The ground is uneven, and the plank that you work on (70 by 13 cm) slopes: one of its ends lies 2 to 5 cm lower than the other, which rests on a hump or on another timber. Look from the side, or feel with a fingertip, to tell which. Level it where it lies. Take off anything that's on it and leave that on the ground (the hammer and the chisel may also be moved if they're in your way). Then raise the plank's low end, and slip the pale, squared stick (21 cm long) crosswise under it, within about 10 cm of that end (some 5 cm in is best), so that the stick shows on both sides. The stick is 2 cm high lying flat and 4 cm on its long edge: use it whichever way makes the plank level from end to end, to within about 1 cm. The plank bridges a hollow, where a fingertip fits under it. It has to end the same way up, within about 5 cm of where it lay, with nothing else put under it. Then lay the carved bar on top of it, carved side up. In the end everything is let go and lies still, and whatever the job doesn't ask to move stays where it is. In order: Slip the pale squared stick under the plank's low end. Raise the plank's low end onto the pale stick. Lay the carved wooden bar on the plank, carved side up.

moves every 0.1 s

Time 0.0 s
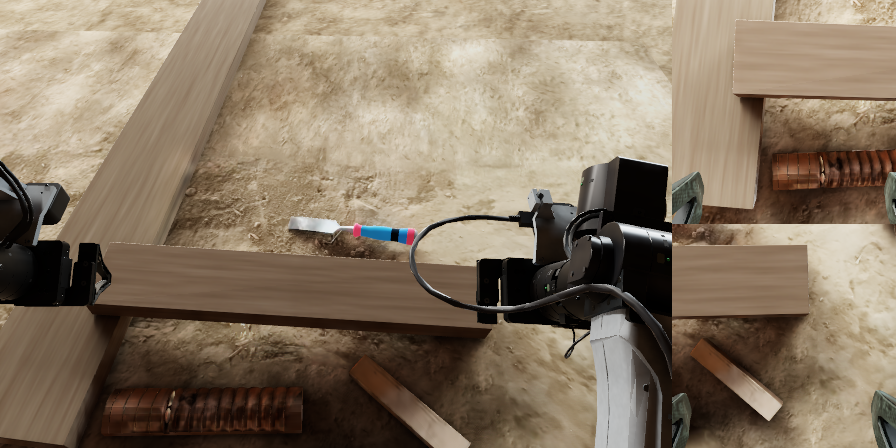C552 R560625319499591542600503497098 L422623322498589545600502502099

R499506496501498501500 L513507498498497499500
R499512492502495503500 L526514497496494499500
R498514489505493504500 L535517495496491498500
R497506492507493503500 L523509496499489499500
R495505492507491503500 L521507496500486499500
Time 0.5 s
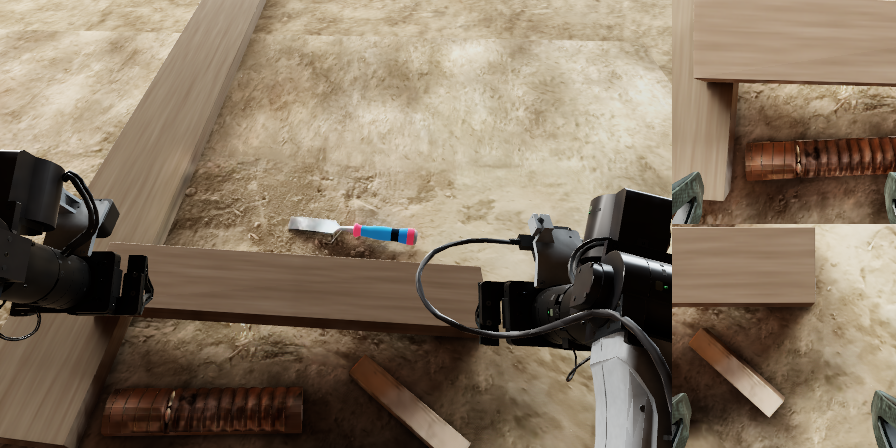C552 R560631315494591542600507500098 L434630320498593537600501503099

R495507493507490504500 L525509496500485498500
R495511491507490504500 L532513496499485498500
R495506494507491503500 L521509497500486498500
R494505494507490503500 L521509499500485498500
R495507494508490503500 L525513500498485498500
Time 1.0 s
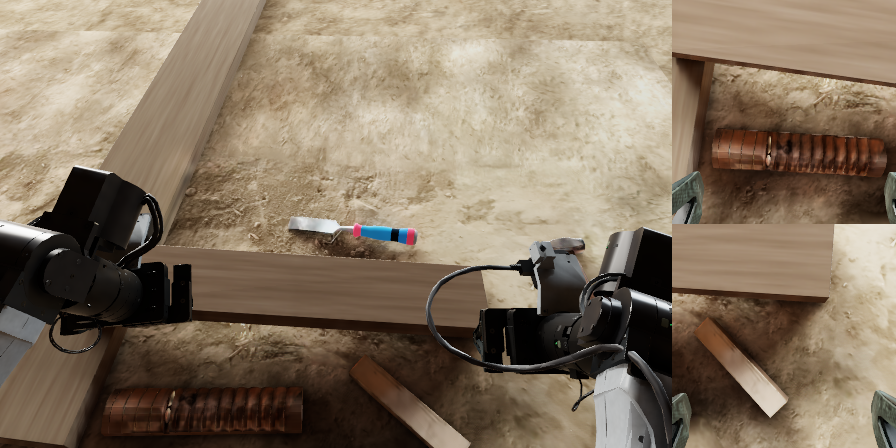C552 R560637311486589544599512508098 L447635318496594533599500513099

R495511491508489504500 L533517499497485498500
R494506494508491503500 L524514501498486498500
R494505495509490503500 L524514501498486498500
R494507495509490503500 L527514500498486498500
R495510492509489504500 L535518499497486498500
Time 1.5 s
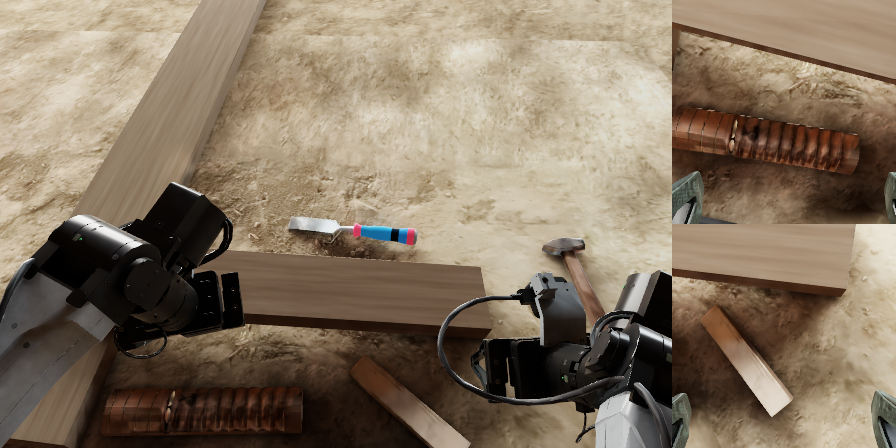C552 R559643306477586546597517516098 L460642316494596526597500524099

R495506496508490503500 L525514501499487498500
R495505496509490503500 L525513501499486498500
R494507494509489503500 L528514500499486498500
R495510492509489503500 L536517499497487498500
R494506495509490502500 L528511502499488498500
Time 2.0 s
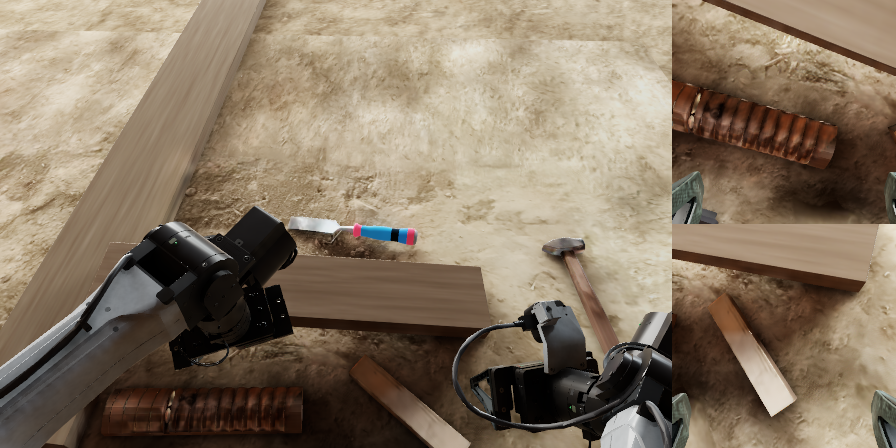C552 R559649303468582547594522525098 L472651314490598518594503534099

R493506494509490502500 L530508503500488496500
R493508493509490503500 L535506504501487495500
R494511491509489504500 L542509503500487495500
R495506494508491503500 L533507503500489495500
R495507495508490503500 L534507502499488494500
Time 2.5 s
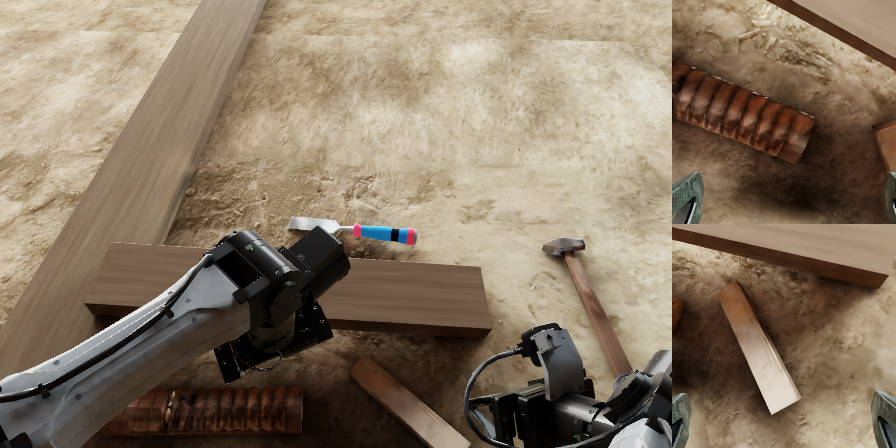C552 R558654299461578549591524535098 L484657313489599513589505545099

R495509494508490504500 L538507501499488494500
R495513492508490504500 L546511500497488494500
R496509496508491503500 L536509500498490494500
R496508496509491502500 L536509500498489494500
R497510494509491503500 L539508500498488493500
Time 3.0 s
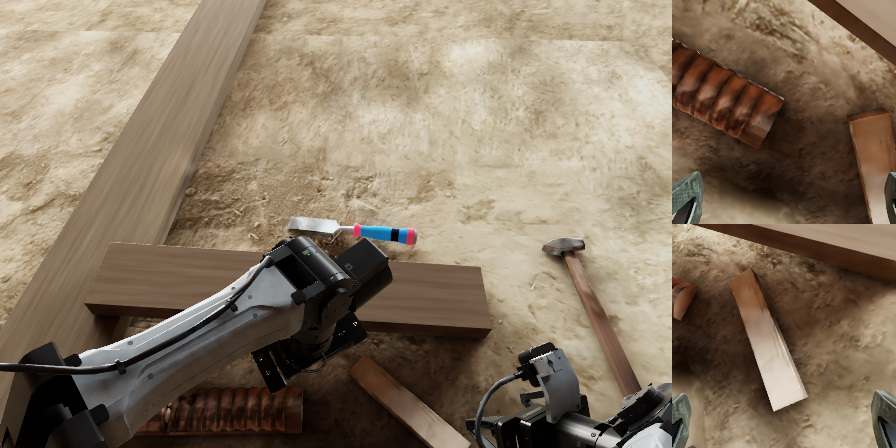C552 R557660295452574547586528544098 L497663313490599507584505554099

R497513492509491504500 L546512499497488494500
R497509495509492503500 L536510499497490495500
R498502499508494500500 L536510498497490495500
R498498502507496499500 L540510498497489494500
R499497502505498500500 L544513497496489494500
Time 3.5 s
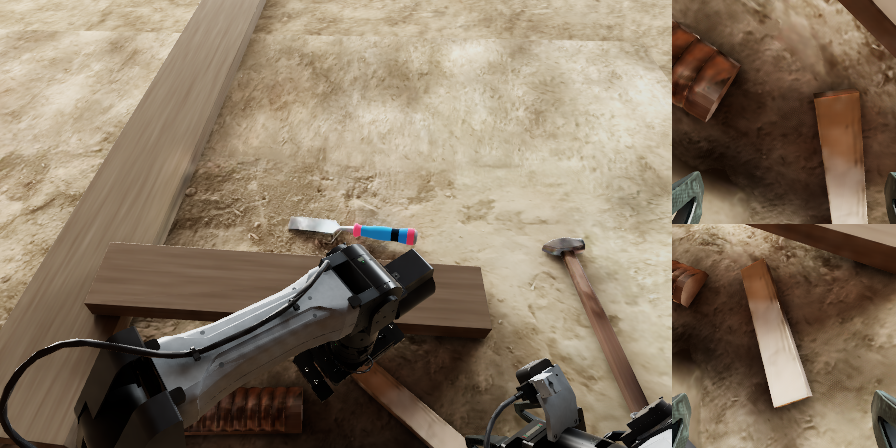C552 R557663292447570547581527551098 L511670312492600502578505562099

R499497502504500501500 L535511496496490495500
R499497502503500502500 L530509497496491496500
R498497502503501502500 L529505499497491495500
R499497502 L527505499497492496500
R499498502 L522505497497494497500
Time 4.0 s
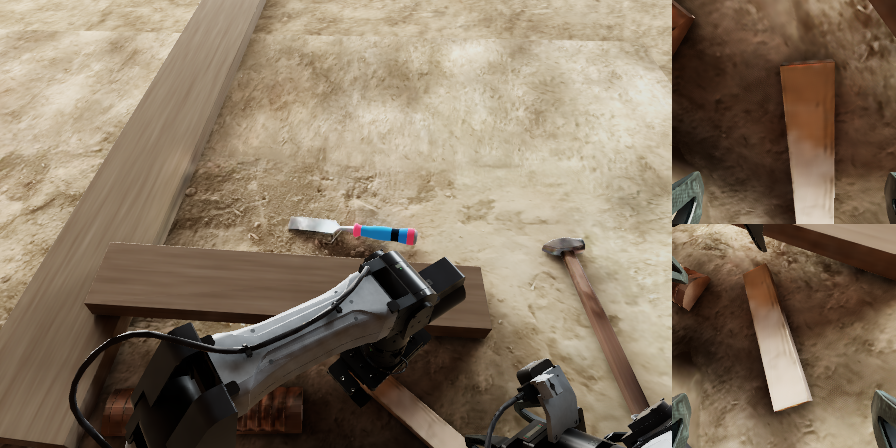C552 R557663293446569549581527552098 L522675312496600498572505569099

L519504497498495497500
L517502497498495497500
L516501498498496497500
L514502498498496498500
L514502498498496498500
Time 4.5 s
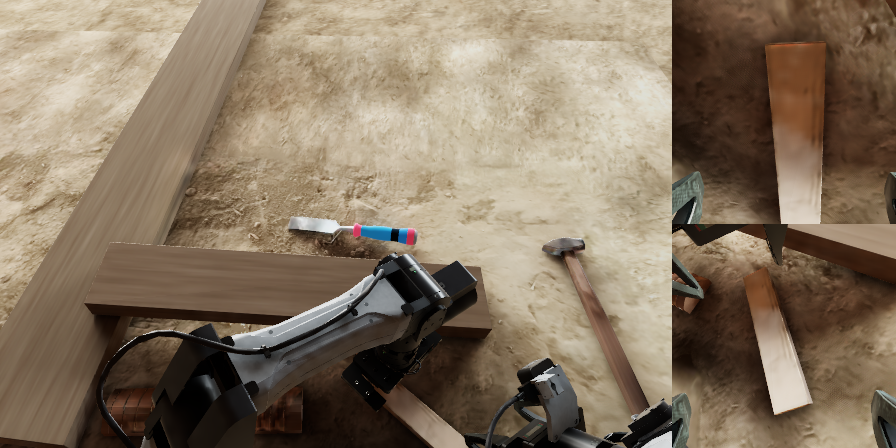C552 R557663293446568549581527552098 L526677311497600496569505572099

L514502498498497498500
L512501498499497498500
L509500498
L507498499
L506498499
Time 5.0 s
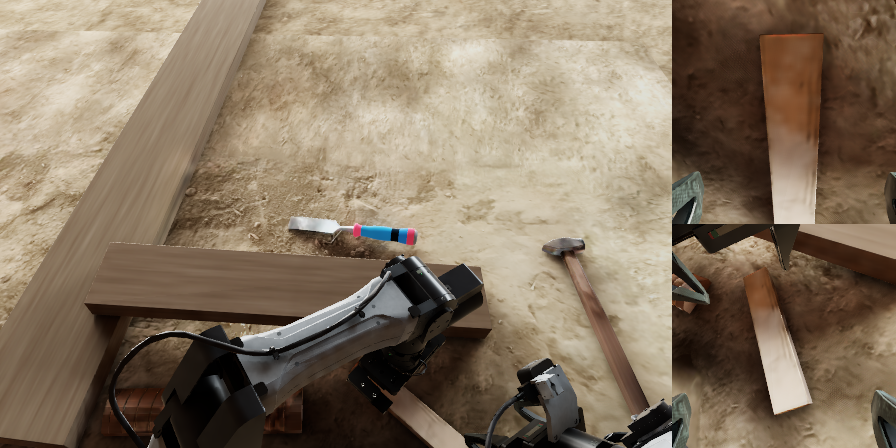C552 R557663293446568549581527552098 L528678311497600495568505573099

L506498500
L505499499
L503500499
hold
hold
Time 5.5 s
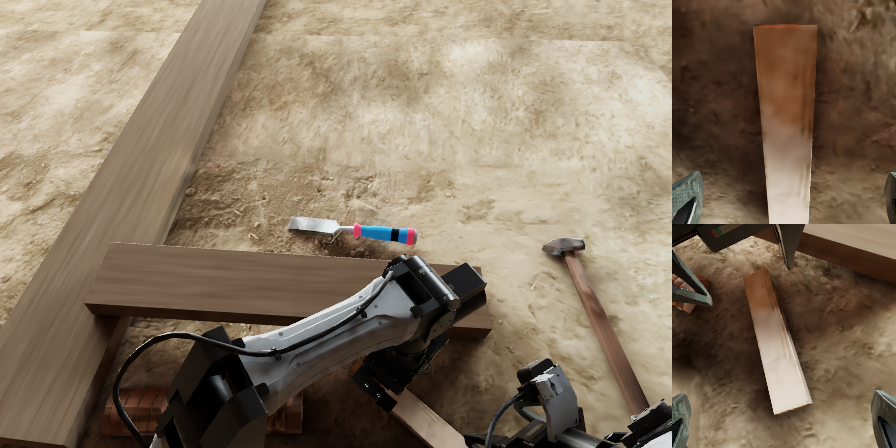C552 R557663293446568549581527552098 L530677311499600495567505574099

hold
hold
L501515498499501500472
L502527495499501499472
L500535492498501500487
L496526491497500502500
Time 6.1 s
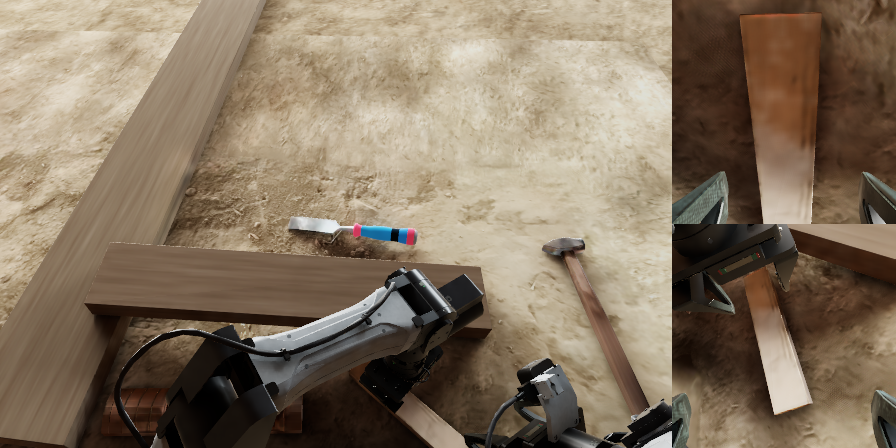C552 R557663293446568549581527552098 L531684310500600494568505573071

L497519494
L498519497
L496523497
L495522496
L495519496
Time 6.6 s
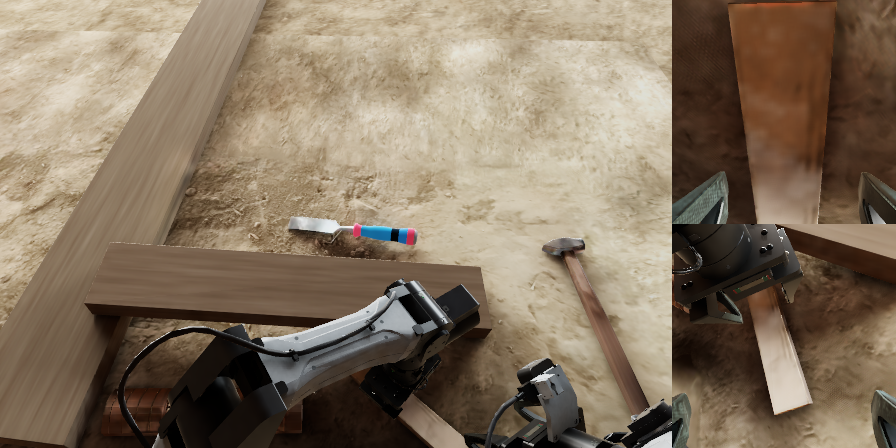C552 R557663293446568549581527552098 L531690310500600494567505574071

L496517497
L496516497
L496516497
L495517496
L496514497
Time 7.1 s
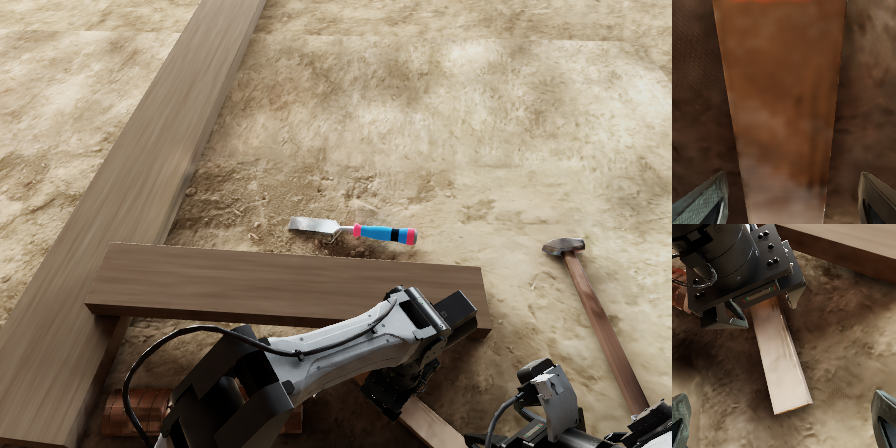C552 R557663293446568549581527552098 L531694310500600494567505574071

L495511496
L496508497
L496507497
L496507497
L496507497
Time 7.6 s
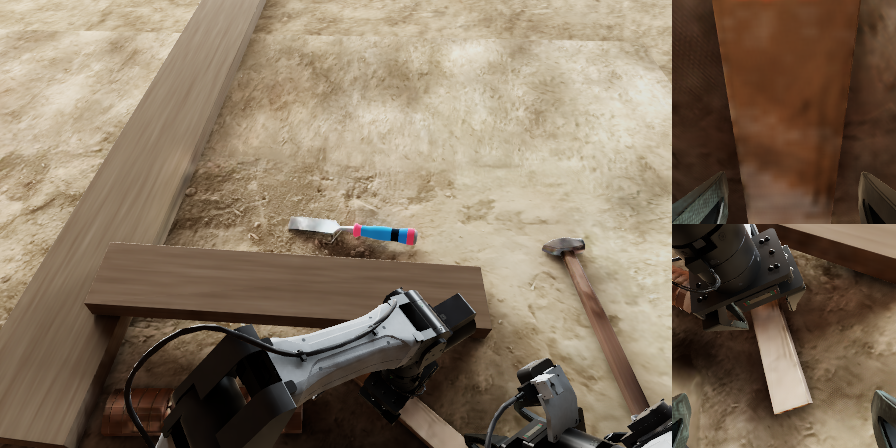C552 R557663293446568549581527552098 L530695309499600493567505574071

L497505498
L498502499
hold
hold
hold
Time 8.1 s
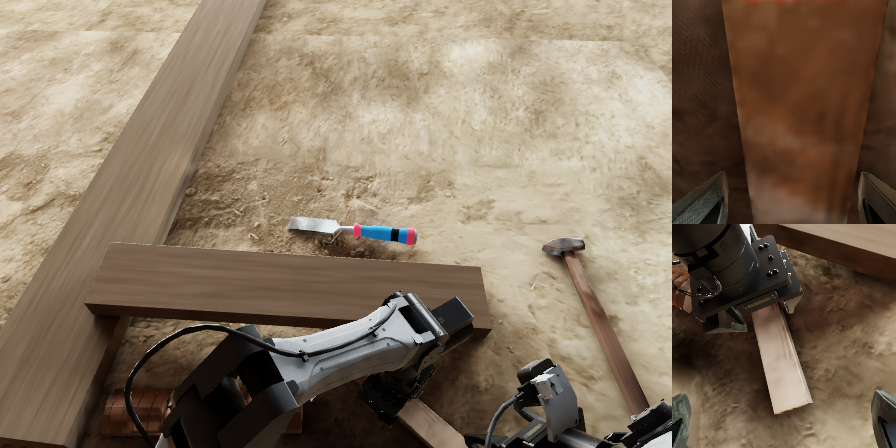C552 R557663293446568549581527552098 L530696308498600493567507574071

hold
hold
L501499500500501499460
L501499500500501499460
L500498500500501499460
L500498500500500500460
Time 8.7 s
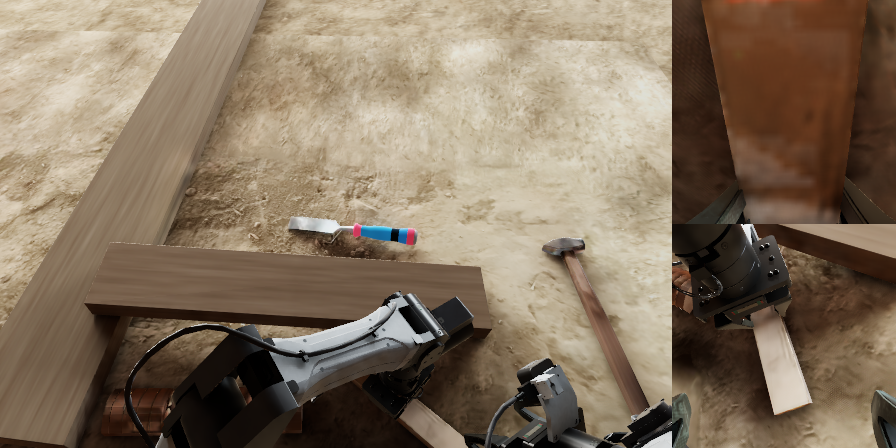C552 R557663293446568549581527552098 L530696309499600493567506574044

L500498500500500500460
L500498500500500500460
L501493502505501494490
L502489503510502489490
L502484505514503485490
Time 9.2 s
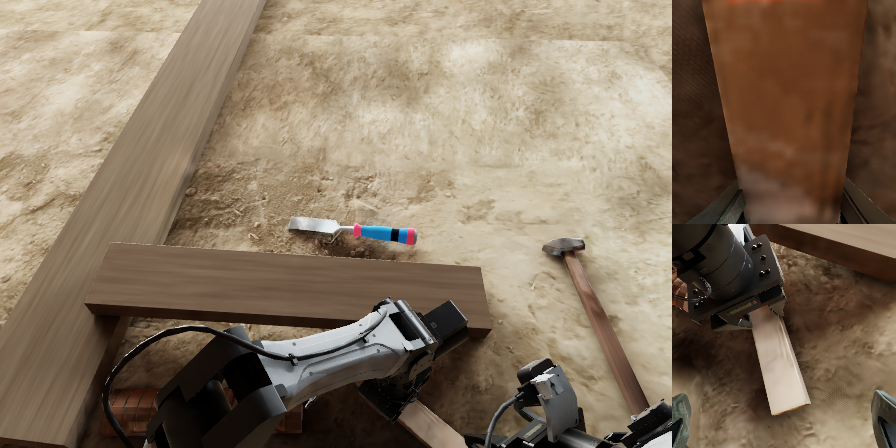C552 R557663293446568549581527552098 L530696308506600499568497574044

L503481507515503484490
L504478508516504483490
L503475507517504484490
L502472508518504485490
L501471509518503485490
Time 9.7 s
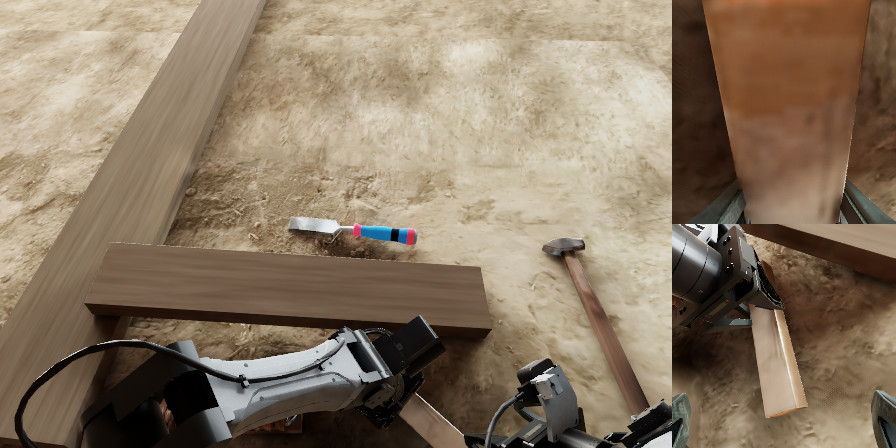C552 R557663293446568549581527552098 L531692310530594517566467567044

L501471510519502484490
L500472509519502484490
L500472509518502485490
L501472509518502485490
R496504502500499500460 L501471509519502485490
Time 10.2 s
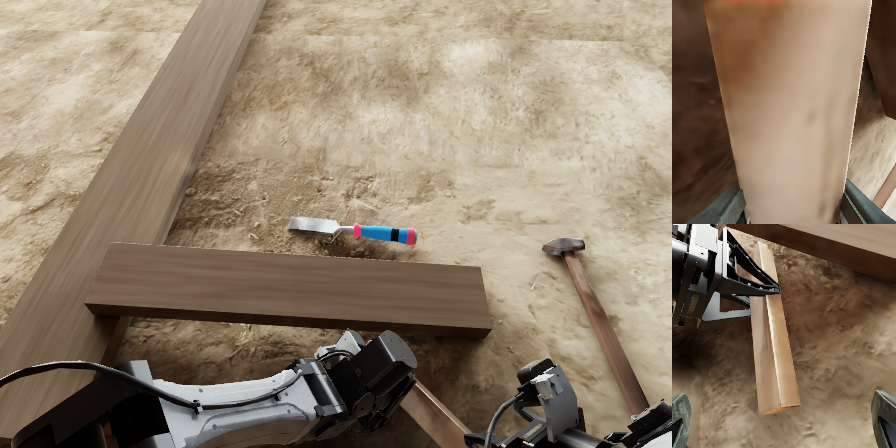C552 R556663293446568549581527552088 L533686312552578535556438555044

R491507504501498501460 L500471509519502485490
R486509505501497502480 L500472508518502485490
R485509506501498503500 L501472509518501485490
R485508507502499504500 L500474508517501486490
R487506507502499504500 L499476508515500488490
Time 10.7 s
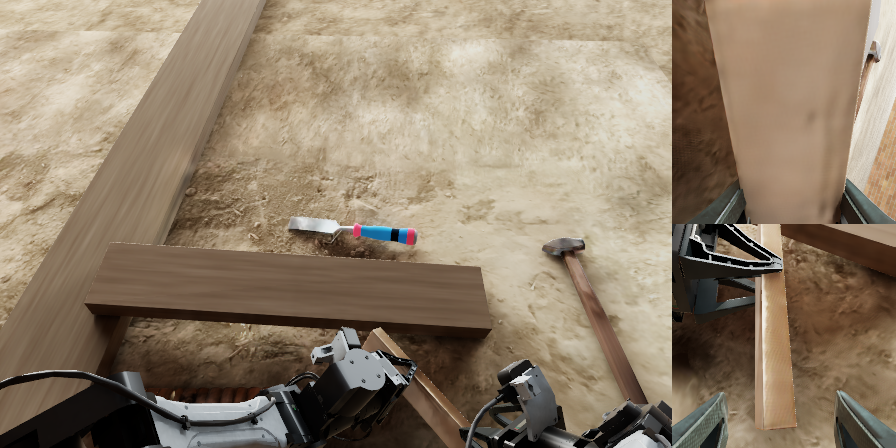C552 R553667294445568547579526555058 L534680313568557546543418539044

R488504507501499504500 L499478508513500490490
R492500505501500503500 L500481508510499493490
R492500505501500503500 L500483507509499494490
R492501505502500503500 L500484507509499494490
R491503505502500504500 L500484508510499493490
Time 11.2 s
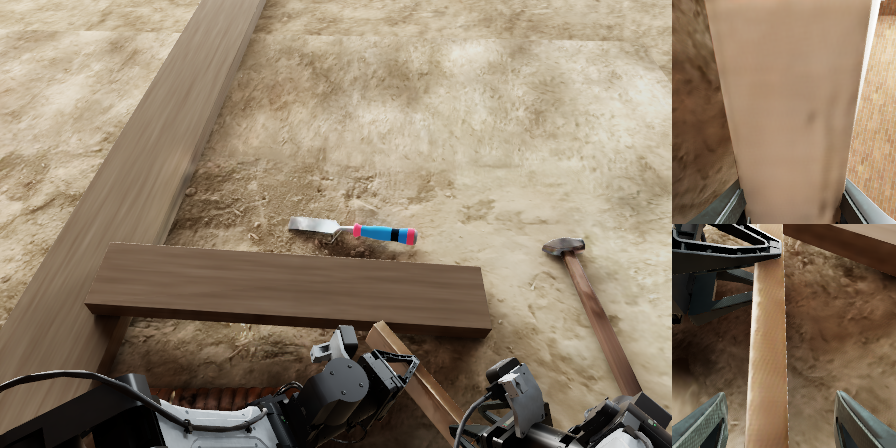C552 R549669295443567547578527557058 L534675313576542551532409527044

R491503505501500504500 L500487508510499493490
R492501504501500503500 L499493507507499496490
R494498503501500503500 L498500506504499499490
R496497502 L499500507503498500490
R497498503 L500498507503498500490
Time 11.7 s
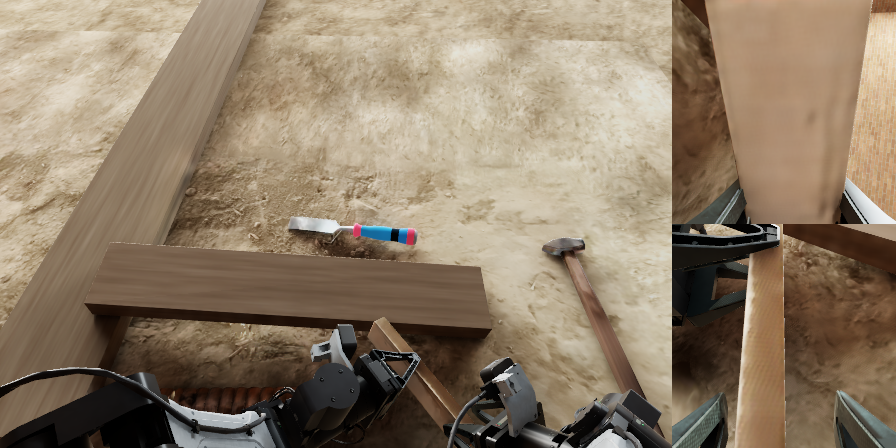C552 R548670296442566547578528557058 L534673314578535552528406521044

R497498503 L499497507502498500490
R497498502 L500496507502498499490
R498498502 L500496507
L500497506
L500497505
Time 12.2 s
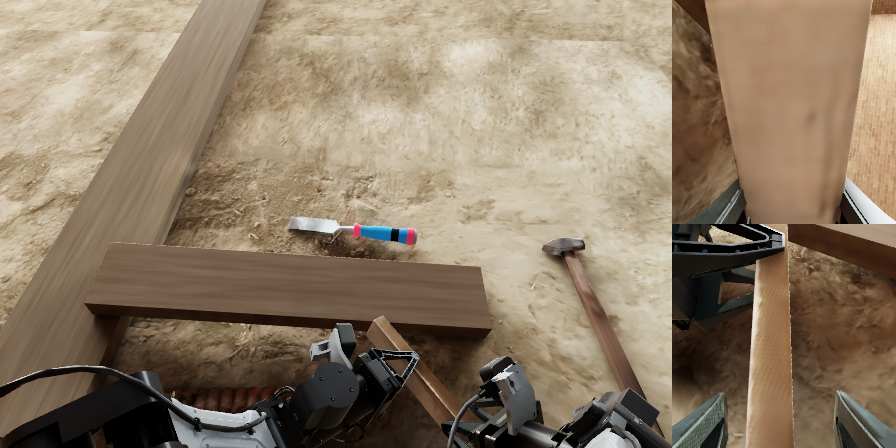C552 R547670297441565548577529557058 L534673314577535553528406520044

L501496504
L501496503
L502496502
L502496501
L502496501
L502496500
L502497500
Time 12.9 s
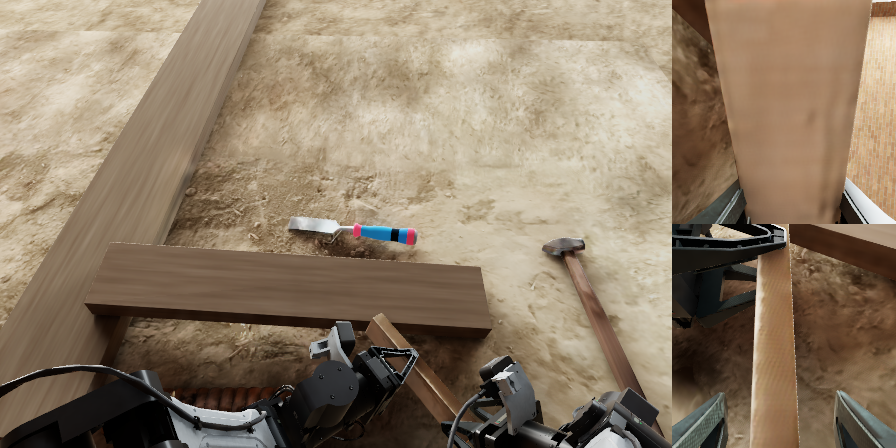C552 R547670297441565548577529557058 L534673315577534554527406520044

L501498500
hold
hold
hold
R500500499500500500471
R499500498500500500471
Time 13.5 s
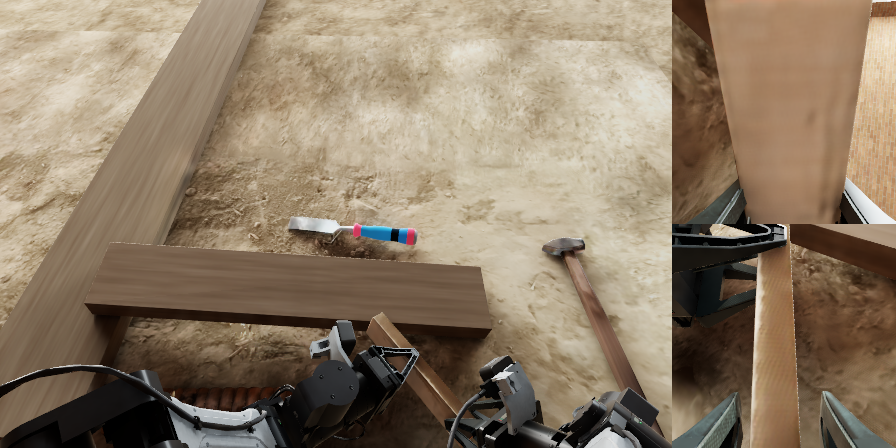C552 R547670297440565548577529557037 L534672315577534554527406520044

R499500498500500499460
R499500498500500500470
R499500498500500499479
R499500498500500499479
R499500498500500500479
L500500500500500500526
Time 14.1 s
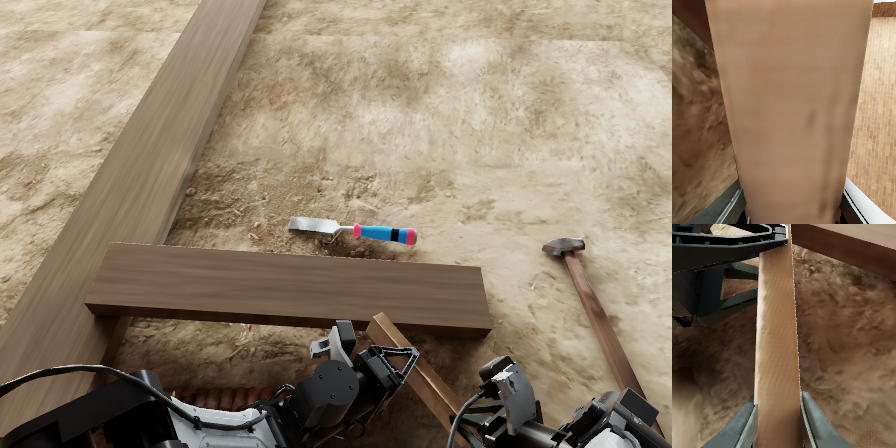C552 R547670297441565548577528557021 L534672315577534554527406520044

L500500500500500500526
L500500499500500500522
R500498501 L499502499
R500497502 L499503499
R500498502 L499502499
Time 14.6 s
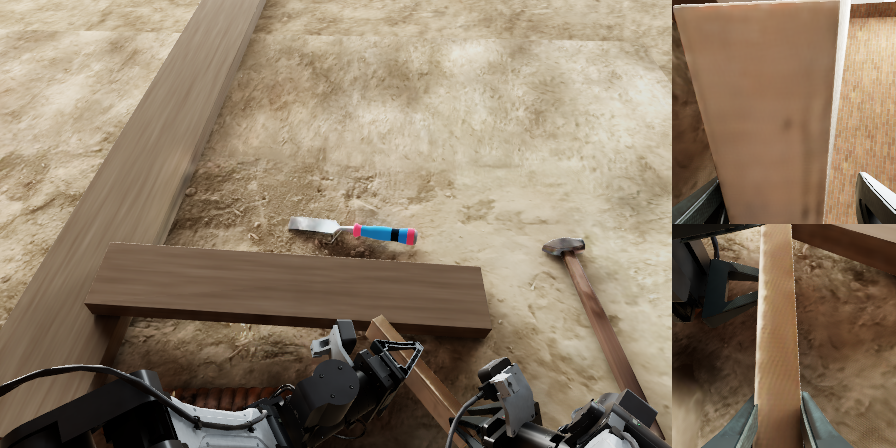C552 R547670296441566547577529557021 L534671316577533554526405519068

R508499507 L495501496
R516500512 L491500493
R525500520502505498490 L484505500501492501500
R534497528504512493490 L477511506501484502500
R536495530503517492490 L472517514502477502500
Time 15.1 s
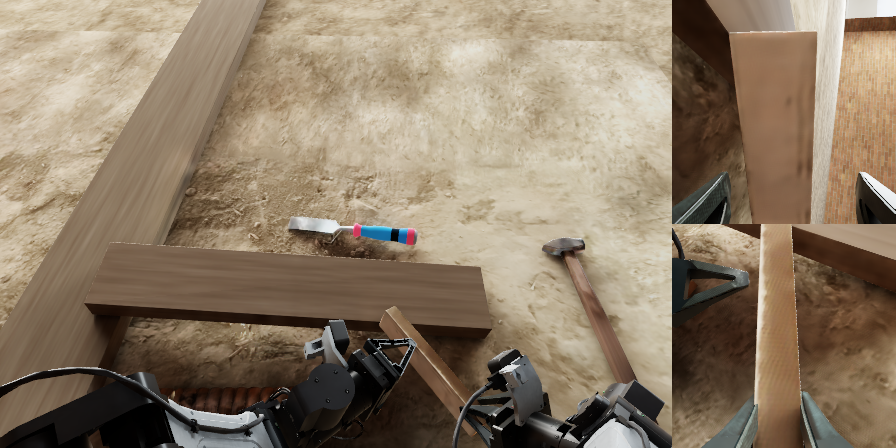C552 R553673302446566552581523554021 L532671317573530561523405519068

R536494528501520495490 L470522515501474503500
R534494527500521496490 L467529517500472504500
R534495526499521496490 L465532517499471505500
R532497526499522497490 L464531518500470504500
R531499525498522497490 L464528517501470503500
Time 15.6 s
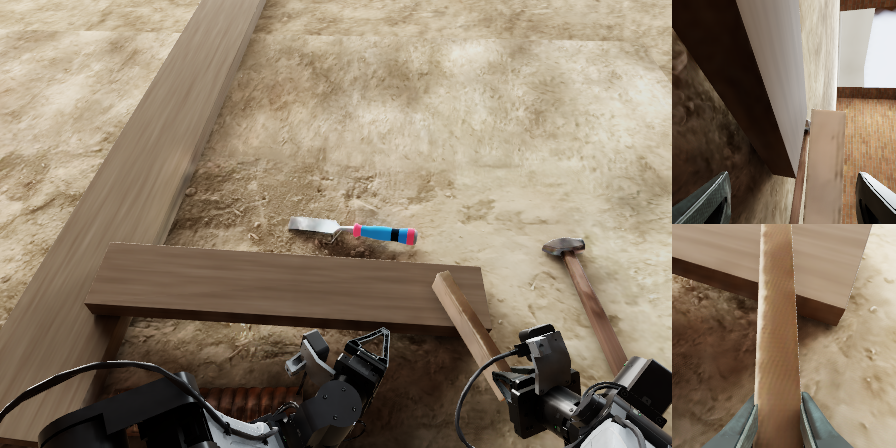C552 R568672314468568567593510534021 L523677325548529583518404523068

R530501523498522498490 L465525518501470502500
R530504521497523499490 L467521518502470502500
R530508521497523499490 L472516520503472500500
R531511520496523499490 L473515520503473500500
R526519518496521499490 L478513525502480501500
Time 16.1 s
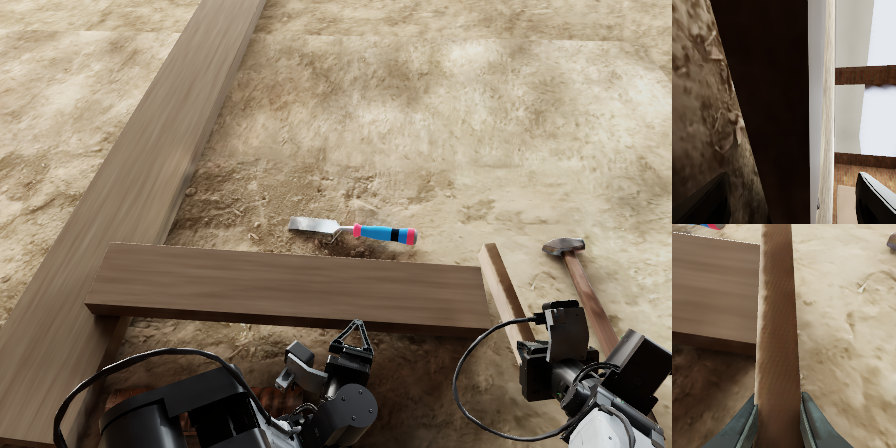C552 R578671324489567574599502514021 L515684332521527594513404525068

R521524516496518500490 L484511527501485501500
R513523510496514501490 L486510524500490502500
R507523505496510501490 L491510518499494502500
R504520504497507500490 L494510514499497503500
R503519504498505501490 L495510513499498503500
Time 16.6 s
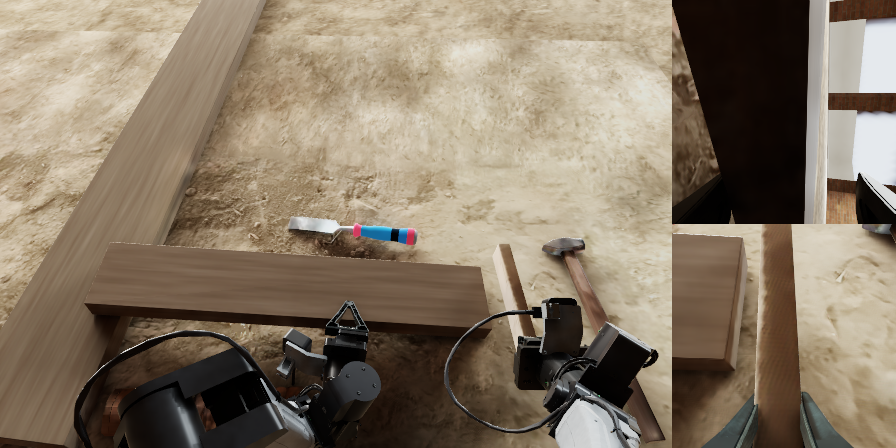C552 R582679329499568574600500501021 L511684341509524597507403523068

R502517504498504501490 L496511511498500503500
R502514504498503500490 L498510508498501503500
R501512504498503500490 L500509507498501503500
R502512504499503500490 L501510507498501504500
R502512503499503500490 L500510507498501504500
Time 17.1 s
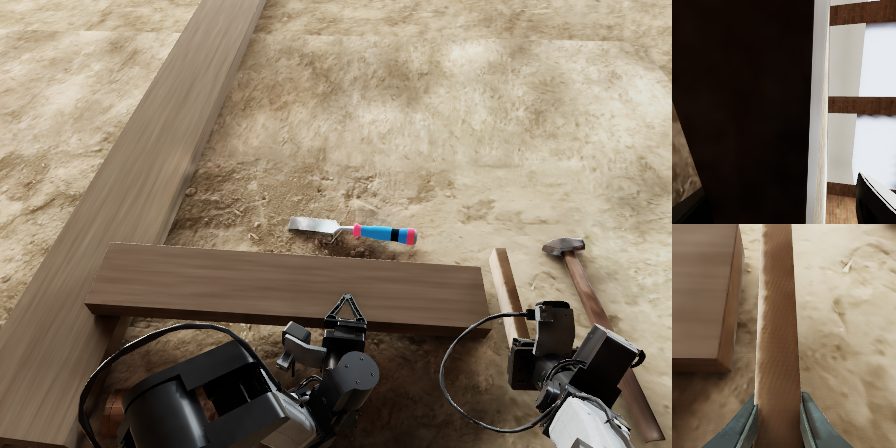C552 R582683331499568573600501500021 L511684345508524597507403524068

R502512503498503500490 L499510507498501504500
R501509502498503499490 L499510505498501504500
R502506502499503499490 L499509504498501504500
R503504502 L499509502498501504500
R504503502 L499509501498501503500
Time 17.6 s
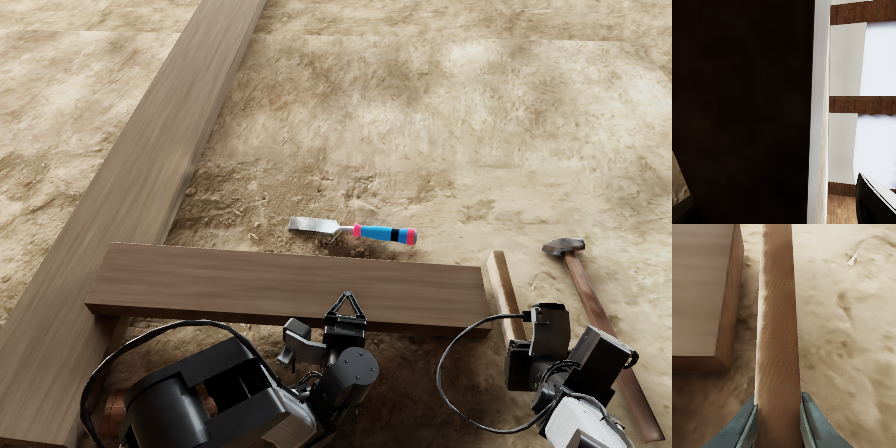C552 R581685331499568573600501500021 L511685346508524597507403524068

R504503502 L499509501498501503500
R504503502 L499509501498501503500
R503502501 L499508501499501503500
R502501501 L499507500
L499503500
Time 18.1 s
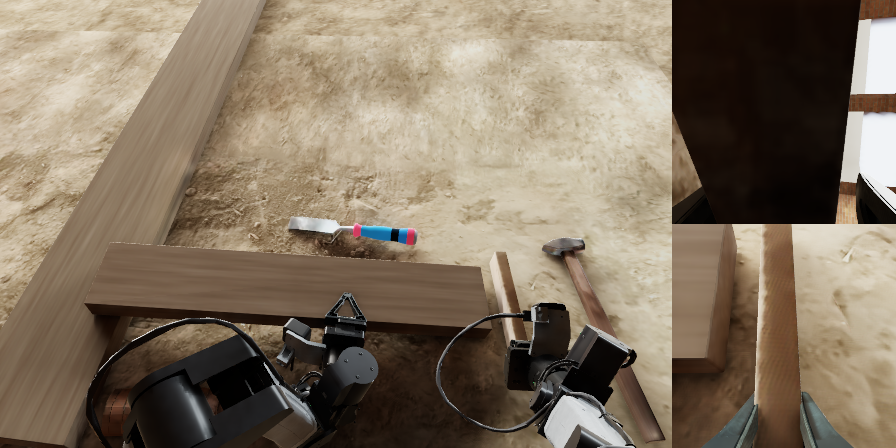C552 R582686331501569572600501497021 L511687346508526596510404525068

L500500500
hold
hold
hold
hold
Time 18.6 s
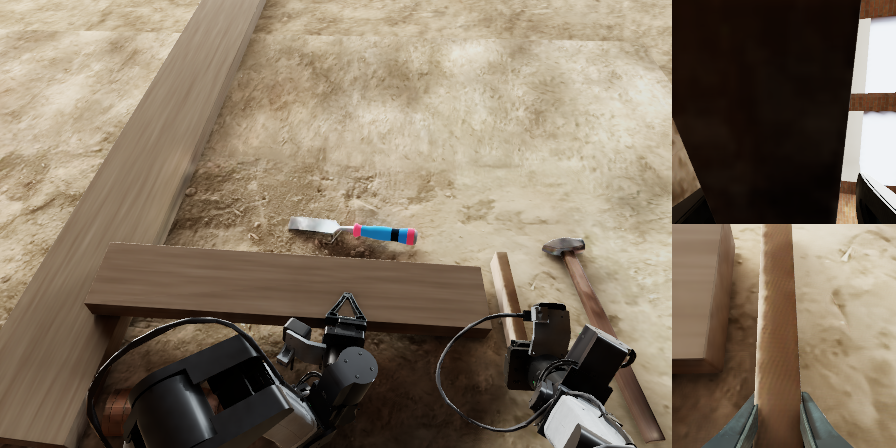C552 R582686331502569572600501497021 L511687346508526596510404525068

hold
hold
L500498499501500500493
L500496498502500500493
L499496498503500500489
L498497497503500501492
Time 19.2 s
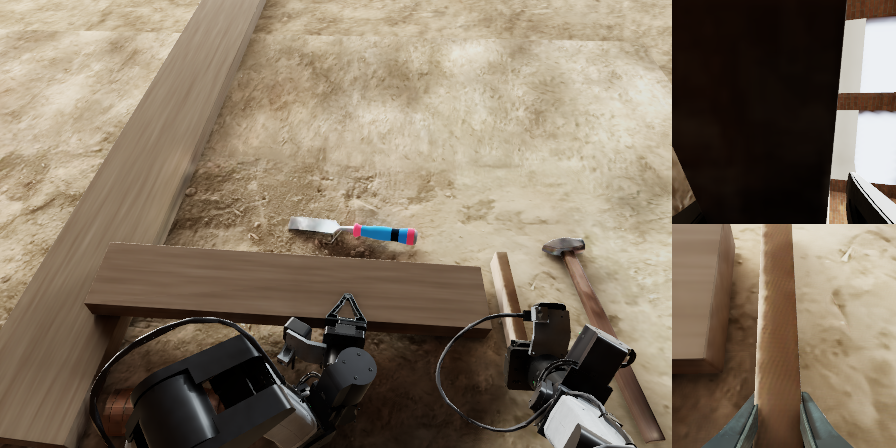C552 R582686331502569572600501497021 L511686346509524597509403523057

L498495497504500501489
L498492497504500501492
L498490497505499501460
L498487498506499500460
L498482499505498500460
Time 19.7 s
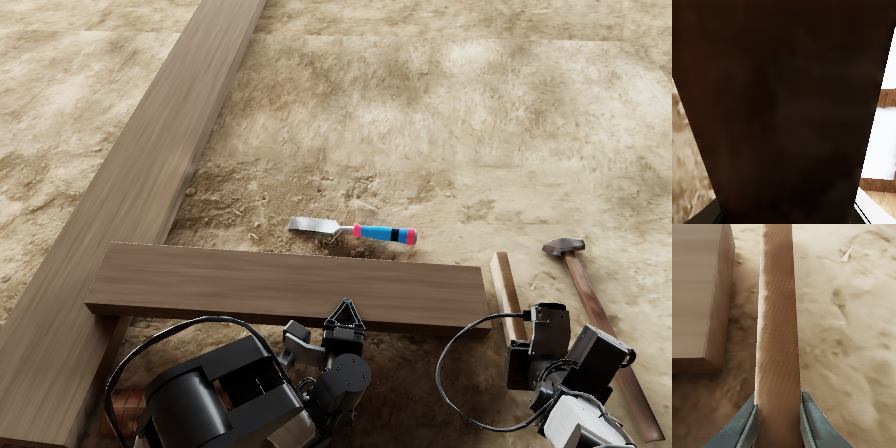C552 R582686331502569572600501497021 L511687346511521597508402520045

L498479500504498499460
L498474500504498498460
L497471501505498497490
L497467501505498495490
L497463502505498494490
L497459502505498493490
L497456503506498492490
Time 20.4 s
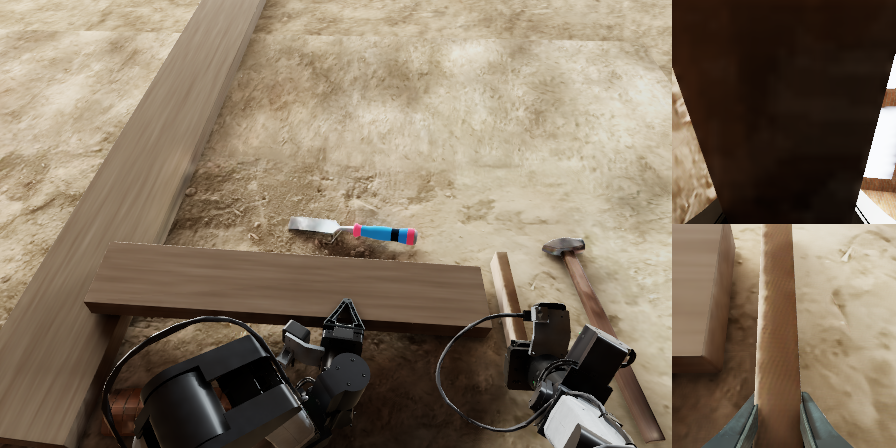C552 R582686331502569572600501497021 L511687346512521597507402520044

L497452503507497491490
L497450504507497490490
L497450504507497490490
L497451504508497490490
L497452504508496490490
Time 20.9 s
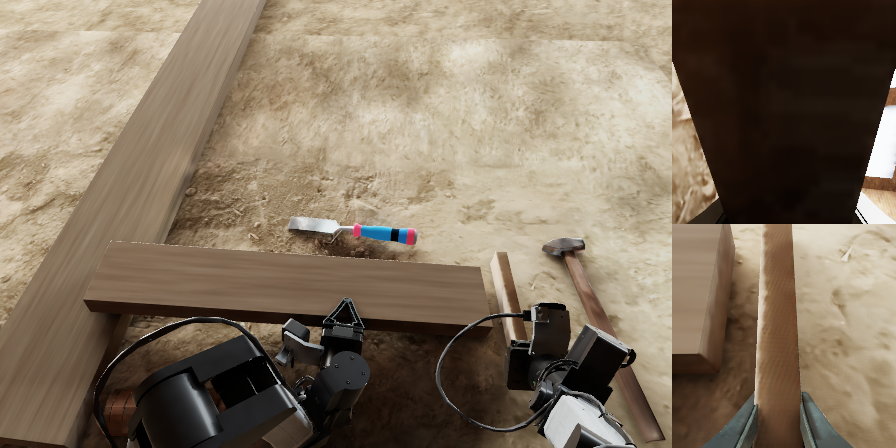C552 R582686331502569572600501497021 L511686346512522597507403521043

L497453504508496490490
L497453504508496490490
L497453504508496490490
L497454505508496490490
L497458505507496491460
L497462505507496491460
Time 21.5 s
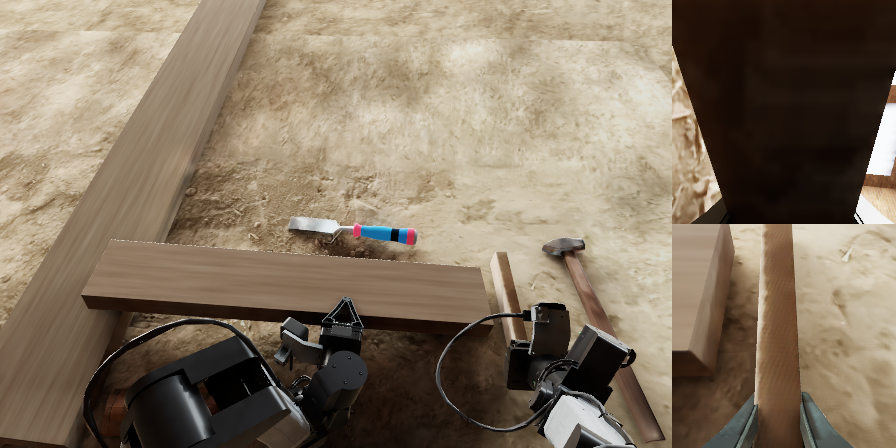C552 R582686331502569572600501497021 L511683345514521597507402520041

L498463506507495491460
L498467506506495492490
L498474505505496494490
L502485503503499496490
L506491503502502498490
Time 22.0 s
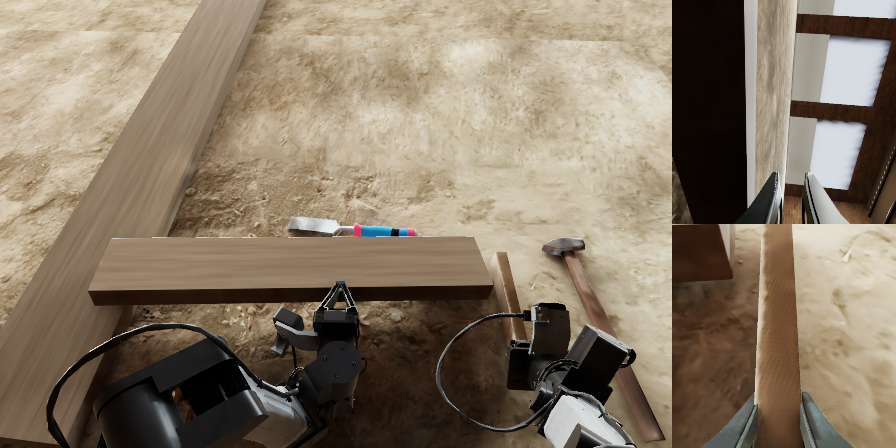C552 R582686331502569572600501497021 L509662348507505600487401506007

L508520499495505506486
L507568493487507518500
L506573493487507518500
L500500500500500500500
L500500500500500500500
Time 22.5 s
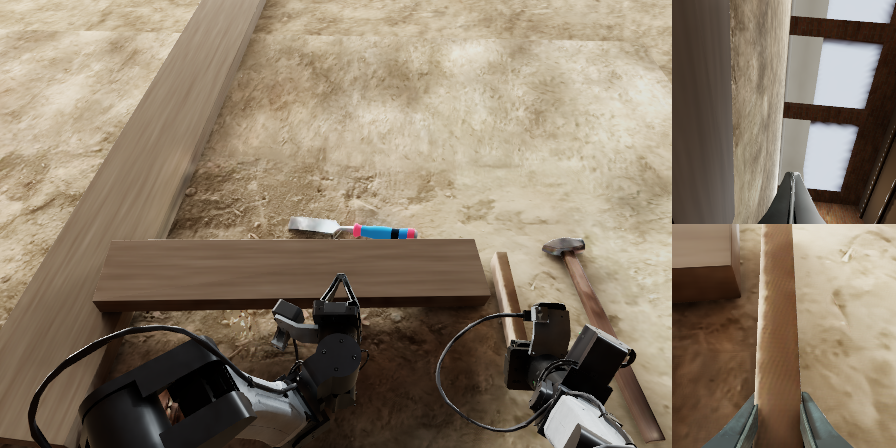C552 R582686331502569572600501497021 L509662349506506600489401506000

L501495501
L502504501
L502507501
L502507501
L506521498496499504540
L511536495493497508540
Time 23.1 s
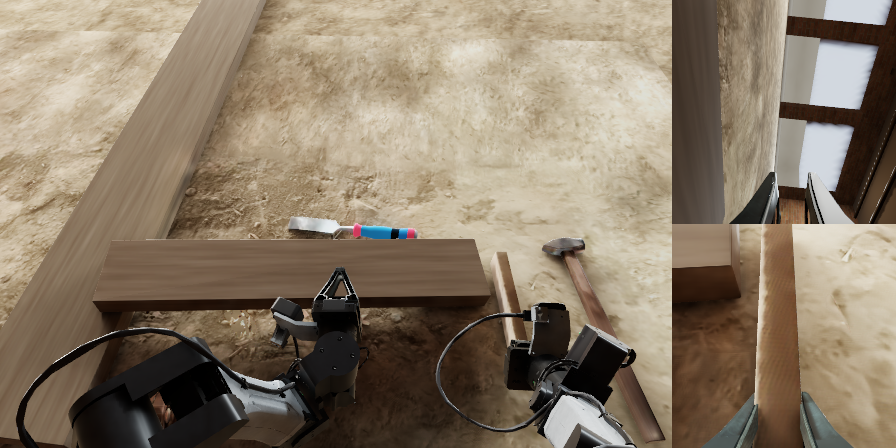C552 R582686331502569572600501497021 L509661349506506600489401507028

L511539495493497508540
L514545493492496508529
L513547492491495508519
L512542493493496507506
L512543493493495506500
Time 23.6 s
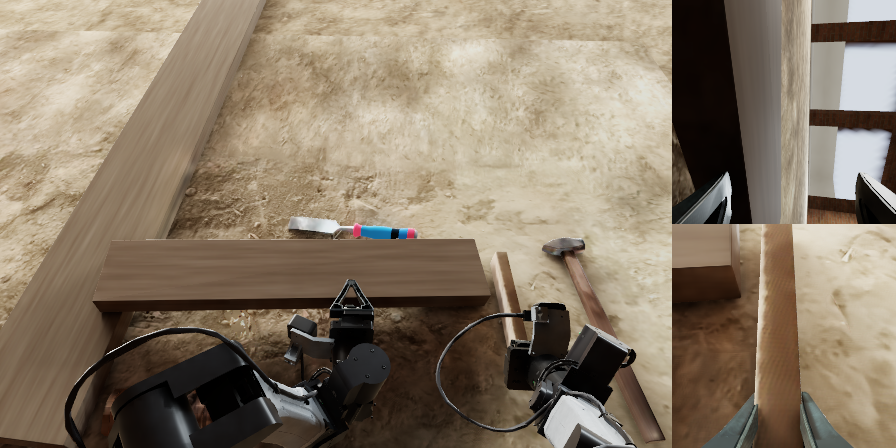C552 R582686331502569572600501497021 L513676346501517598502402517068

L512547495492494508500
L510538496494495505500
L505529505497496502500
L503522515498496501500
L503521522498498502500
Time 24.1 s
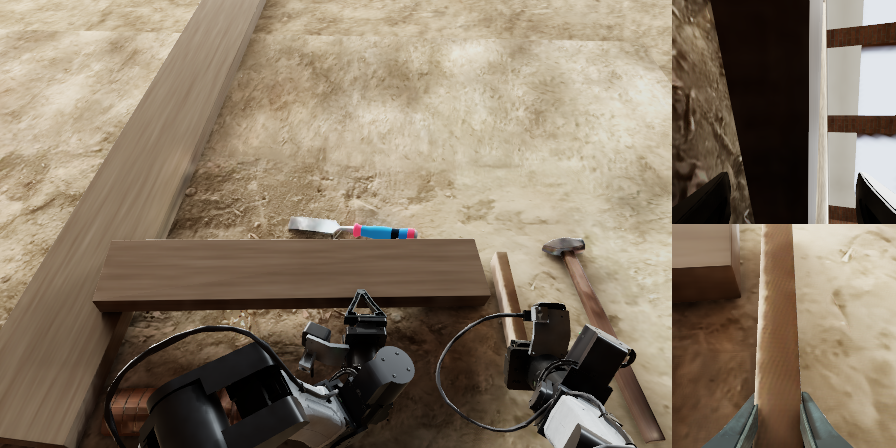C552 R582686331502569572600501497021 L517684347497523597507403523068

L498520525498498502500
L498518524
L501517515498501502500
L503516512498501502500
L503517511498501503500
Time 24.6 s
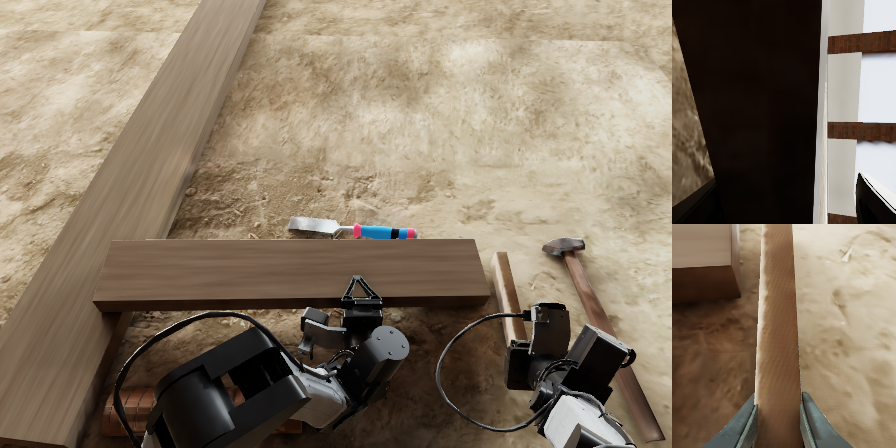C552 R582686331502569572600501497021 L516685355494523597505403523068

L503517512498501503500
L501517512498501503500
L501517511498501503500
L502517511498501503500
L502517511498501503500
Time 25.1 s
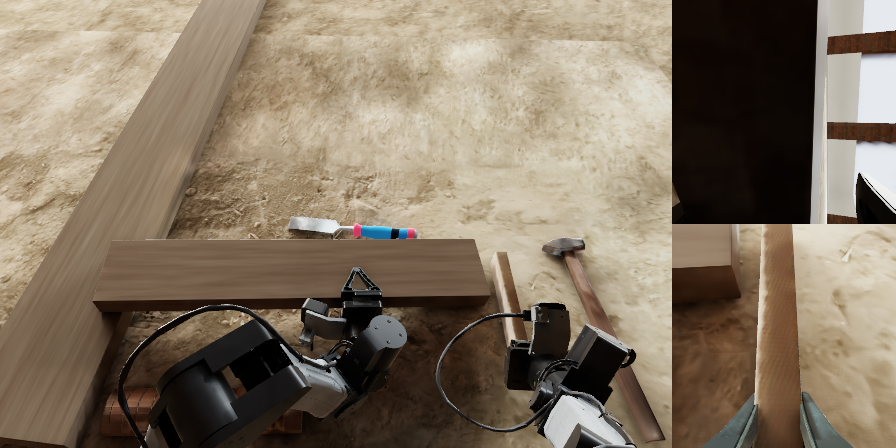C552 R582686331502569572600501497021 L515685359494523597505403523068

L502518508498501503500
L502518505498501503500
L502517502498501503500
L502517502498501502500
L502516502498501502500
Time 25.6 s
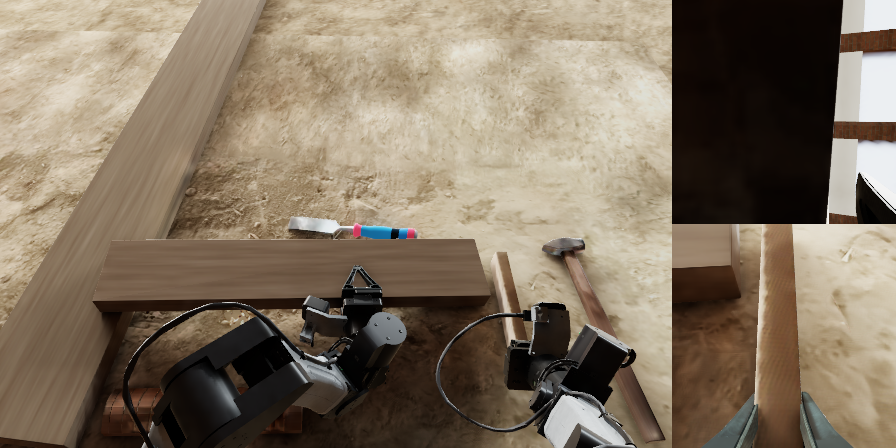C552 R582686331502569572600501497021 L516687360494524597506403524068

L501514501
L500507501
L500503501
L499503500
L499503500
L499503500
L499503500
L499503500
L499503499
L499503499
L499503500
L499502499
L499503499
L499502499
L499502499
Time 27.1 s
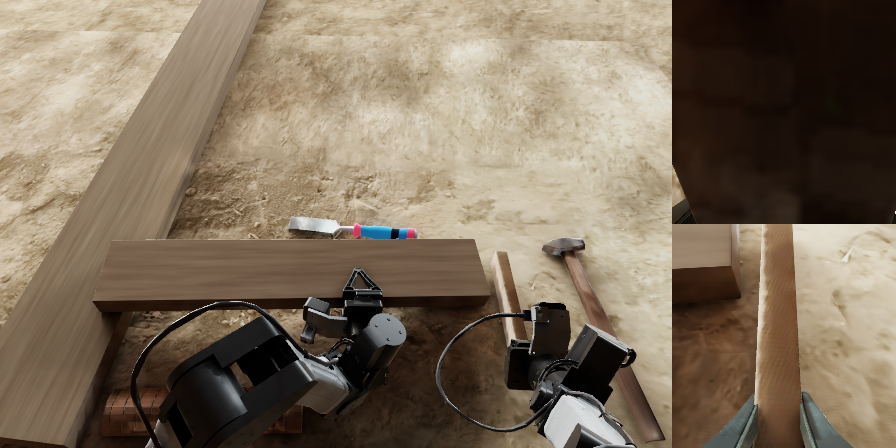C552 R582686331502569572600501497021 L516689361495524597507403525068

L499502499
L499502500
L499502499
L499502499
L499502499
L499502499
L499496499501500501493
L498491498502500501493
L498488498503500501489
L498487498504500500492
L499487498504500500489
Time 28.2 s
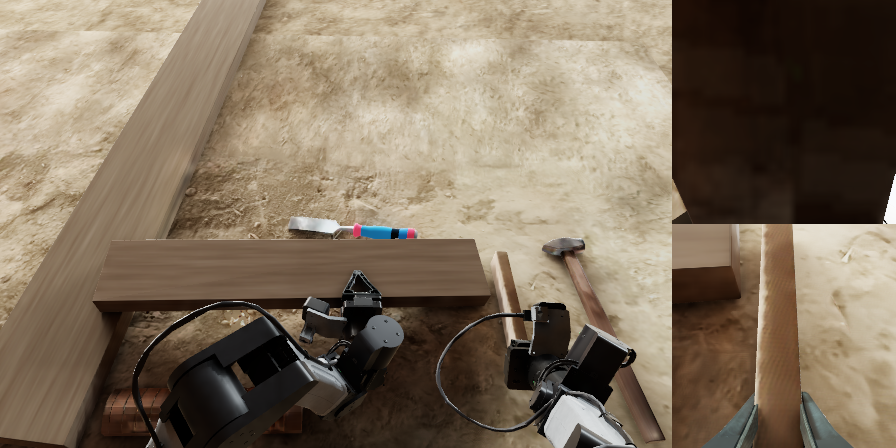C552 R582686331502569572600501497021 L516688360495522597508403523053

L499488498504499500493
L499488498504499500460
L499488498504499500460
L499489497502500501460
L499486498502500501460
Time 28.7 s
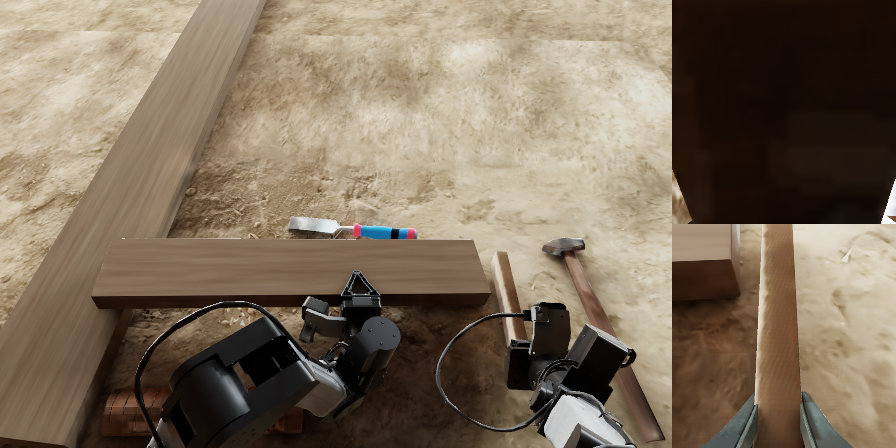C552 R582686331502569572600501497021 L516687361496519598505402519043

L498483497503500500460
L498480497503500499490
L498477495503500499490
L497475494503500498490
L496472490504501497490
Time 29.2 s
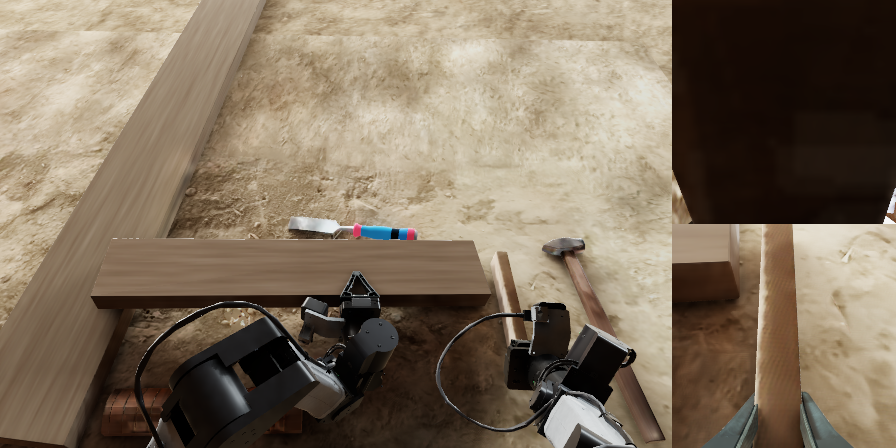C552 R582686331502569572600501497021 L516686360497518598505402518042

L496469487504502496490
L495467485504502495490
L495464483504502494490
L495462483505502493490
L496460484505501492490
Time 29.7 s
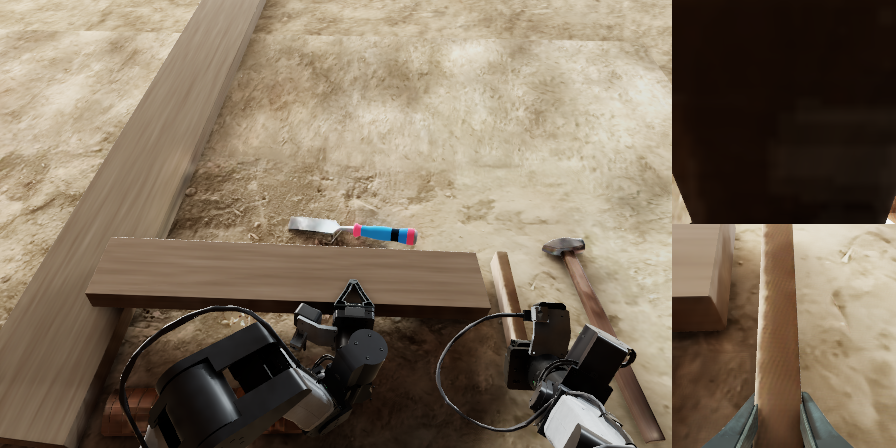C552 R582686331502569572600501497021 L514686355503519598506402519041

L496458486506501491490
L496455487506500490490
L497456491507499490490
L499456495507498490490
L499456498507497490490
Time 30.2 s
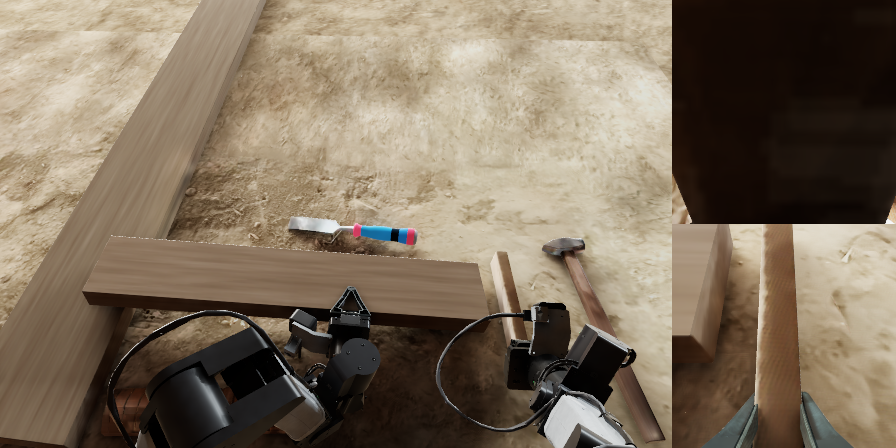C552 R582686331502569572600501497021 L513685351507520598507402519041

L500456498507497490490
L500456498507497490490
L500456498507497490490
L499456499507497490490
L499456499507497490490
L500456498507497490490
L500456498507497490490
L500456498507497490490
L500456498507497490490
L500456498507497490490
L500456498507497490490
L500456499507497490490
L500456499507497490490
L500456498507497490490
L500456498507497490490
L502456501507497490490
L504456503507497490490
L505456503507497490490
L505456503507497490490
L505456503507497490490
L505456503507497490490
L505456503507497490490
L505456503507497490490
L503457504507497490490
L503458504507497491490
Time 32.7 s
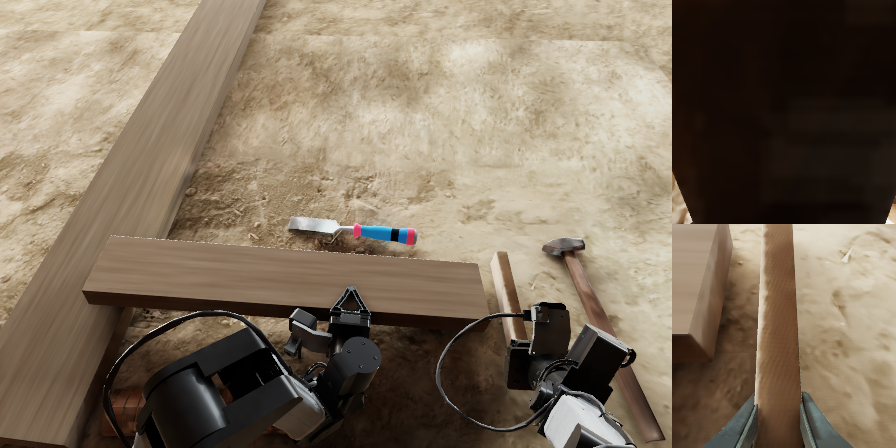C552 R582686331502569572600501497021 L513685351507521598507402520041

L503460504507497491490
L503461505508497491490
L502463504507497492490
L502469504506497493490
L503477503505498495490
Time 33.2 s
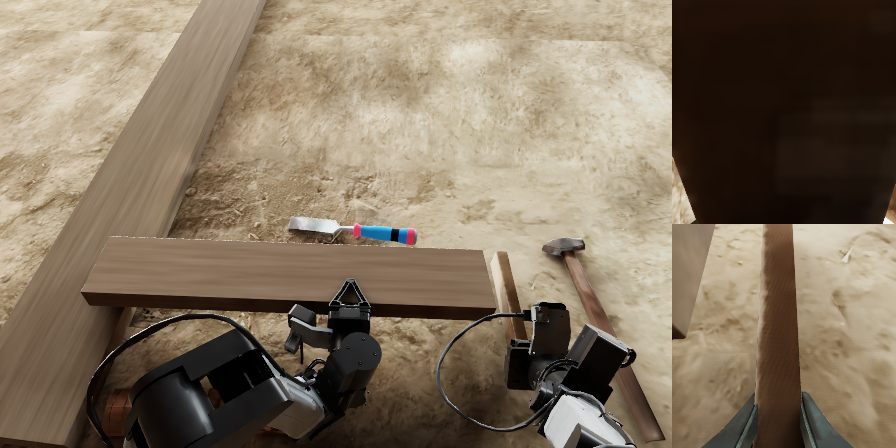C552 R582686331502569572600501497021 L513677352505516599500401516041

L503487503503499498490
L504496502
L504502501
L504503500499503502490
L504503500499503502490
R491502506 L504503500500503502490
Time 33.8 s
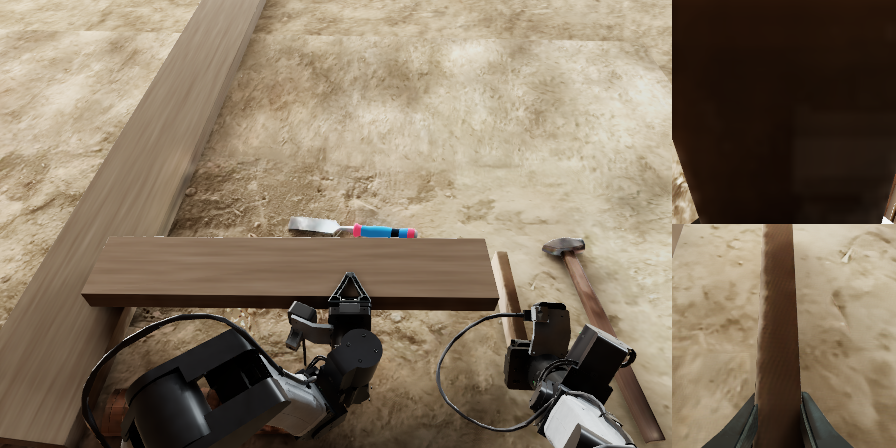C552 R582686332502569573600500498021 L513674353503513599497401513041

R483504512 L504503500500503502490
R476507514 L504503500499503502490
R475511510497502501490 L504503500499503502490
R473513503496504501490 L504503500500503502490
R471514497496505501490 L504502500
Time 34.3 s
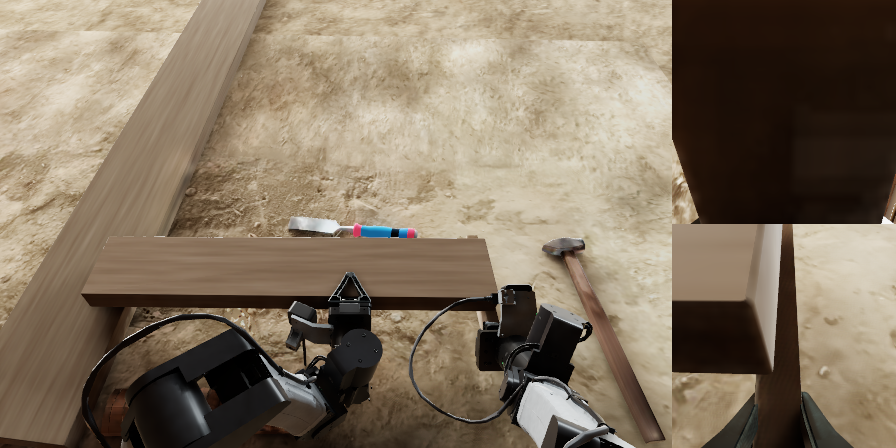C552 R570685339498567574600499503021 L513674353503513599497401513041

R471515492496506501490 L503505500
R473515489496507501490 L503507500
R486510490497507500490 L503508500499502502490
R493509491499507500490 L503513500499502503490
R496510491499507499490 L503516500499502504490
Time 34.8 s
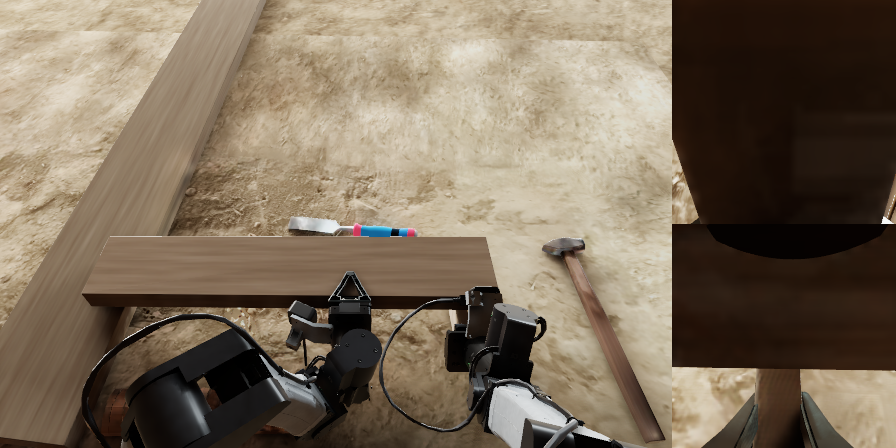C552 R559688340498568574600500502021 L513673353503512599496401512041

R497511490498505499490 L503519500499502504490
R500512488497505500490 L503523500498502505490
R503511489497504500490 L502528500498502507490
R503511489497504500490 L503532499497502507490
R502511489497503499490 L502532498496502507490
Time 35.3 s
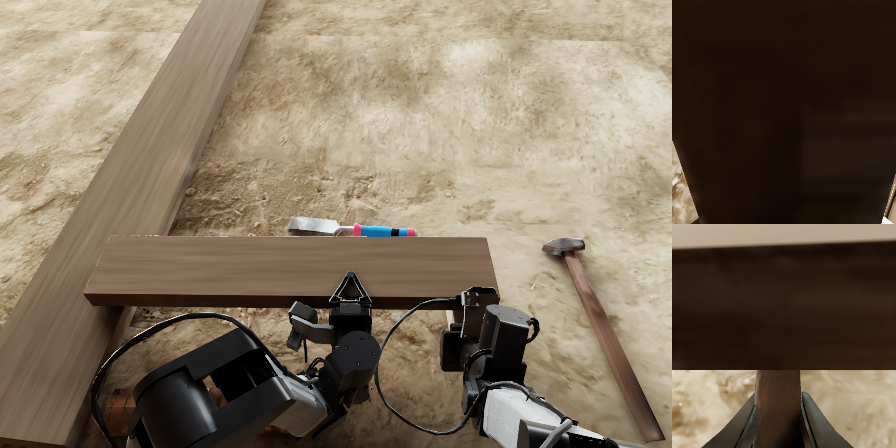C552 R558688339499567574600501501021 L513675353503511599497401511041

R502511489496503499490 L500530498495502506490
R502509491497503499490 L499528497495501505508
R502506493497502500490 L498529496495501505500
R502506493497502500490 L497529496494501505514
R502506494497502500490 L496528495494501504500
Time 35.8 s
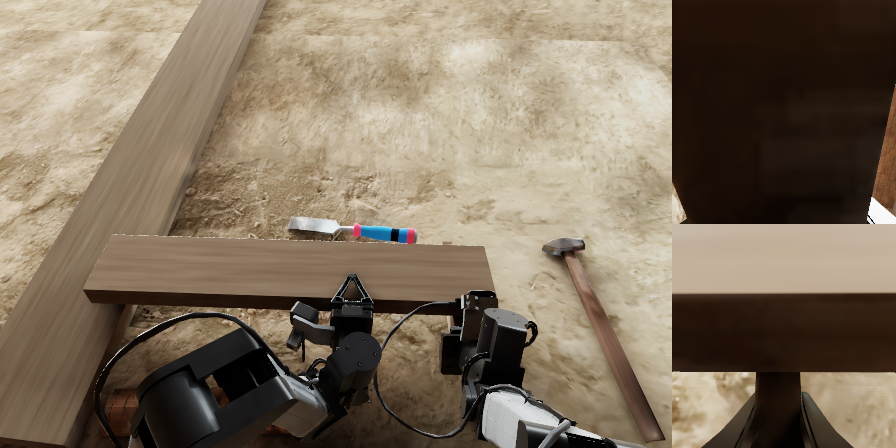C552 R558689339500567574600500500021 L514677353505513599503401513051

R502506494 L495527495493500502508
R502506494 L494524494493500501500
R502505494 L493522494493499500513
R502505495 L492520494493499500512
R501504496 L492523494493499500505
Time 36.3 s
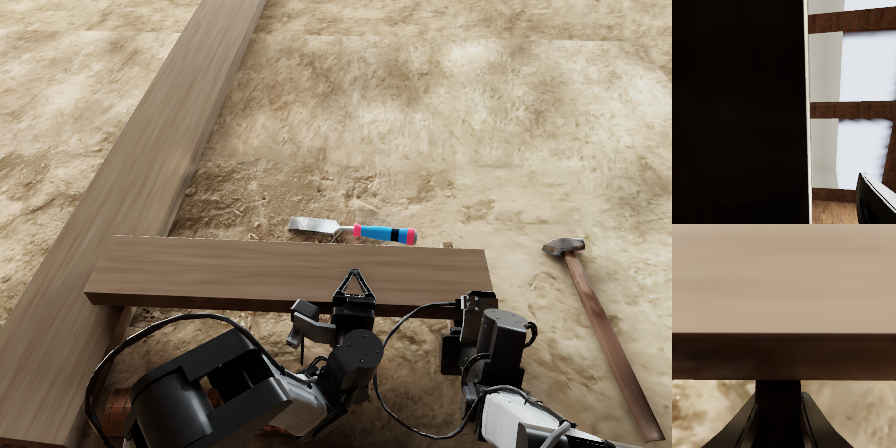C552 R558689338500567574600500500021 L514676353505515599505401515069

R501504496 L491526494493499500500
R501504497 L491526494494499499500
R501504497 L491527494494499499500
R501504497 L491527494494499499500
R501504497 L491527494494499499500
R501504497 L492526494494499499500
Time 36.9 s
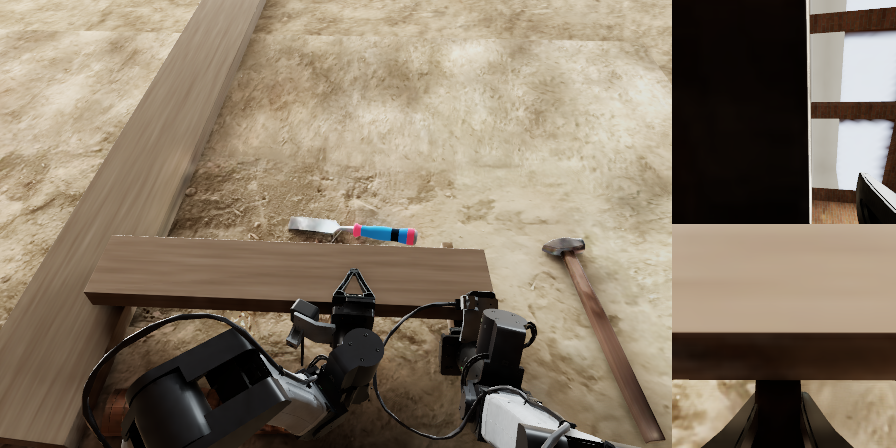C552 R558689338500567574600500499021 L514676353505516599504401516069

R501504497 L492525494495499500500
R501504497 L492523494495499501500
R501504498 L493520494496499503500
R501504498 L493517495497498504500
R501504498 L493515496498498504500
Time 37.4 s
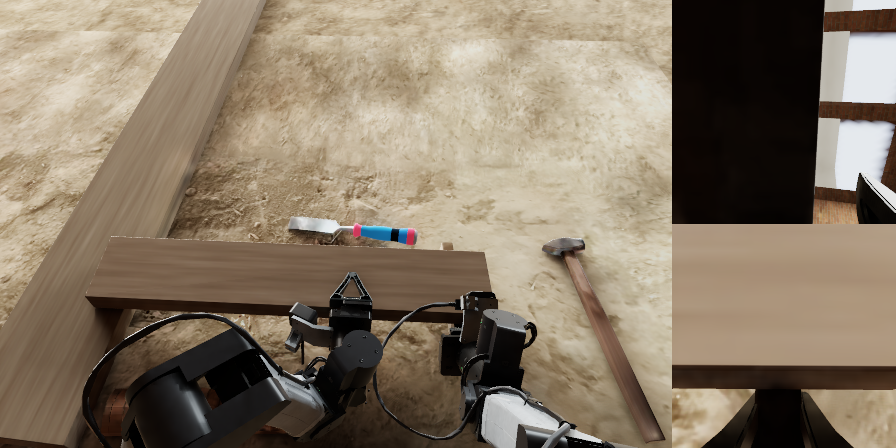C552 R558689338500567574600500499021 L513678352506518598501402518069

R501504498 L494514496498498504500
R501504498 L495514497498499504500
R501503498 L497513498498500504500
R501504498 L498512499498501503500
R501504498 L500511500498501503500
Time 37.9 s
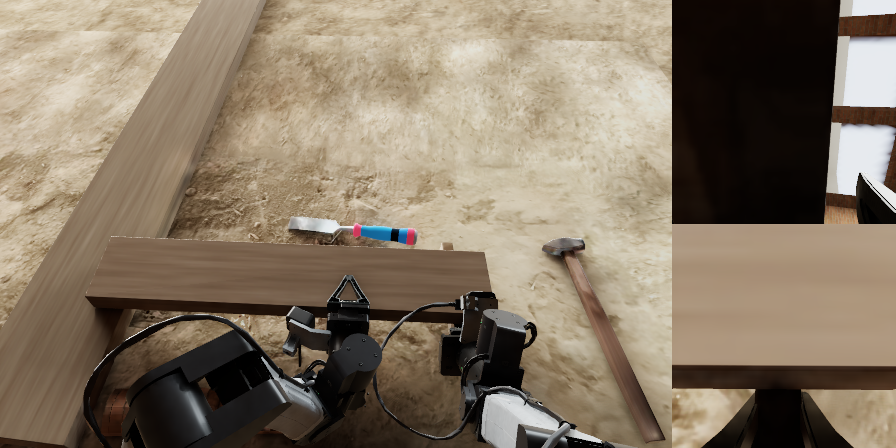C552 R558689338500567574600500499021 L512679351504518598502402518069

R501504498 L500510500498501502500
R501504498 L500509500
R501503498 L500508500
R501504498 L501506500
R501504498 L501504500
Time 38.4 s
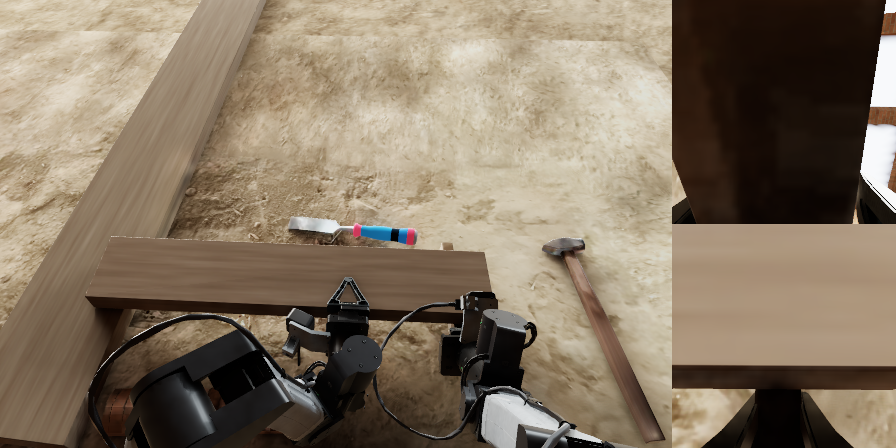C552 R558689338500567574600500499021 L512681351504519598503402519069

R501504498 L501503500
R501504498
R501504498
R501503498
R501504498
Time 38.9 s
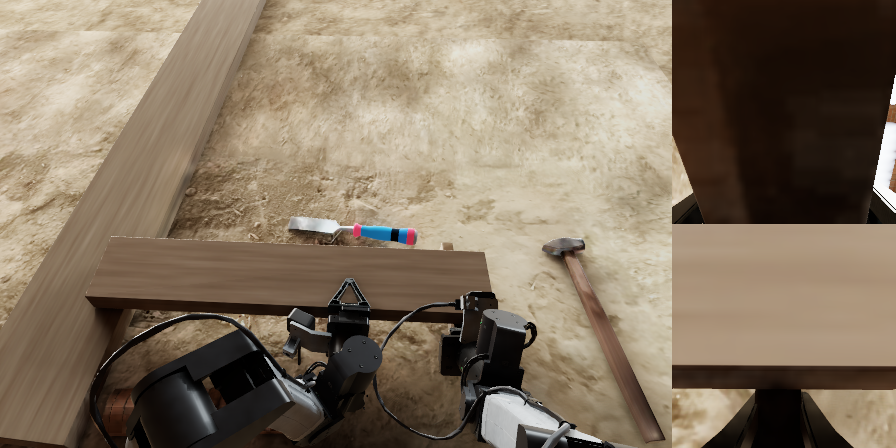C552 R558689338500568574600500499021 L512681351505520598504402519069

R501504498
R501503498
R501504498499500500526 L499498489
R501503498499500500526 L498497478
R500502500500500500521 L498494469
R500486515507498500500 L498486467502498498500
R499473506507497500500 L497485468502498498500
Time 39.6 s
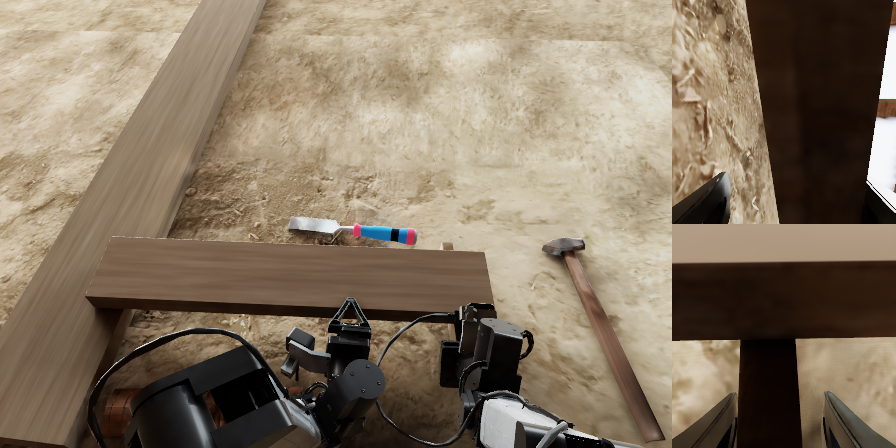C552 R559694333503573568600500496046 L512684341506522597507403521069

R497464493506497500500 L495484471502497498500
R497458491507497500500 L494483478502496497500
R497451498508497499540 L490478482500499499500
R496454499505496500540 L486472485497501501500
R497444507506496499531 L484468486495503502500
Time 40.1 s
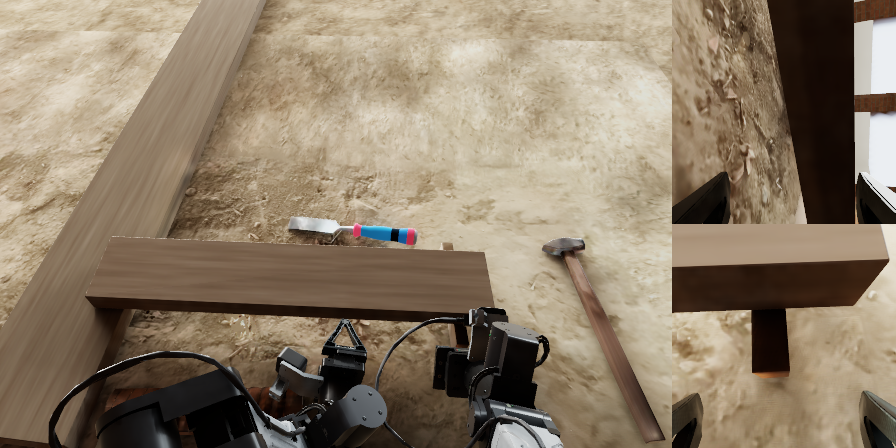C552 R559683326503575566600500495088 L508683331505528596516405527069

R498448514510496499513 L493471491498503497500
R498448514510496499506 L495474490497504497500
R496450507506495499500 L492480487493506501500
R497440508507496499500 L490476485492507502500
R497447511509496498500 L497474491496505496500
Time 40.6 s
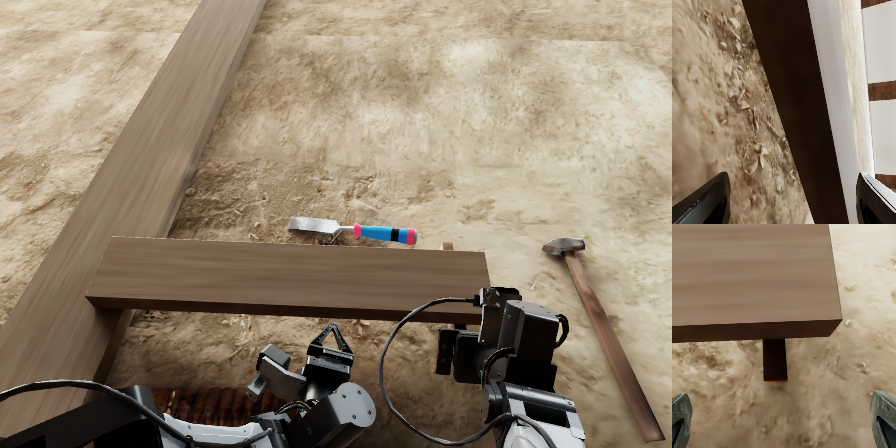C552 R559668327503574568600500495097 L503677326508539592525410536069

R497448510509496499500 L496479492495504497530
R496449505506496499500 L489485490491504501530
R497440506507496499500 L486481488490504501514
R497448508509496499500 L494478494495503496500
R497464508508496499500 L490480495492502497500
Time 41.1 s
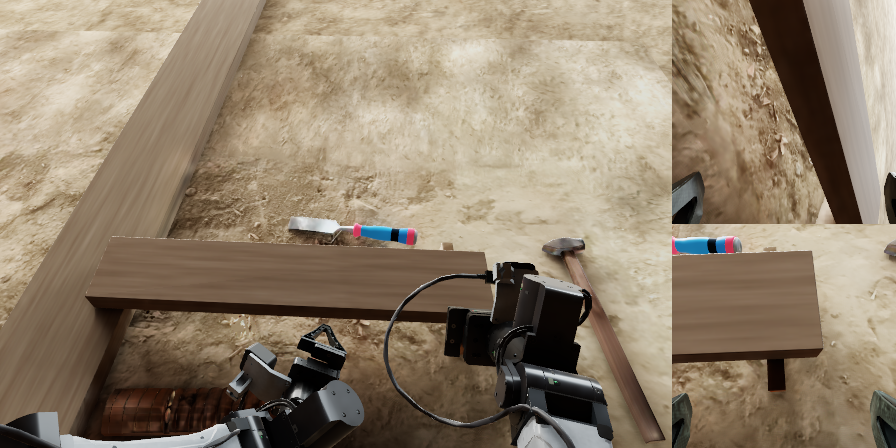C552 R560655327504572569600500494097 L497676320509553584535419547098

R496479505506495499500 L480485492487501501500
R496483504505495499500 L476480493484500500500
R495482505505495499500 L481475495484499496500
R495482505505495499500 L483477497483497494500
R496485504505496499500 L482481496482496494500
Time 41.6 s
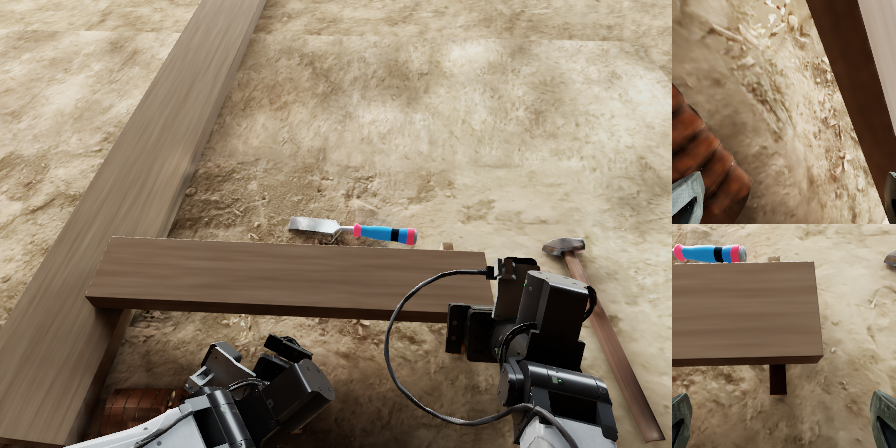C552 R559652328502571571600500497097 L482676314499576565543442569098

R497490502503497500500 L482483496482495494500
R498494501 L482484496482494494500
R499497501 L483485497483493493500
L484485498483492492500
L484485498484490492500
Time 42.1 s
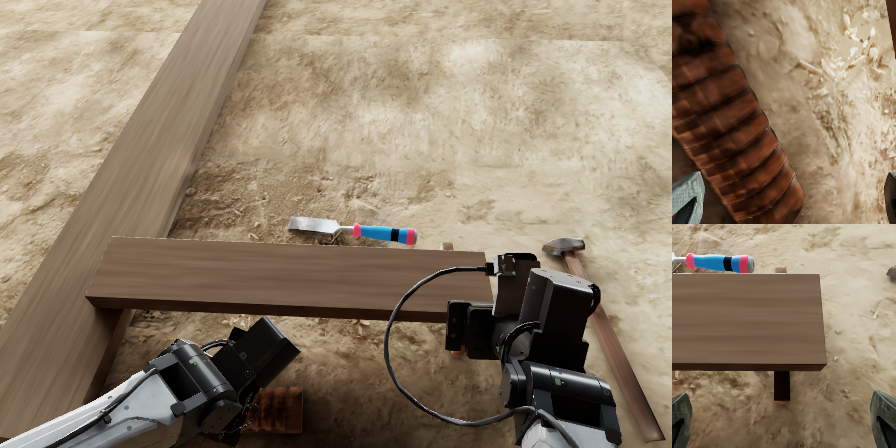C552 R558650329501569572600500499097 L469676309491592537534468588098

L485486498484489492500
L485488498484488492500
L486491499485488492500
L494491502491492493500
L496491503493493493500
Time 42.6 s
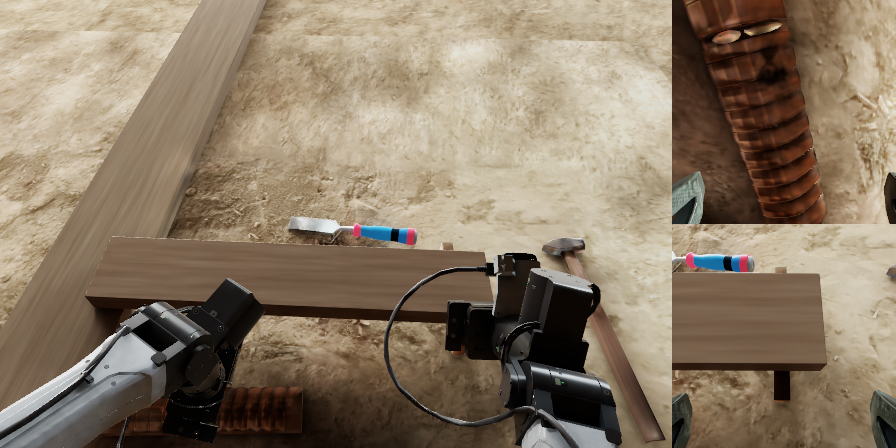C552 R558650329501569572600500499097 L461675306491599512517490598098

L494491503493492494500
L492491503494492495500
L497491505497495495500
L498491506498495495500
L497491506498495496500
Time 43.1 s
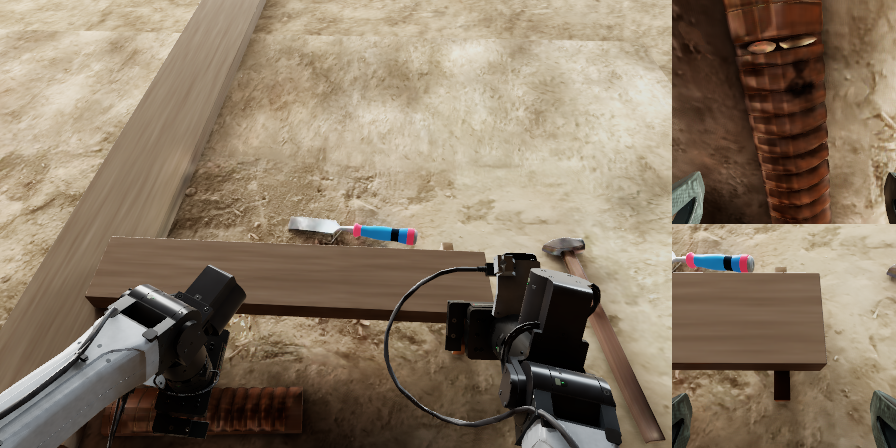C552 R558650328501569572600500499097 L457675304493600500506501600098

L496491506498494496500
L496491506498494496500
L495491506498494496500
L497492506499495497500
L500492507502498497500
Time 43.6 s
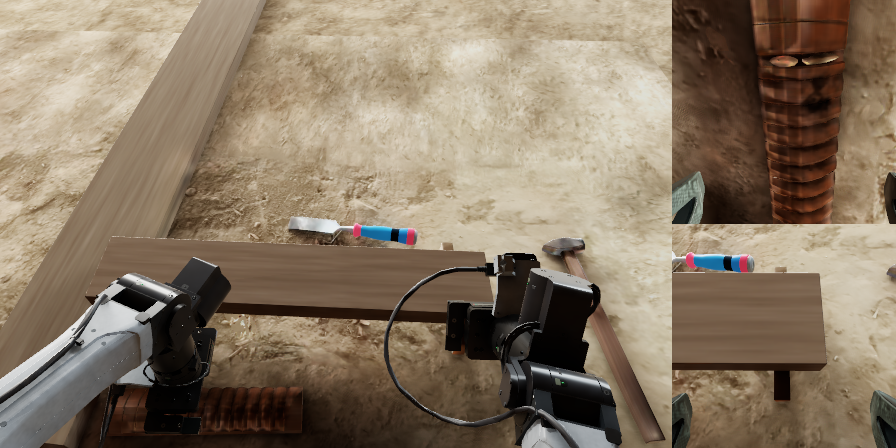C552 R558650328501569572600500499097 L454674303495600492499508600098

L502492508503499497500
L502491509504499498500
L502491509504500498500
L502491509504500498500
L501493507503500499500
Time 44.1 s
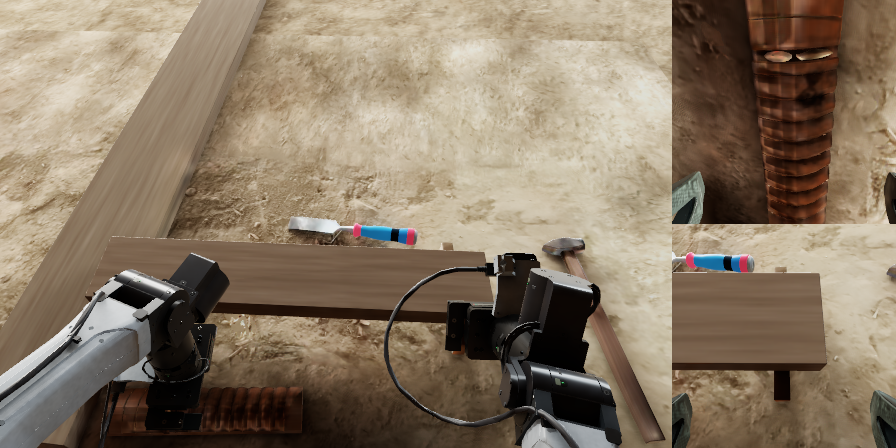C552 R558650328501569572600500499097 L455673305497600493498507600098

L500495504
L500497502
hold
hold
hold
L500514500
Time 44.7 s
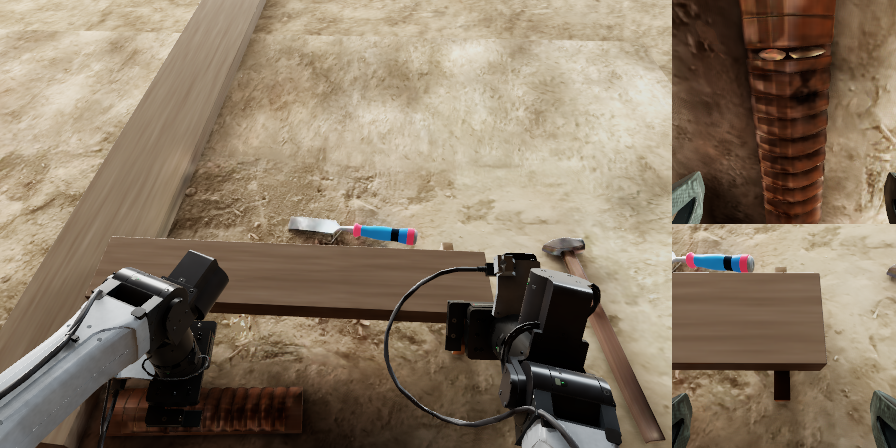C552 R558650328501569572600500499097 L455673306498600494498506600098

L501529499
L500541495
L498537489496499502500
L498535489495499502500
L498533490496499502500
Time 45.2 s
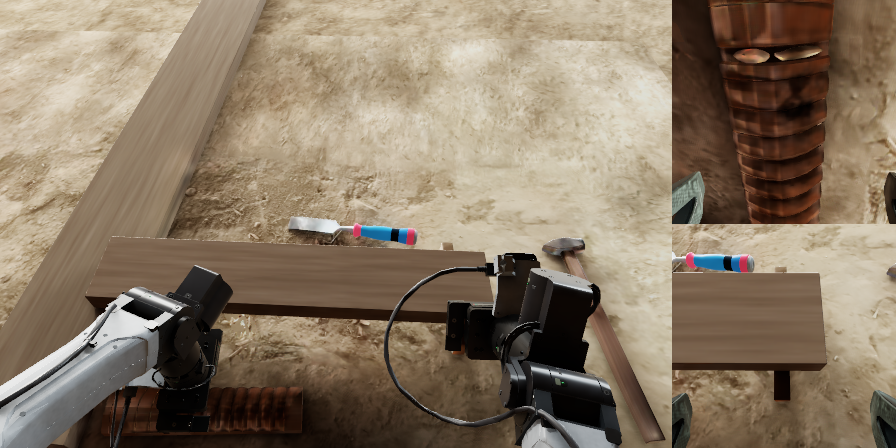C552 R558650328501569572600500499097 L455683307499600498498502600098

L498532490496500502500
L498529489495500502500
L498525490496499502500
L498523489496499502500
L498521489496499502500
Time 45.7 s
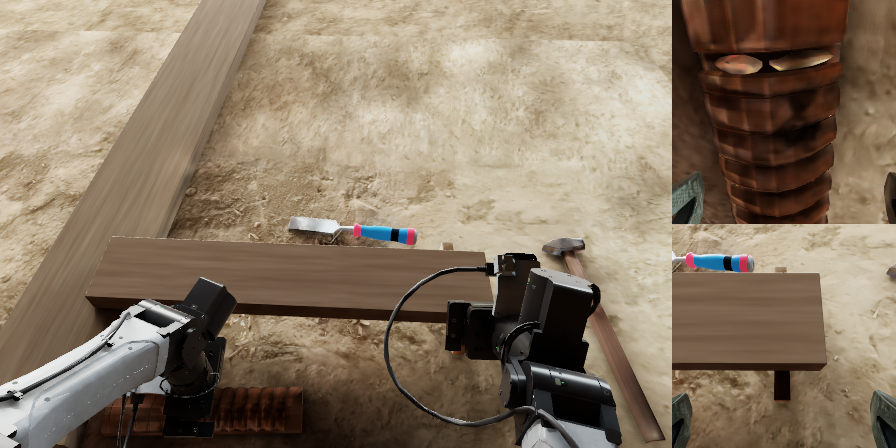C552 R558650328501569572600500499097 L455690307499600497498503600098

L498520489496499502500
L498520490496499502500
L497520489496499502500
L497517489496499502500
L497514489496499502500
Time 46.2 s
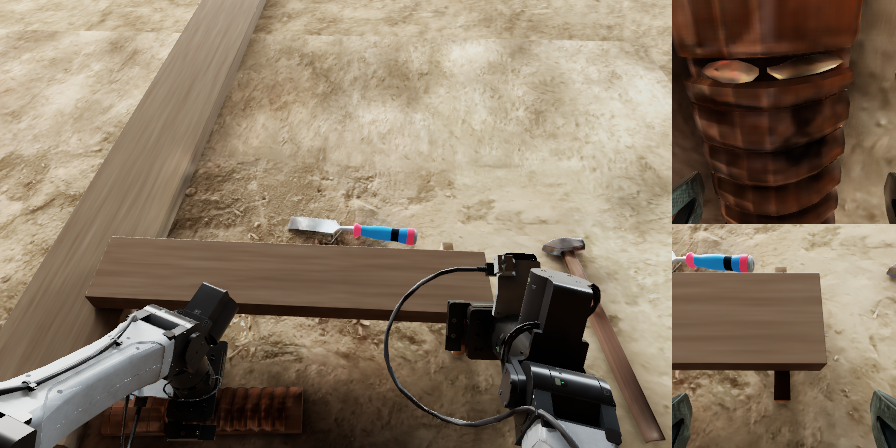C552 R558650328501569572600500499097 L455693307499600497498503600098

L498512490496499501500
L498512490497499501500
L498512490497500501500
L498511489496500501500
L499508492497499501500
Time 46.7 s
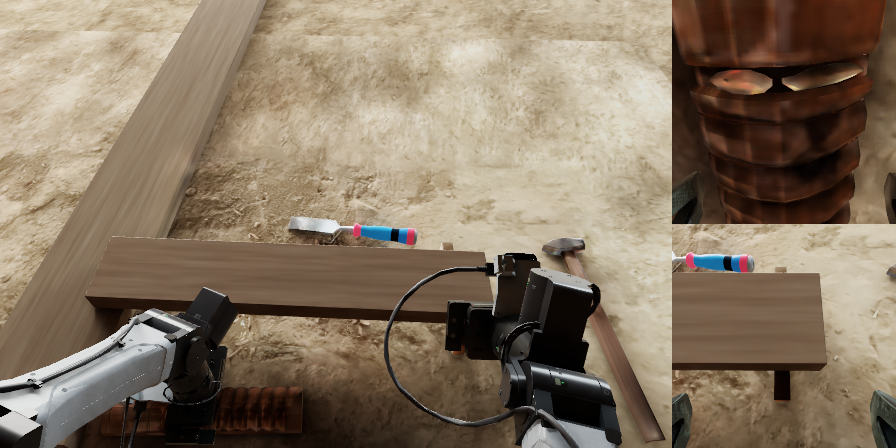C552 R558650328501569572600500499097 L455695305498600495498505600098

L500505495
L501503497
L501501498
hold
hold
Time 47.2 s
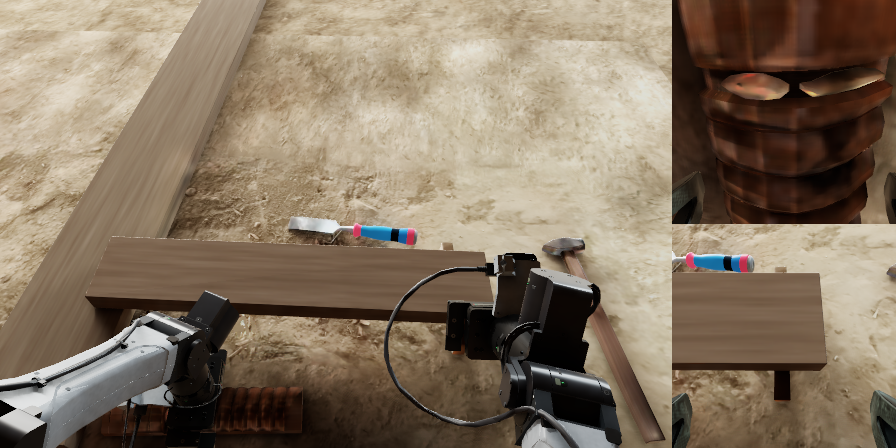C552 R558650328501569572600500499097 L455696304498600494497506600098

hold
L500500500500500500460
L500500500500500500460
L500500500500500500460
L499500499499501501460
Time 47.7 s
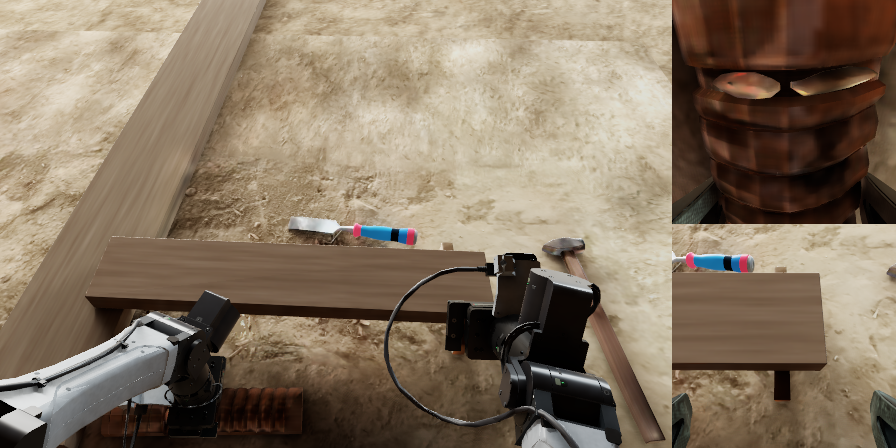C552 R558650328501569572600500499097 L455696305498600495497505600072

L499500499499501501460
L500500500500500500460
L500484504
L500469506
L502451519501502499490
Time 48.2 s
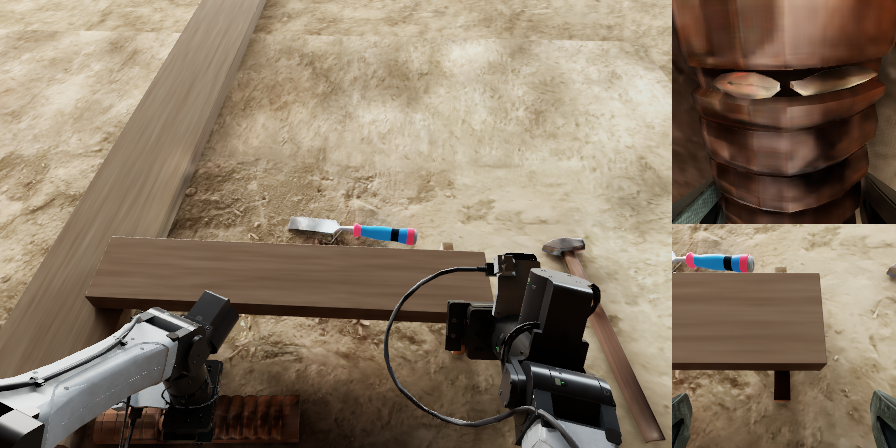C552 R558650328501569572600500499097 L454692301495599487497513599072

L507438539507504496490
L507432549509506494490
L504434547507506495490
L502446548505506496490
L501455553505506496490
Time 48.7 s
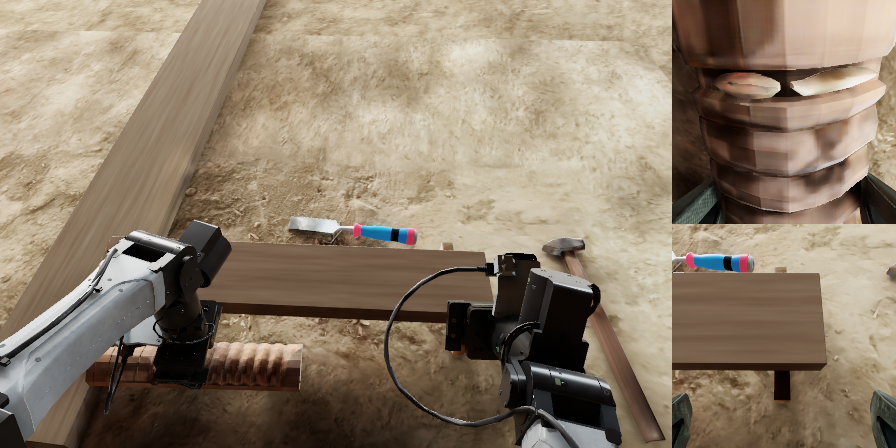C552 R558650328501569572600500499097 L455670317498599490501510599072

L499469554505505497490
L498479552505504498490
L497486547504503498490
L496487547504502499490
L496487549504502499490
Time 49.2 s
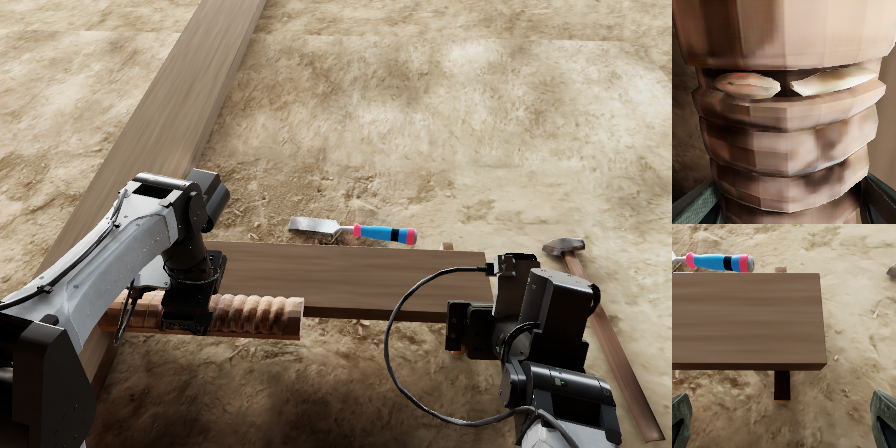C552 R558650328501569572600500499097 L455667336499599489504511599072

L496486549505502499490
L495488549505502498490
L494488546505501498490
L495488542506501498490
L495488532506501499490
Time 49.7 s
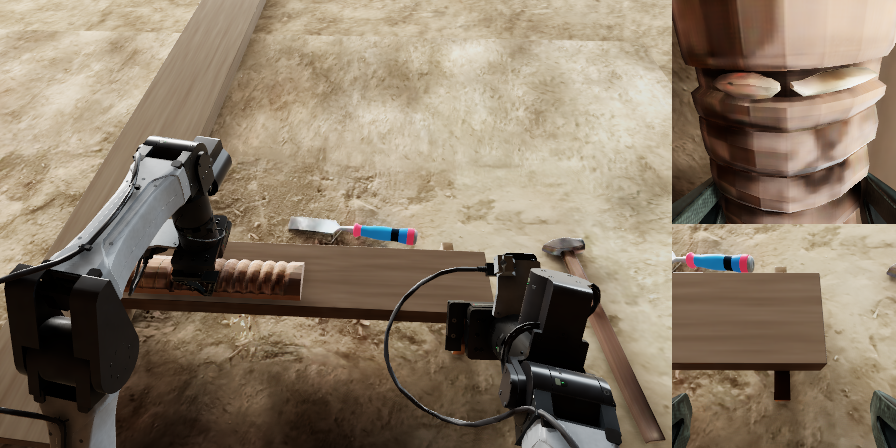C552 R558650328501569572600500499097 L454668353500600490504510599072

L495493522505501499490
L495497515504501499490
L495500513504501499490
L495499513504501499490
L495498512504501499490
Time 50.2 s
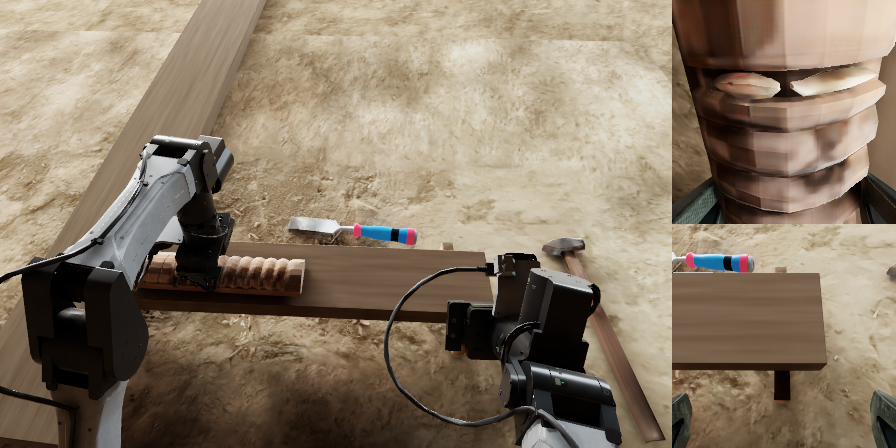C552 R558650328501569572600500499097 L454671356499599489505511599072

L495499510504500500490
L495498511504500500490
L495501511504500499490
L495503512504500499490
L495503512504500499490
L495503511503500500490
L495502509
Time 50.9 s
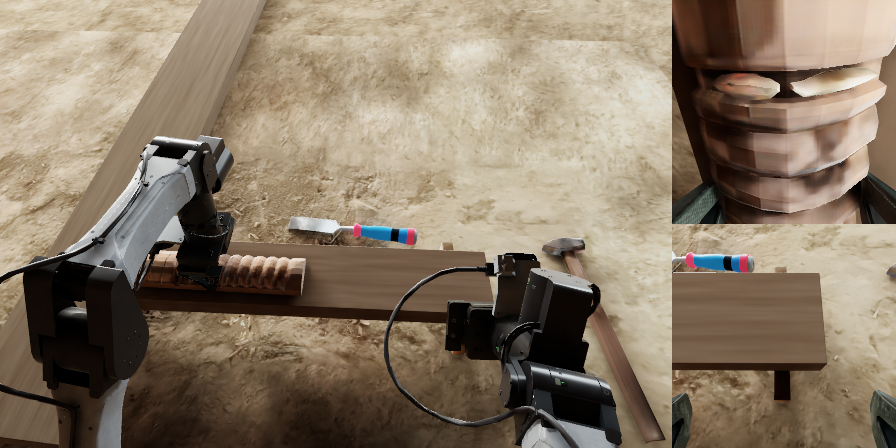C552 R558650328501569572600500499097 L454672357501600491506509599072

L495502508
L495502508
L495502508
L495502508
L495502507
L495502505
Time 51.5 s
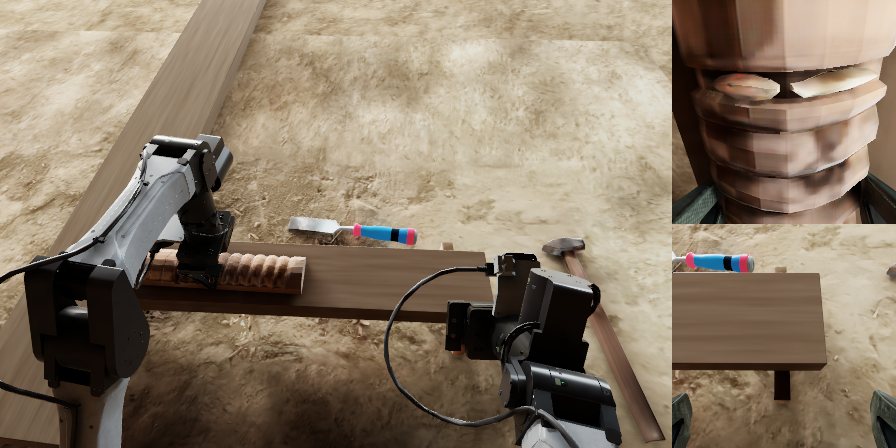C552 R558650328501569572600500499097 L454672358501600491506509599072

L495502504
L495502504
L495501504501500501514
L495501504501500501509
L495499504501500501520
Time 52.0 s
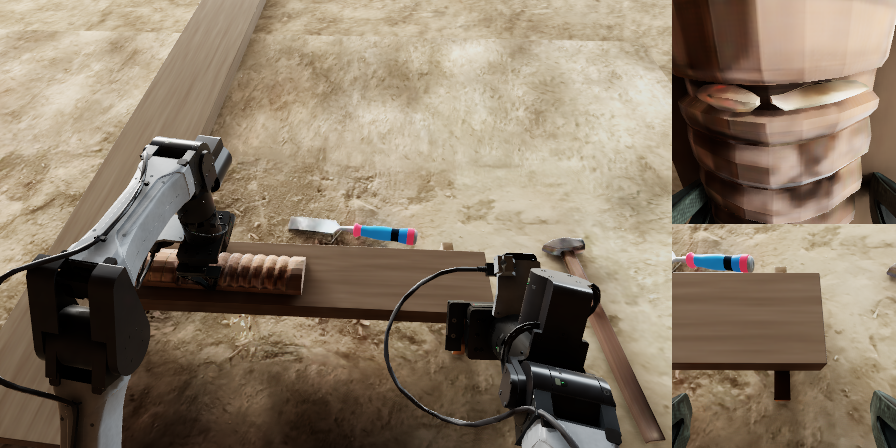C552 R558650328501569572600500499097 L453674359501600492506508600084

L497492499501500501510
L499472497504500500512
L500453496507500499507
L500439487512500499500
L499431478515500500500
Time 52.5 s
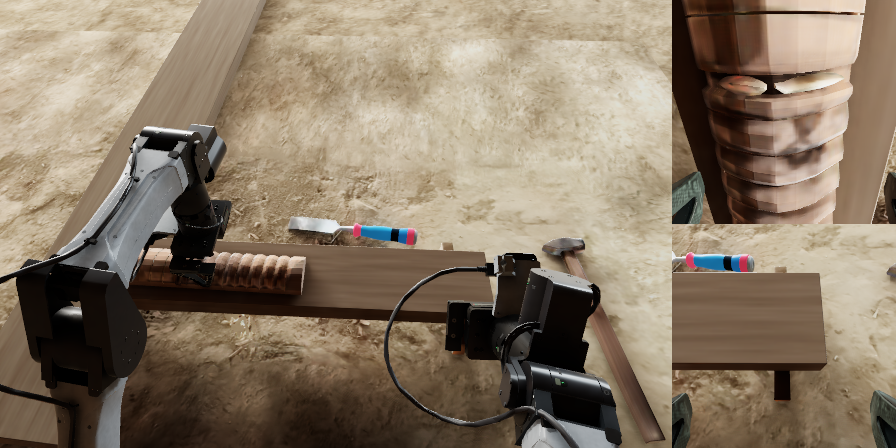C552 R558650328501569572600500499097 L453665359501600497505503600098

L498427467519500500500
L499430462522500500500
L501453470515500500500
L503474478507500500500
L503493487
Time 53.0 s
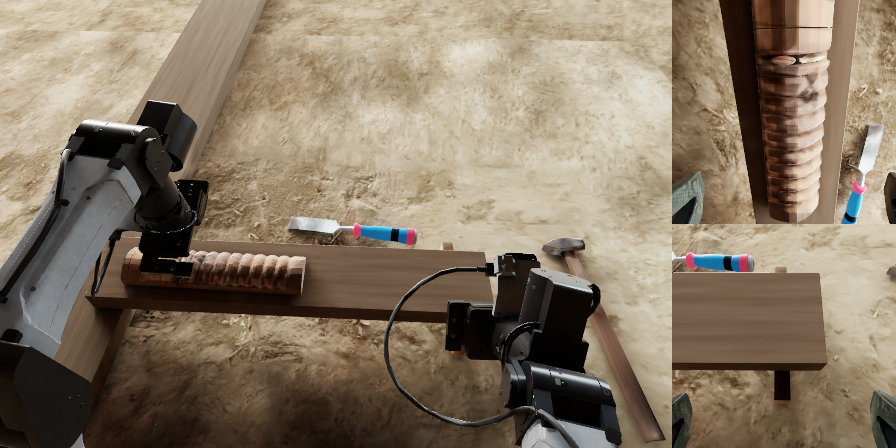C552 R558650328501569572600500499097 L451646351502598518506482598098

L503499490
L503496491
L503495491
L503494492
L502493494
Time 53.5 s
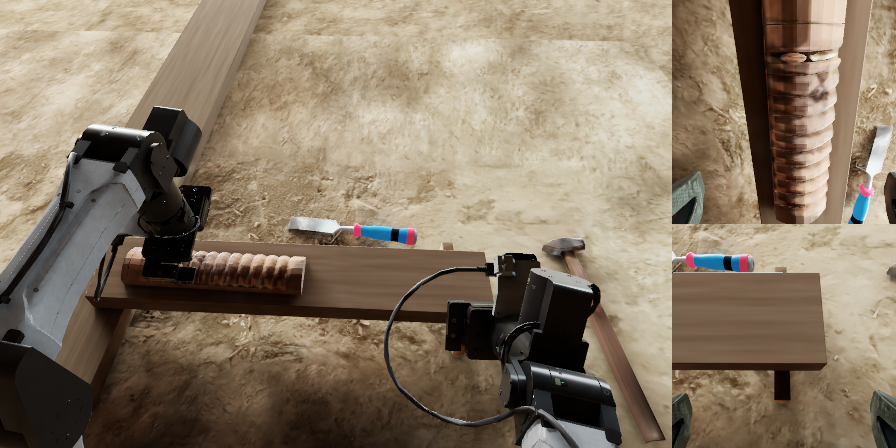C552 R558650328501569572600500499097 L452647349501599516506483598098

L500493496
L499496497
hold
hold
hold
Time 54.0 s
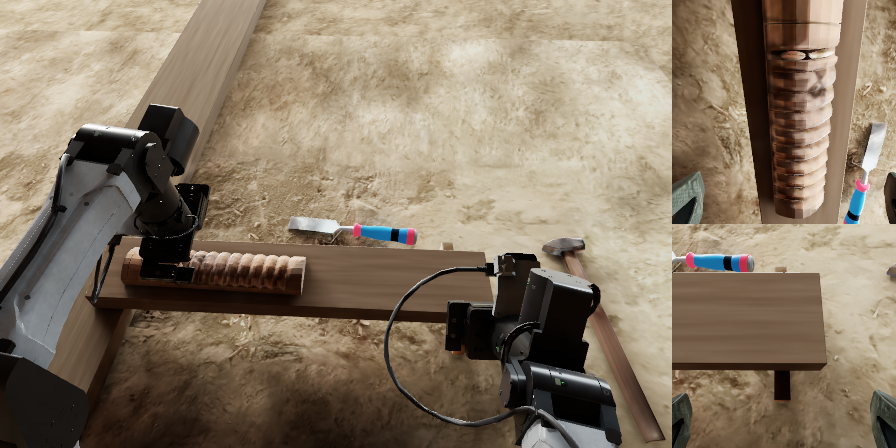C552 R558650328501569572600500499097 L452645349501598518505482598098

hold
hold
hold
hold
hold
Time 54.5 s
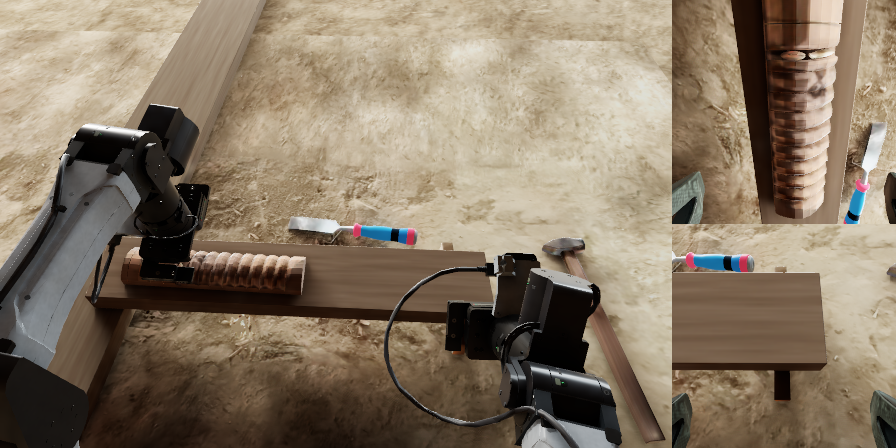C552 R558650328501569572600500499097 L452645349501598518505482598098

hold
hold
hold
hold
hold
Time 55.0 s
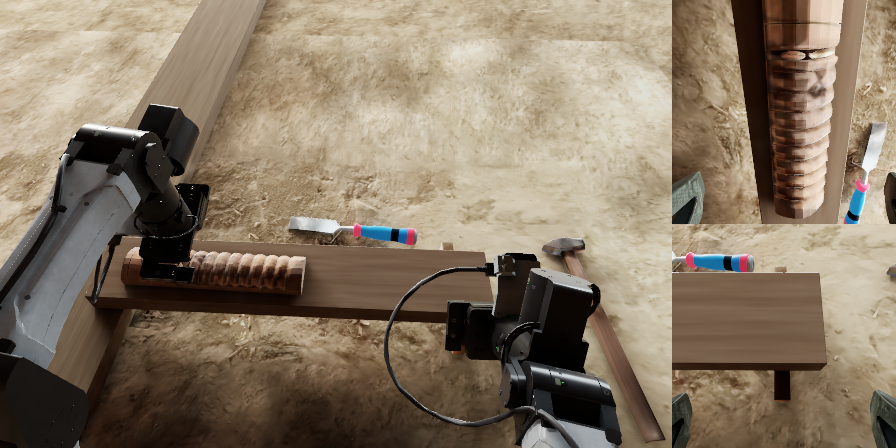C552 R558650328501569572600500499097 L452645349501598518505482598098

done
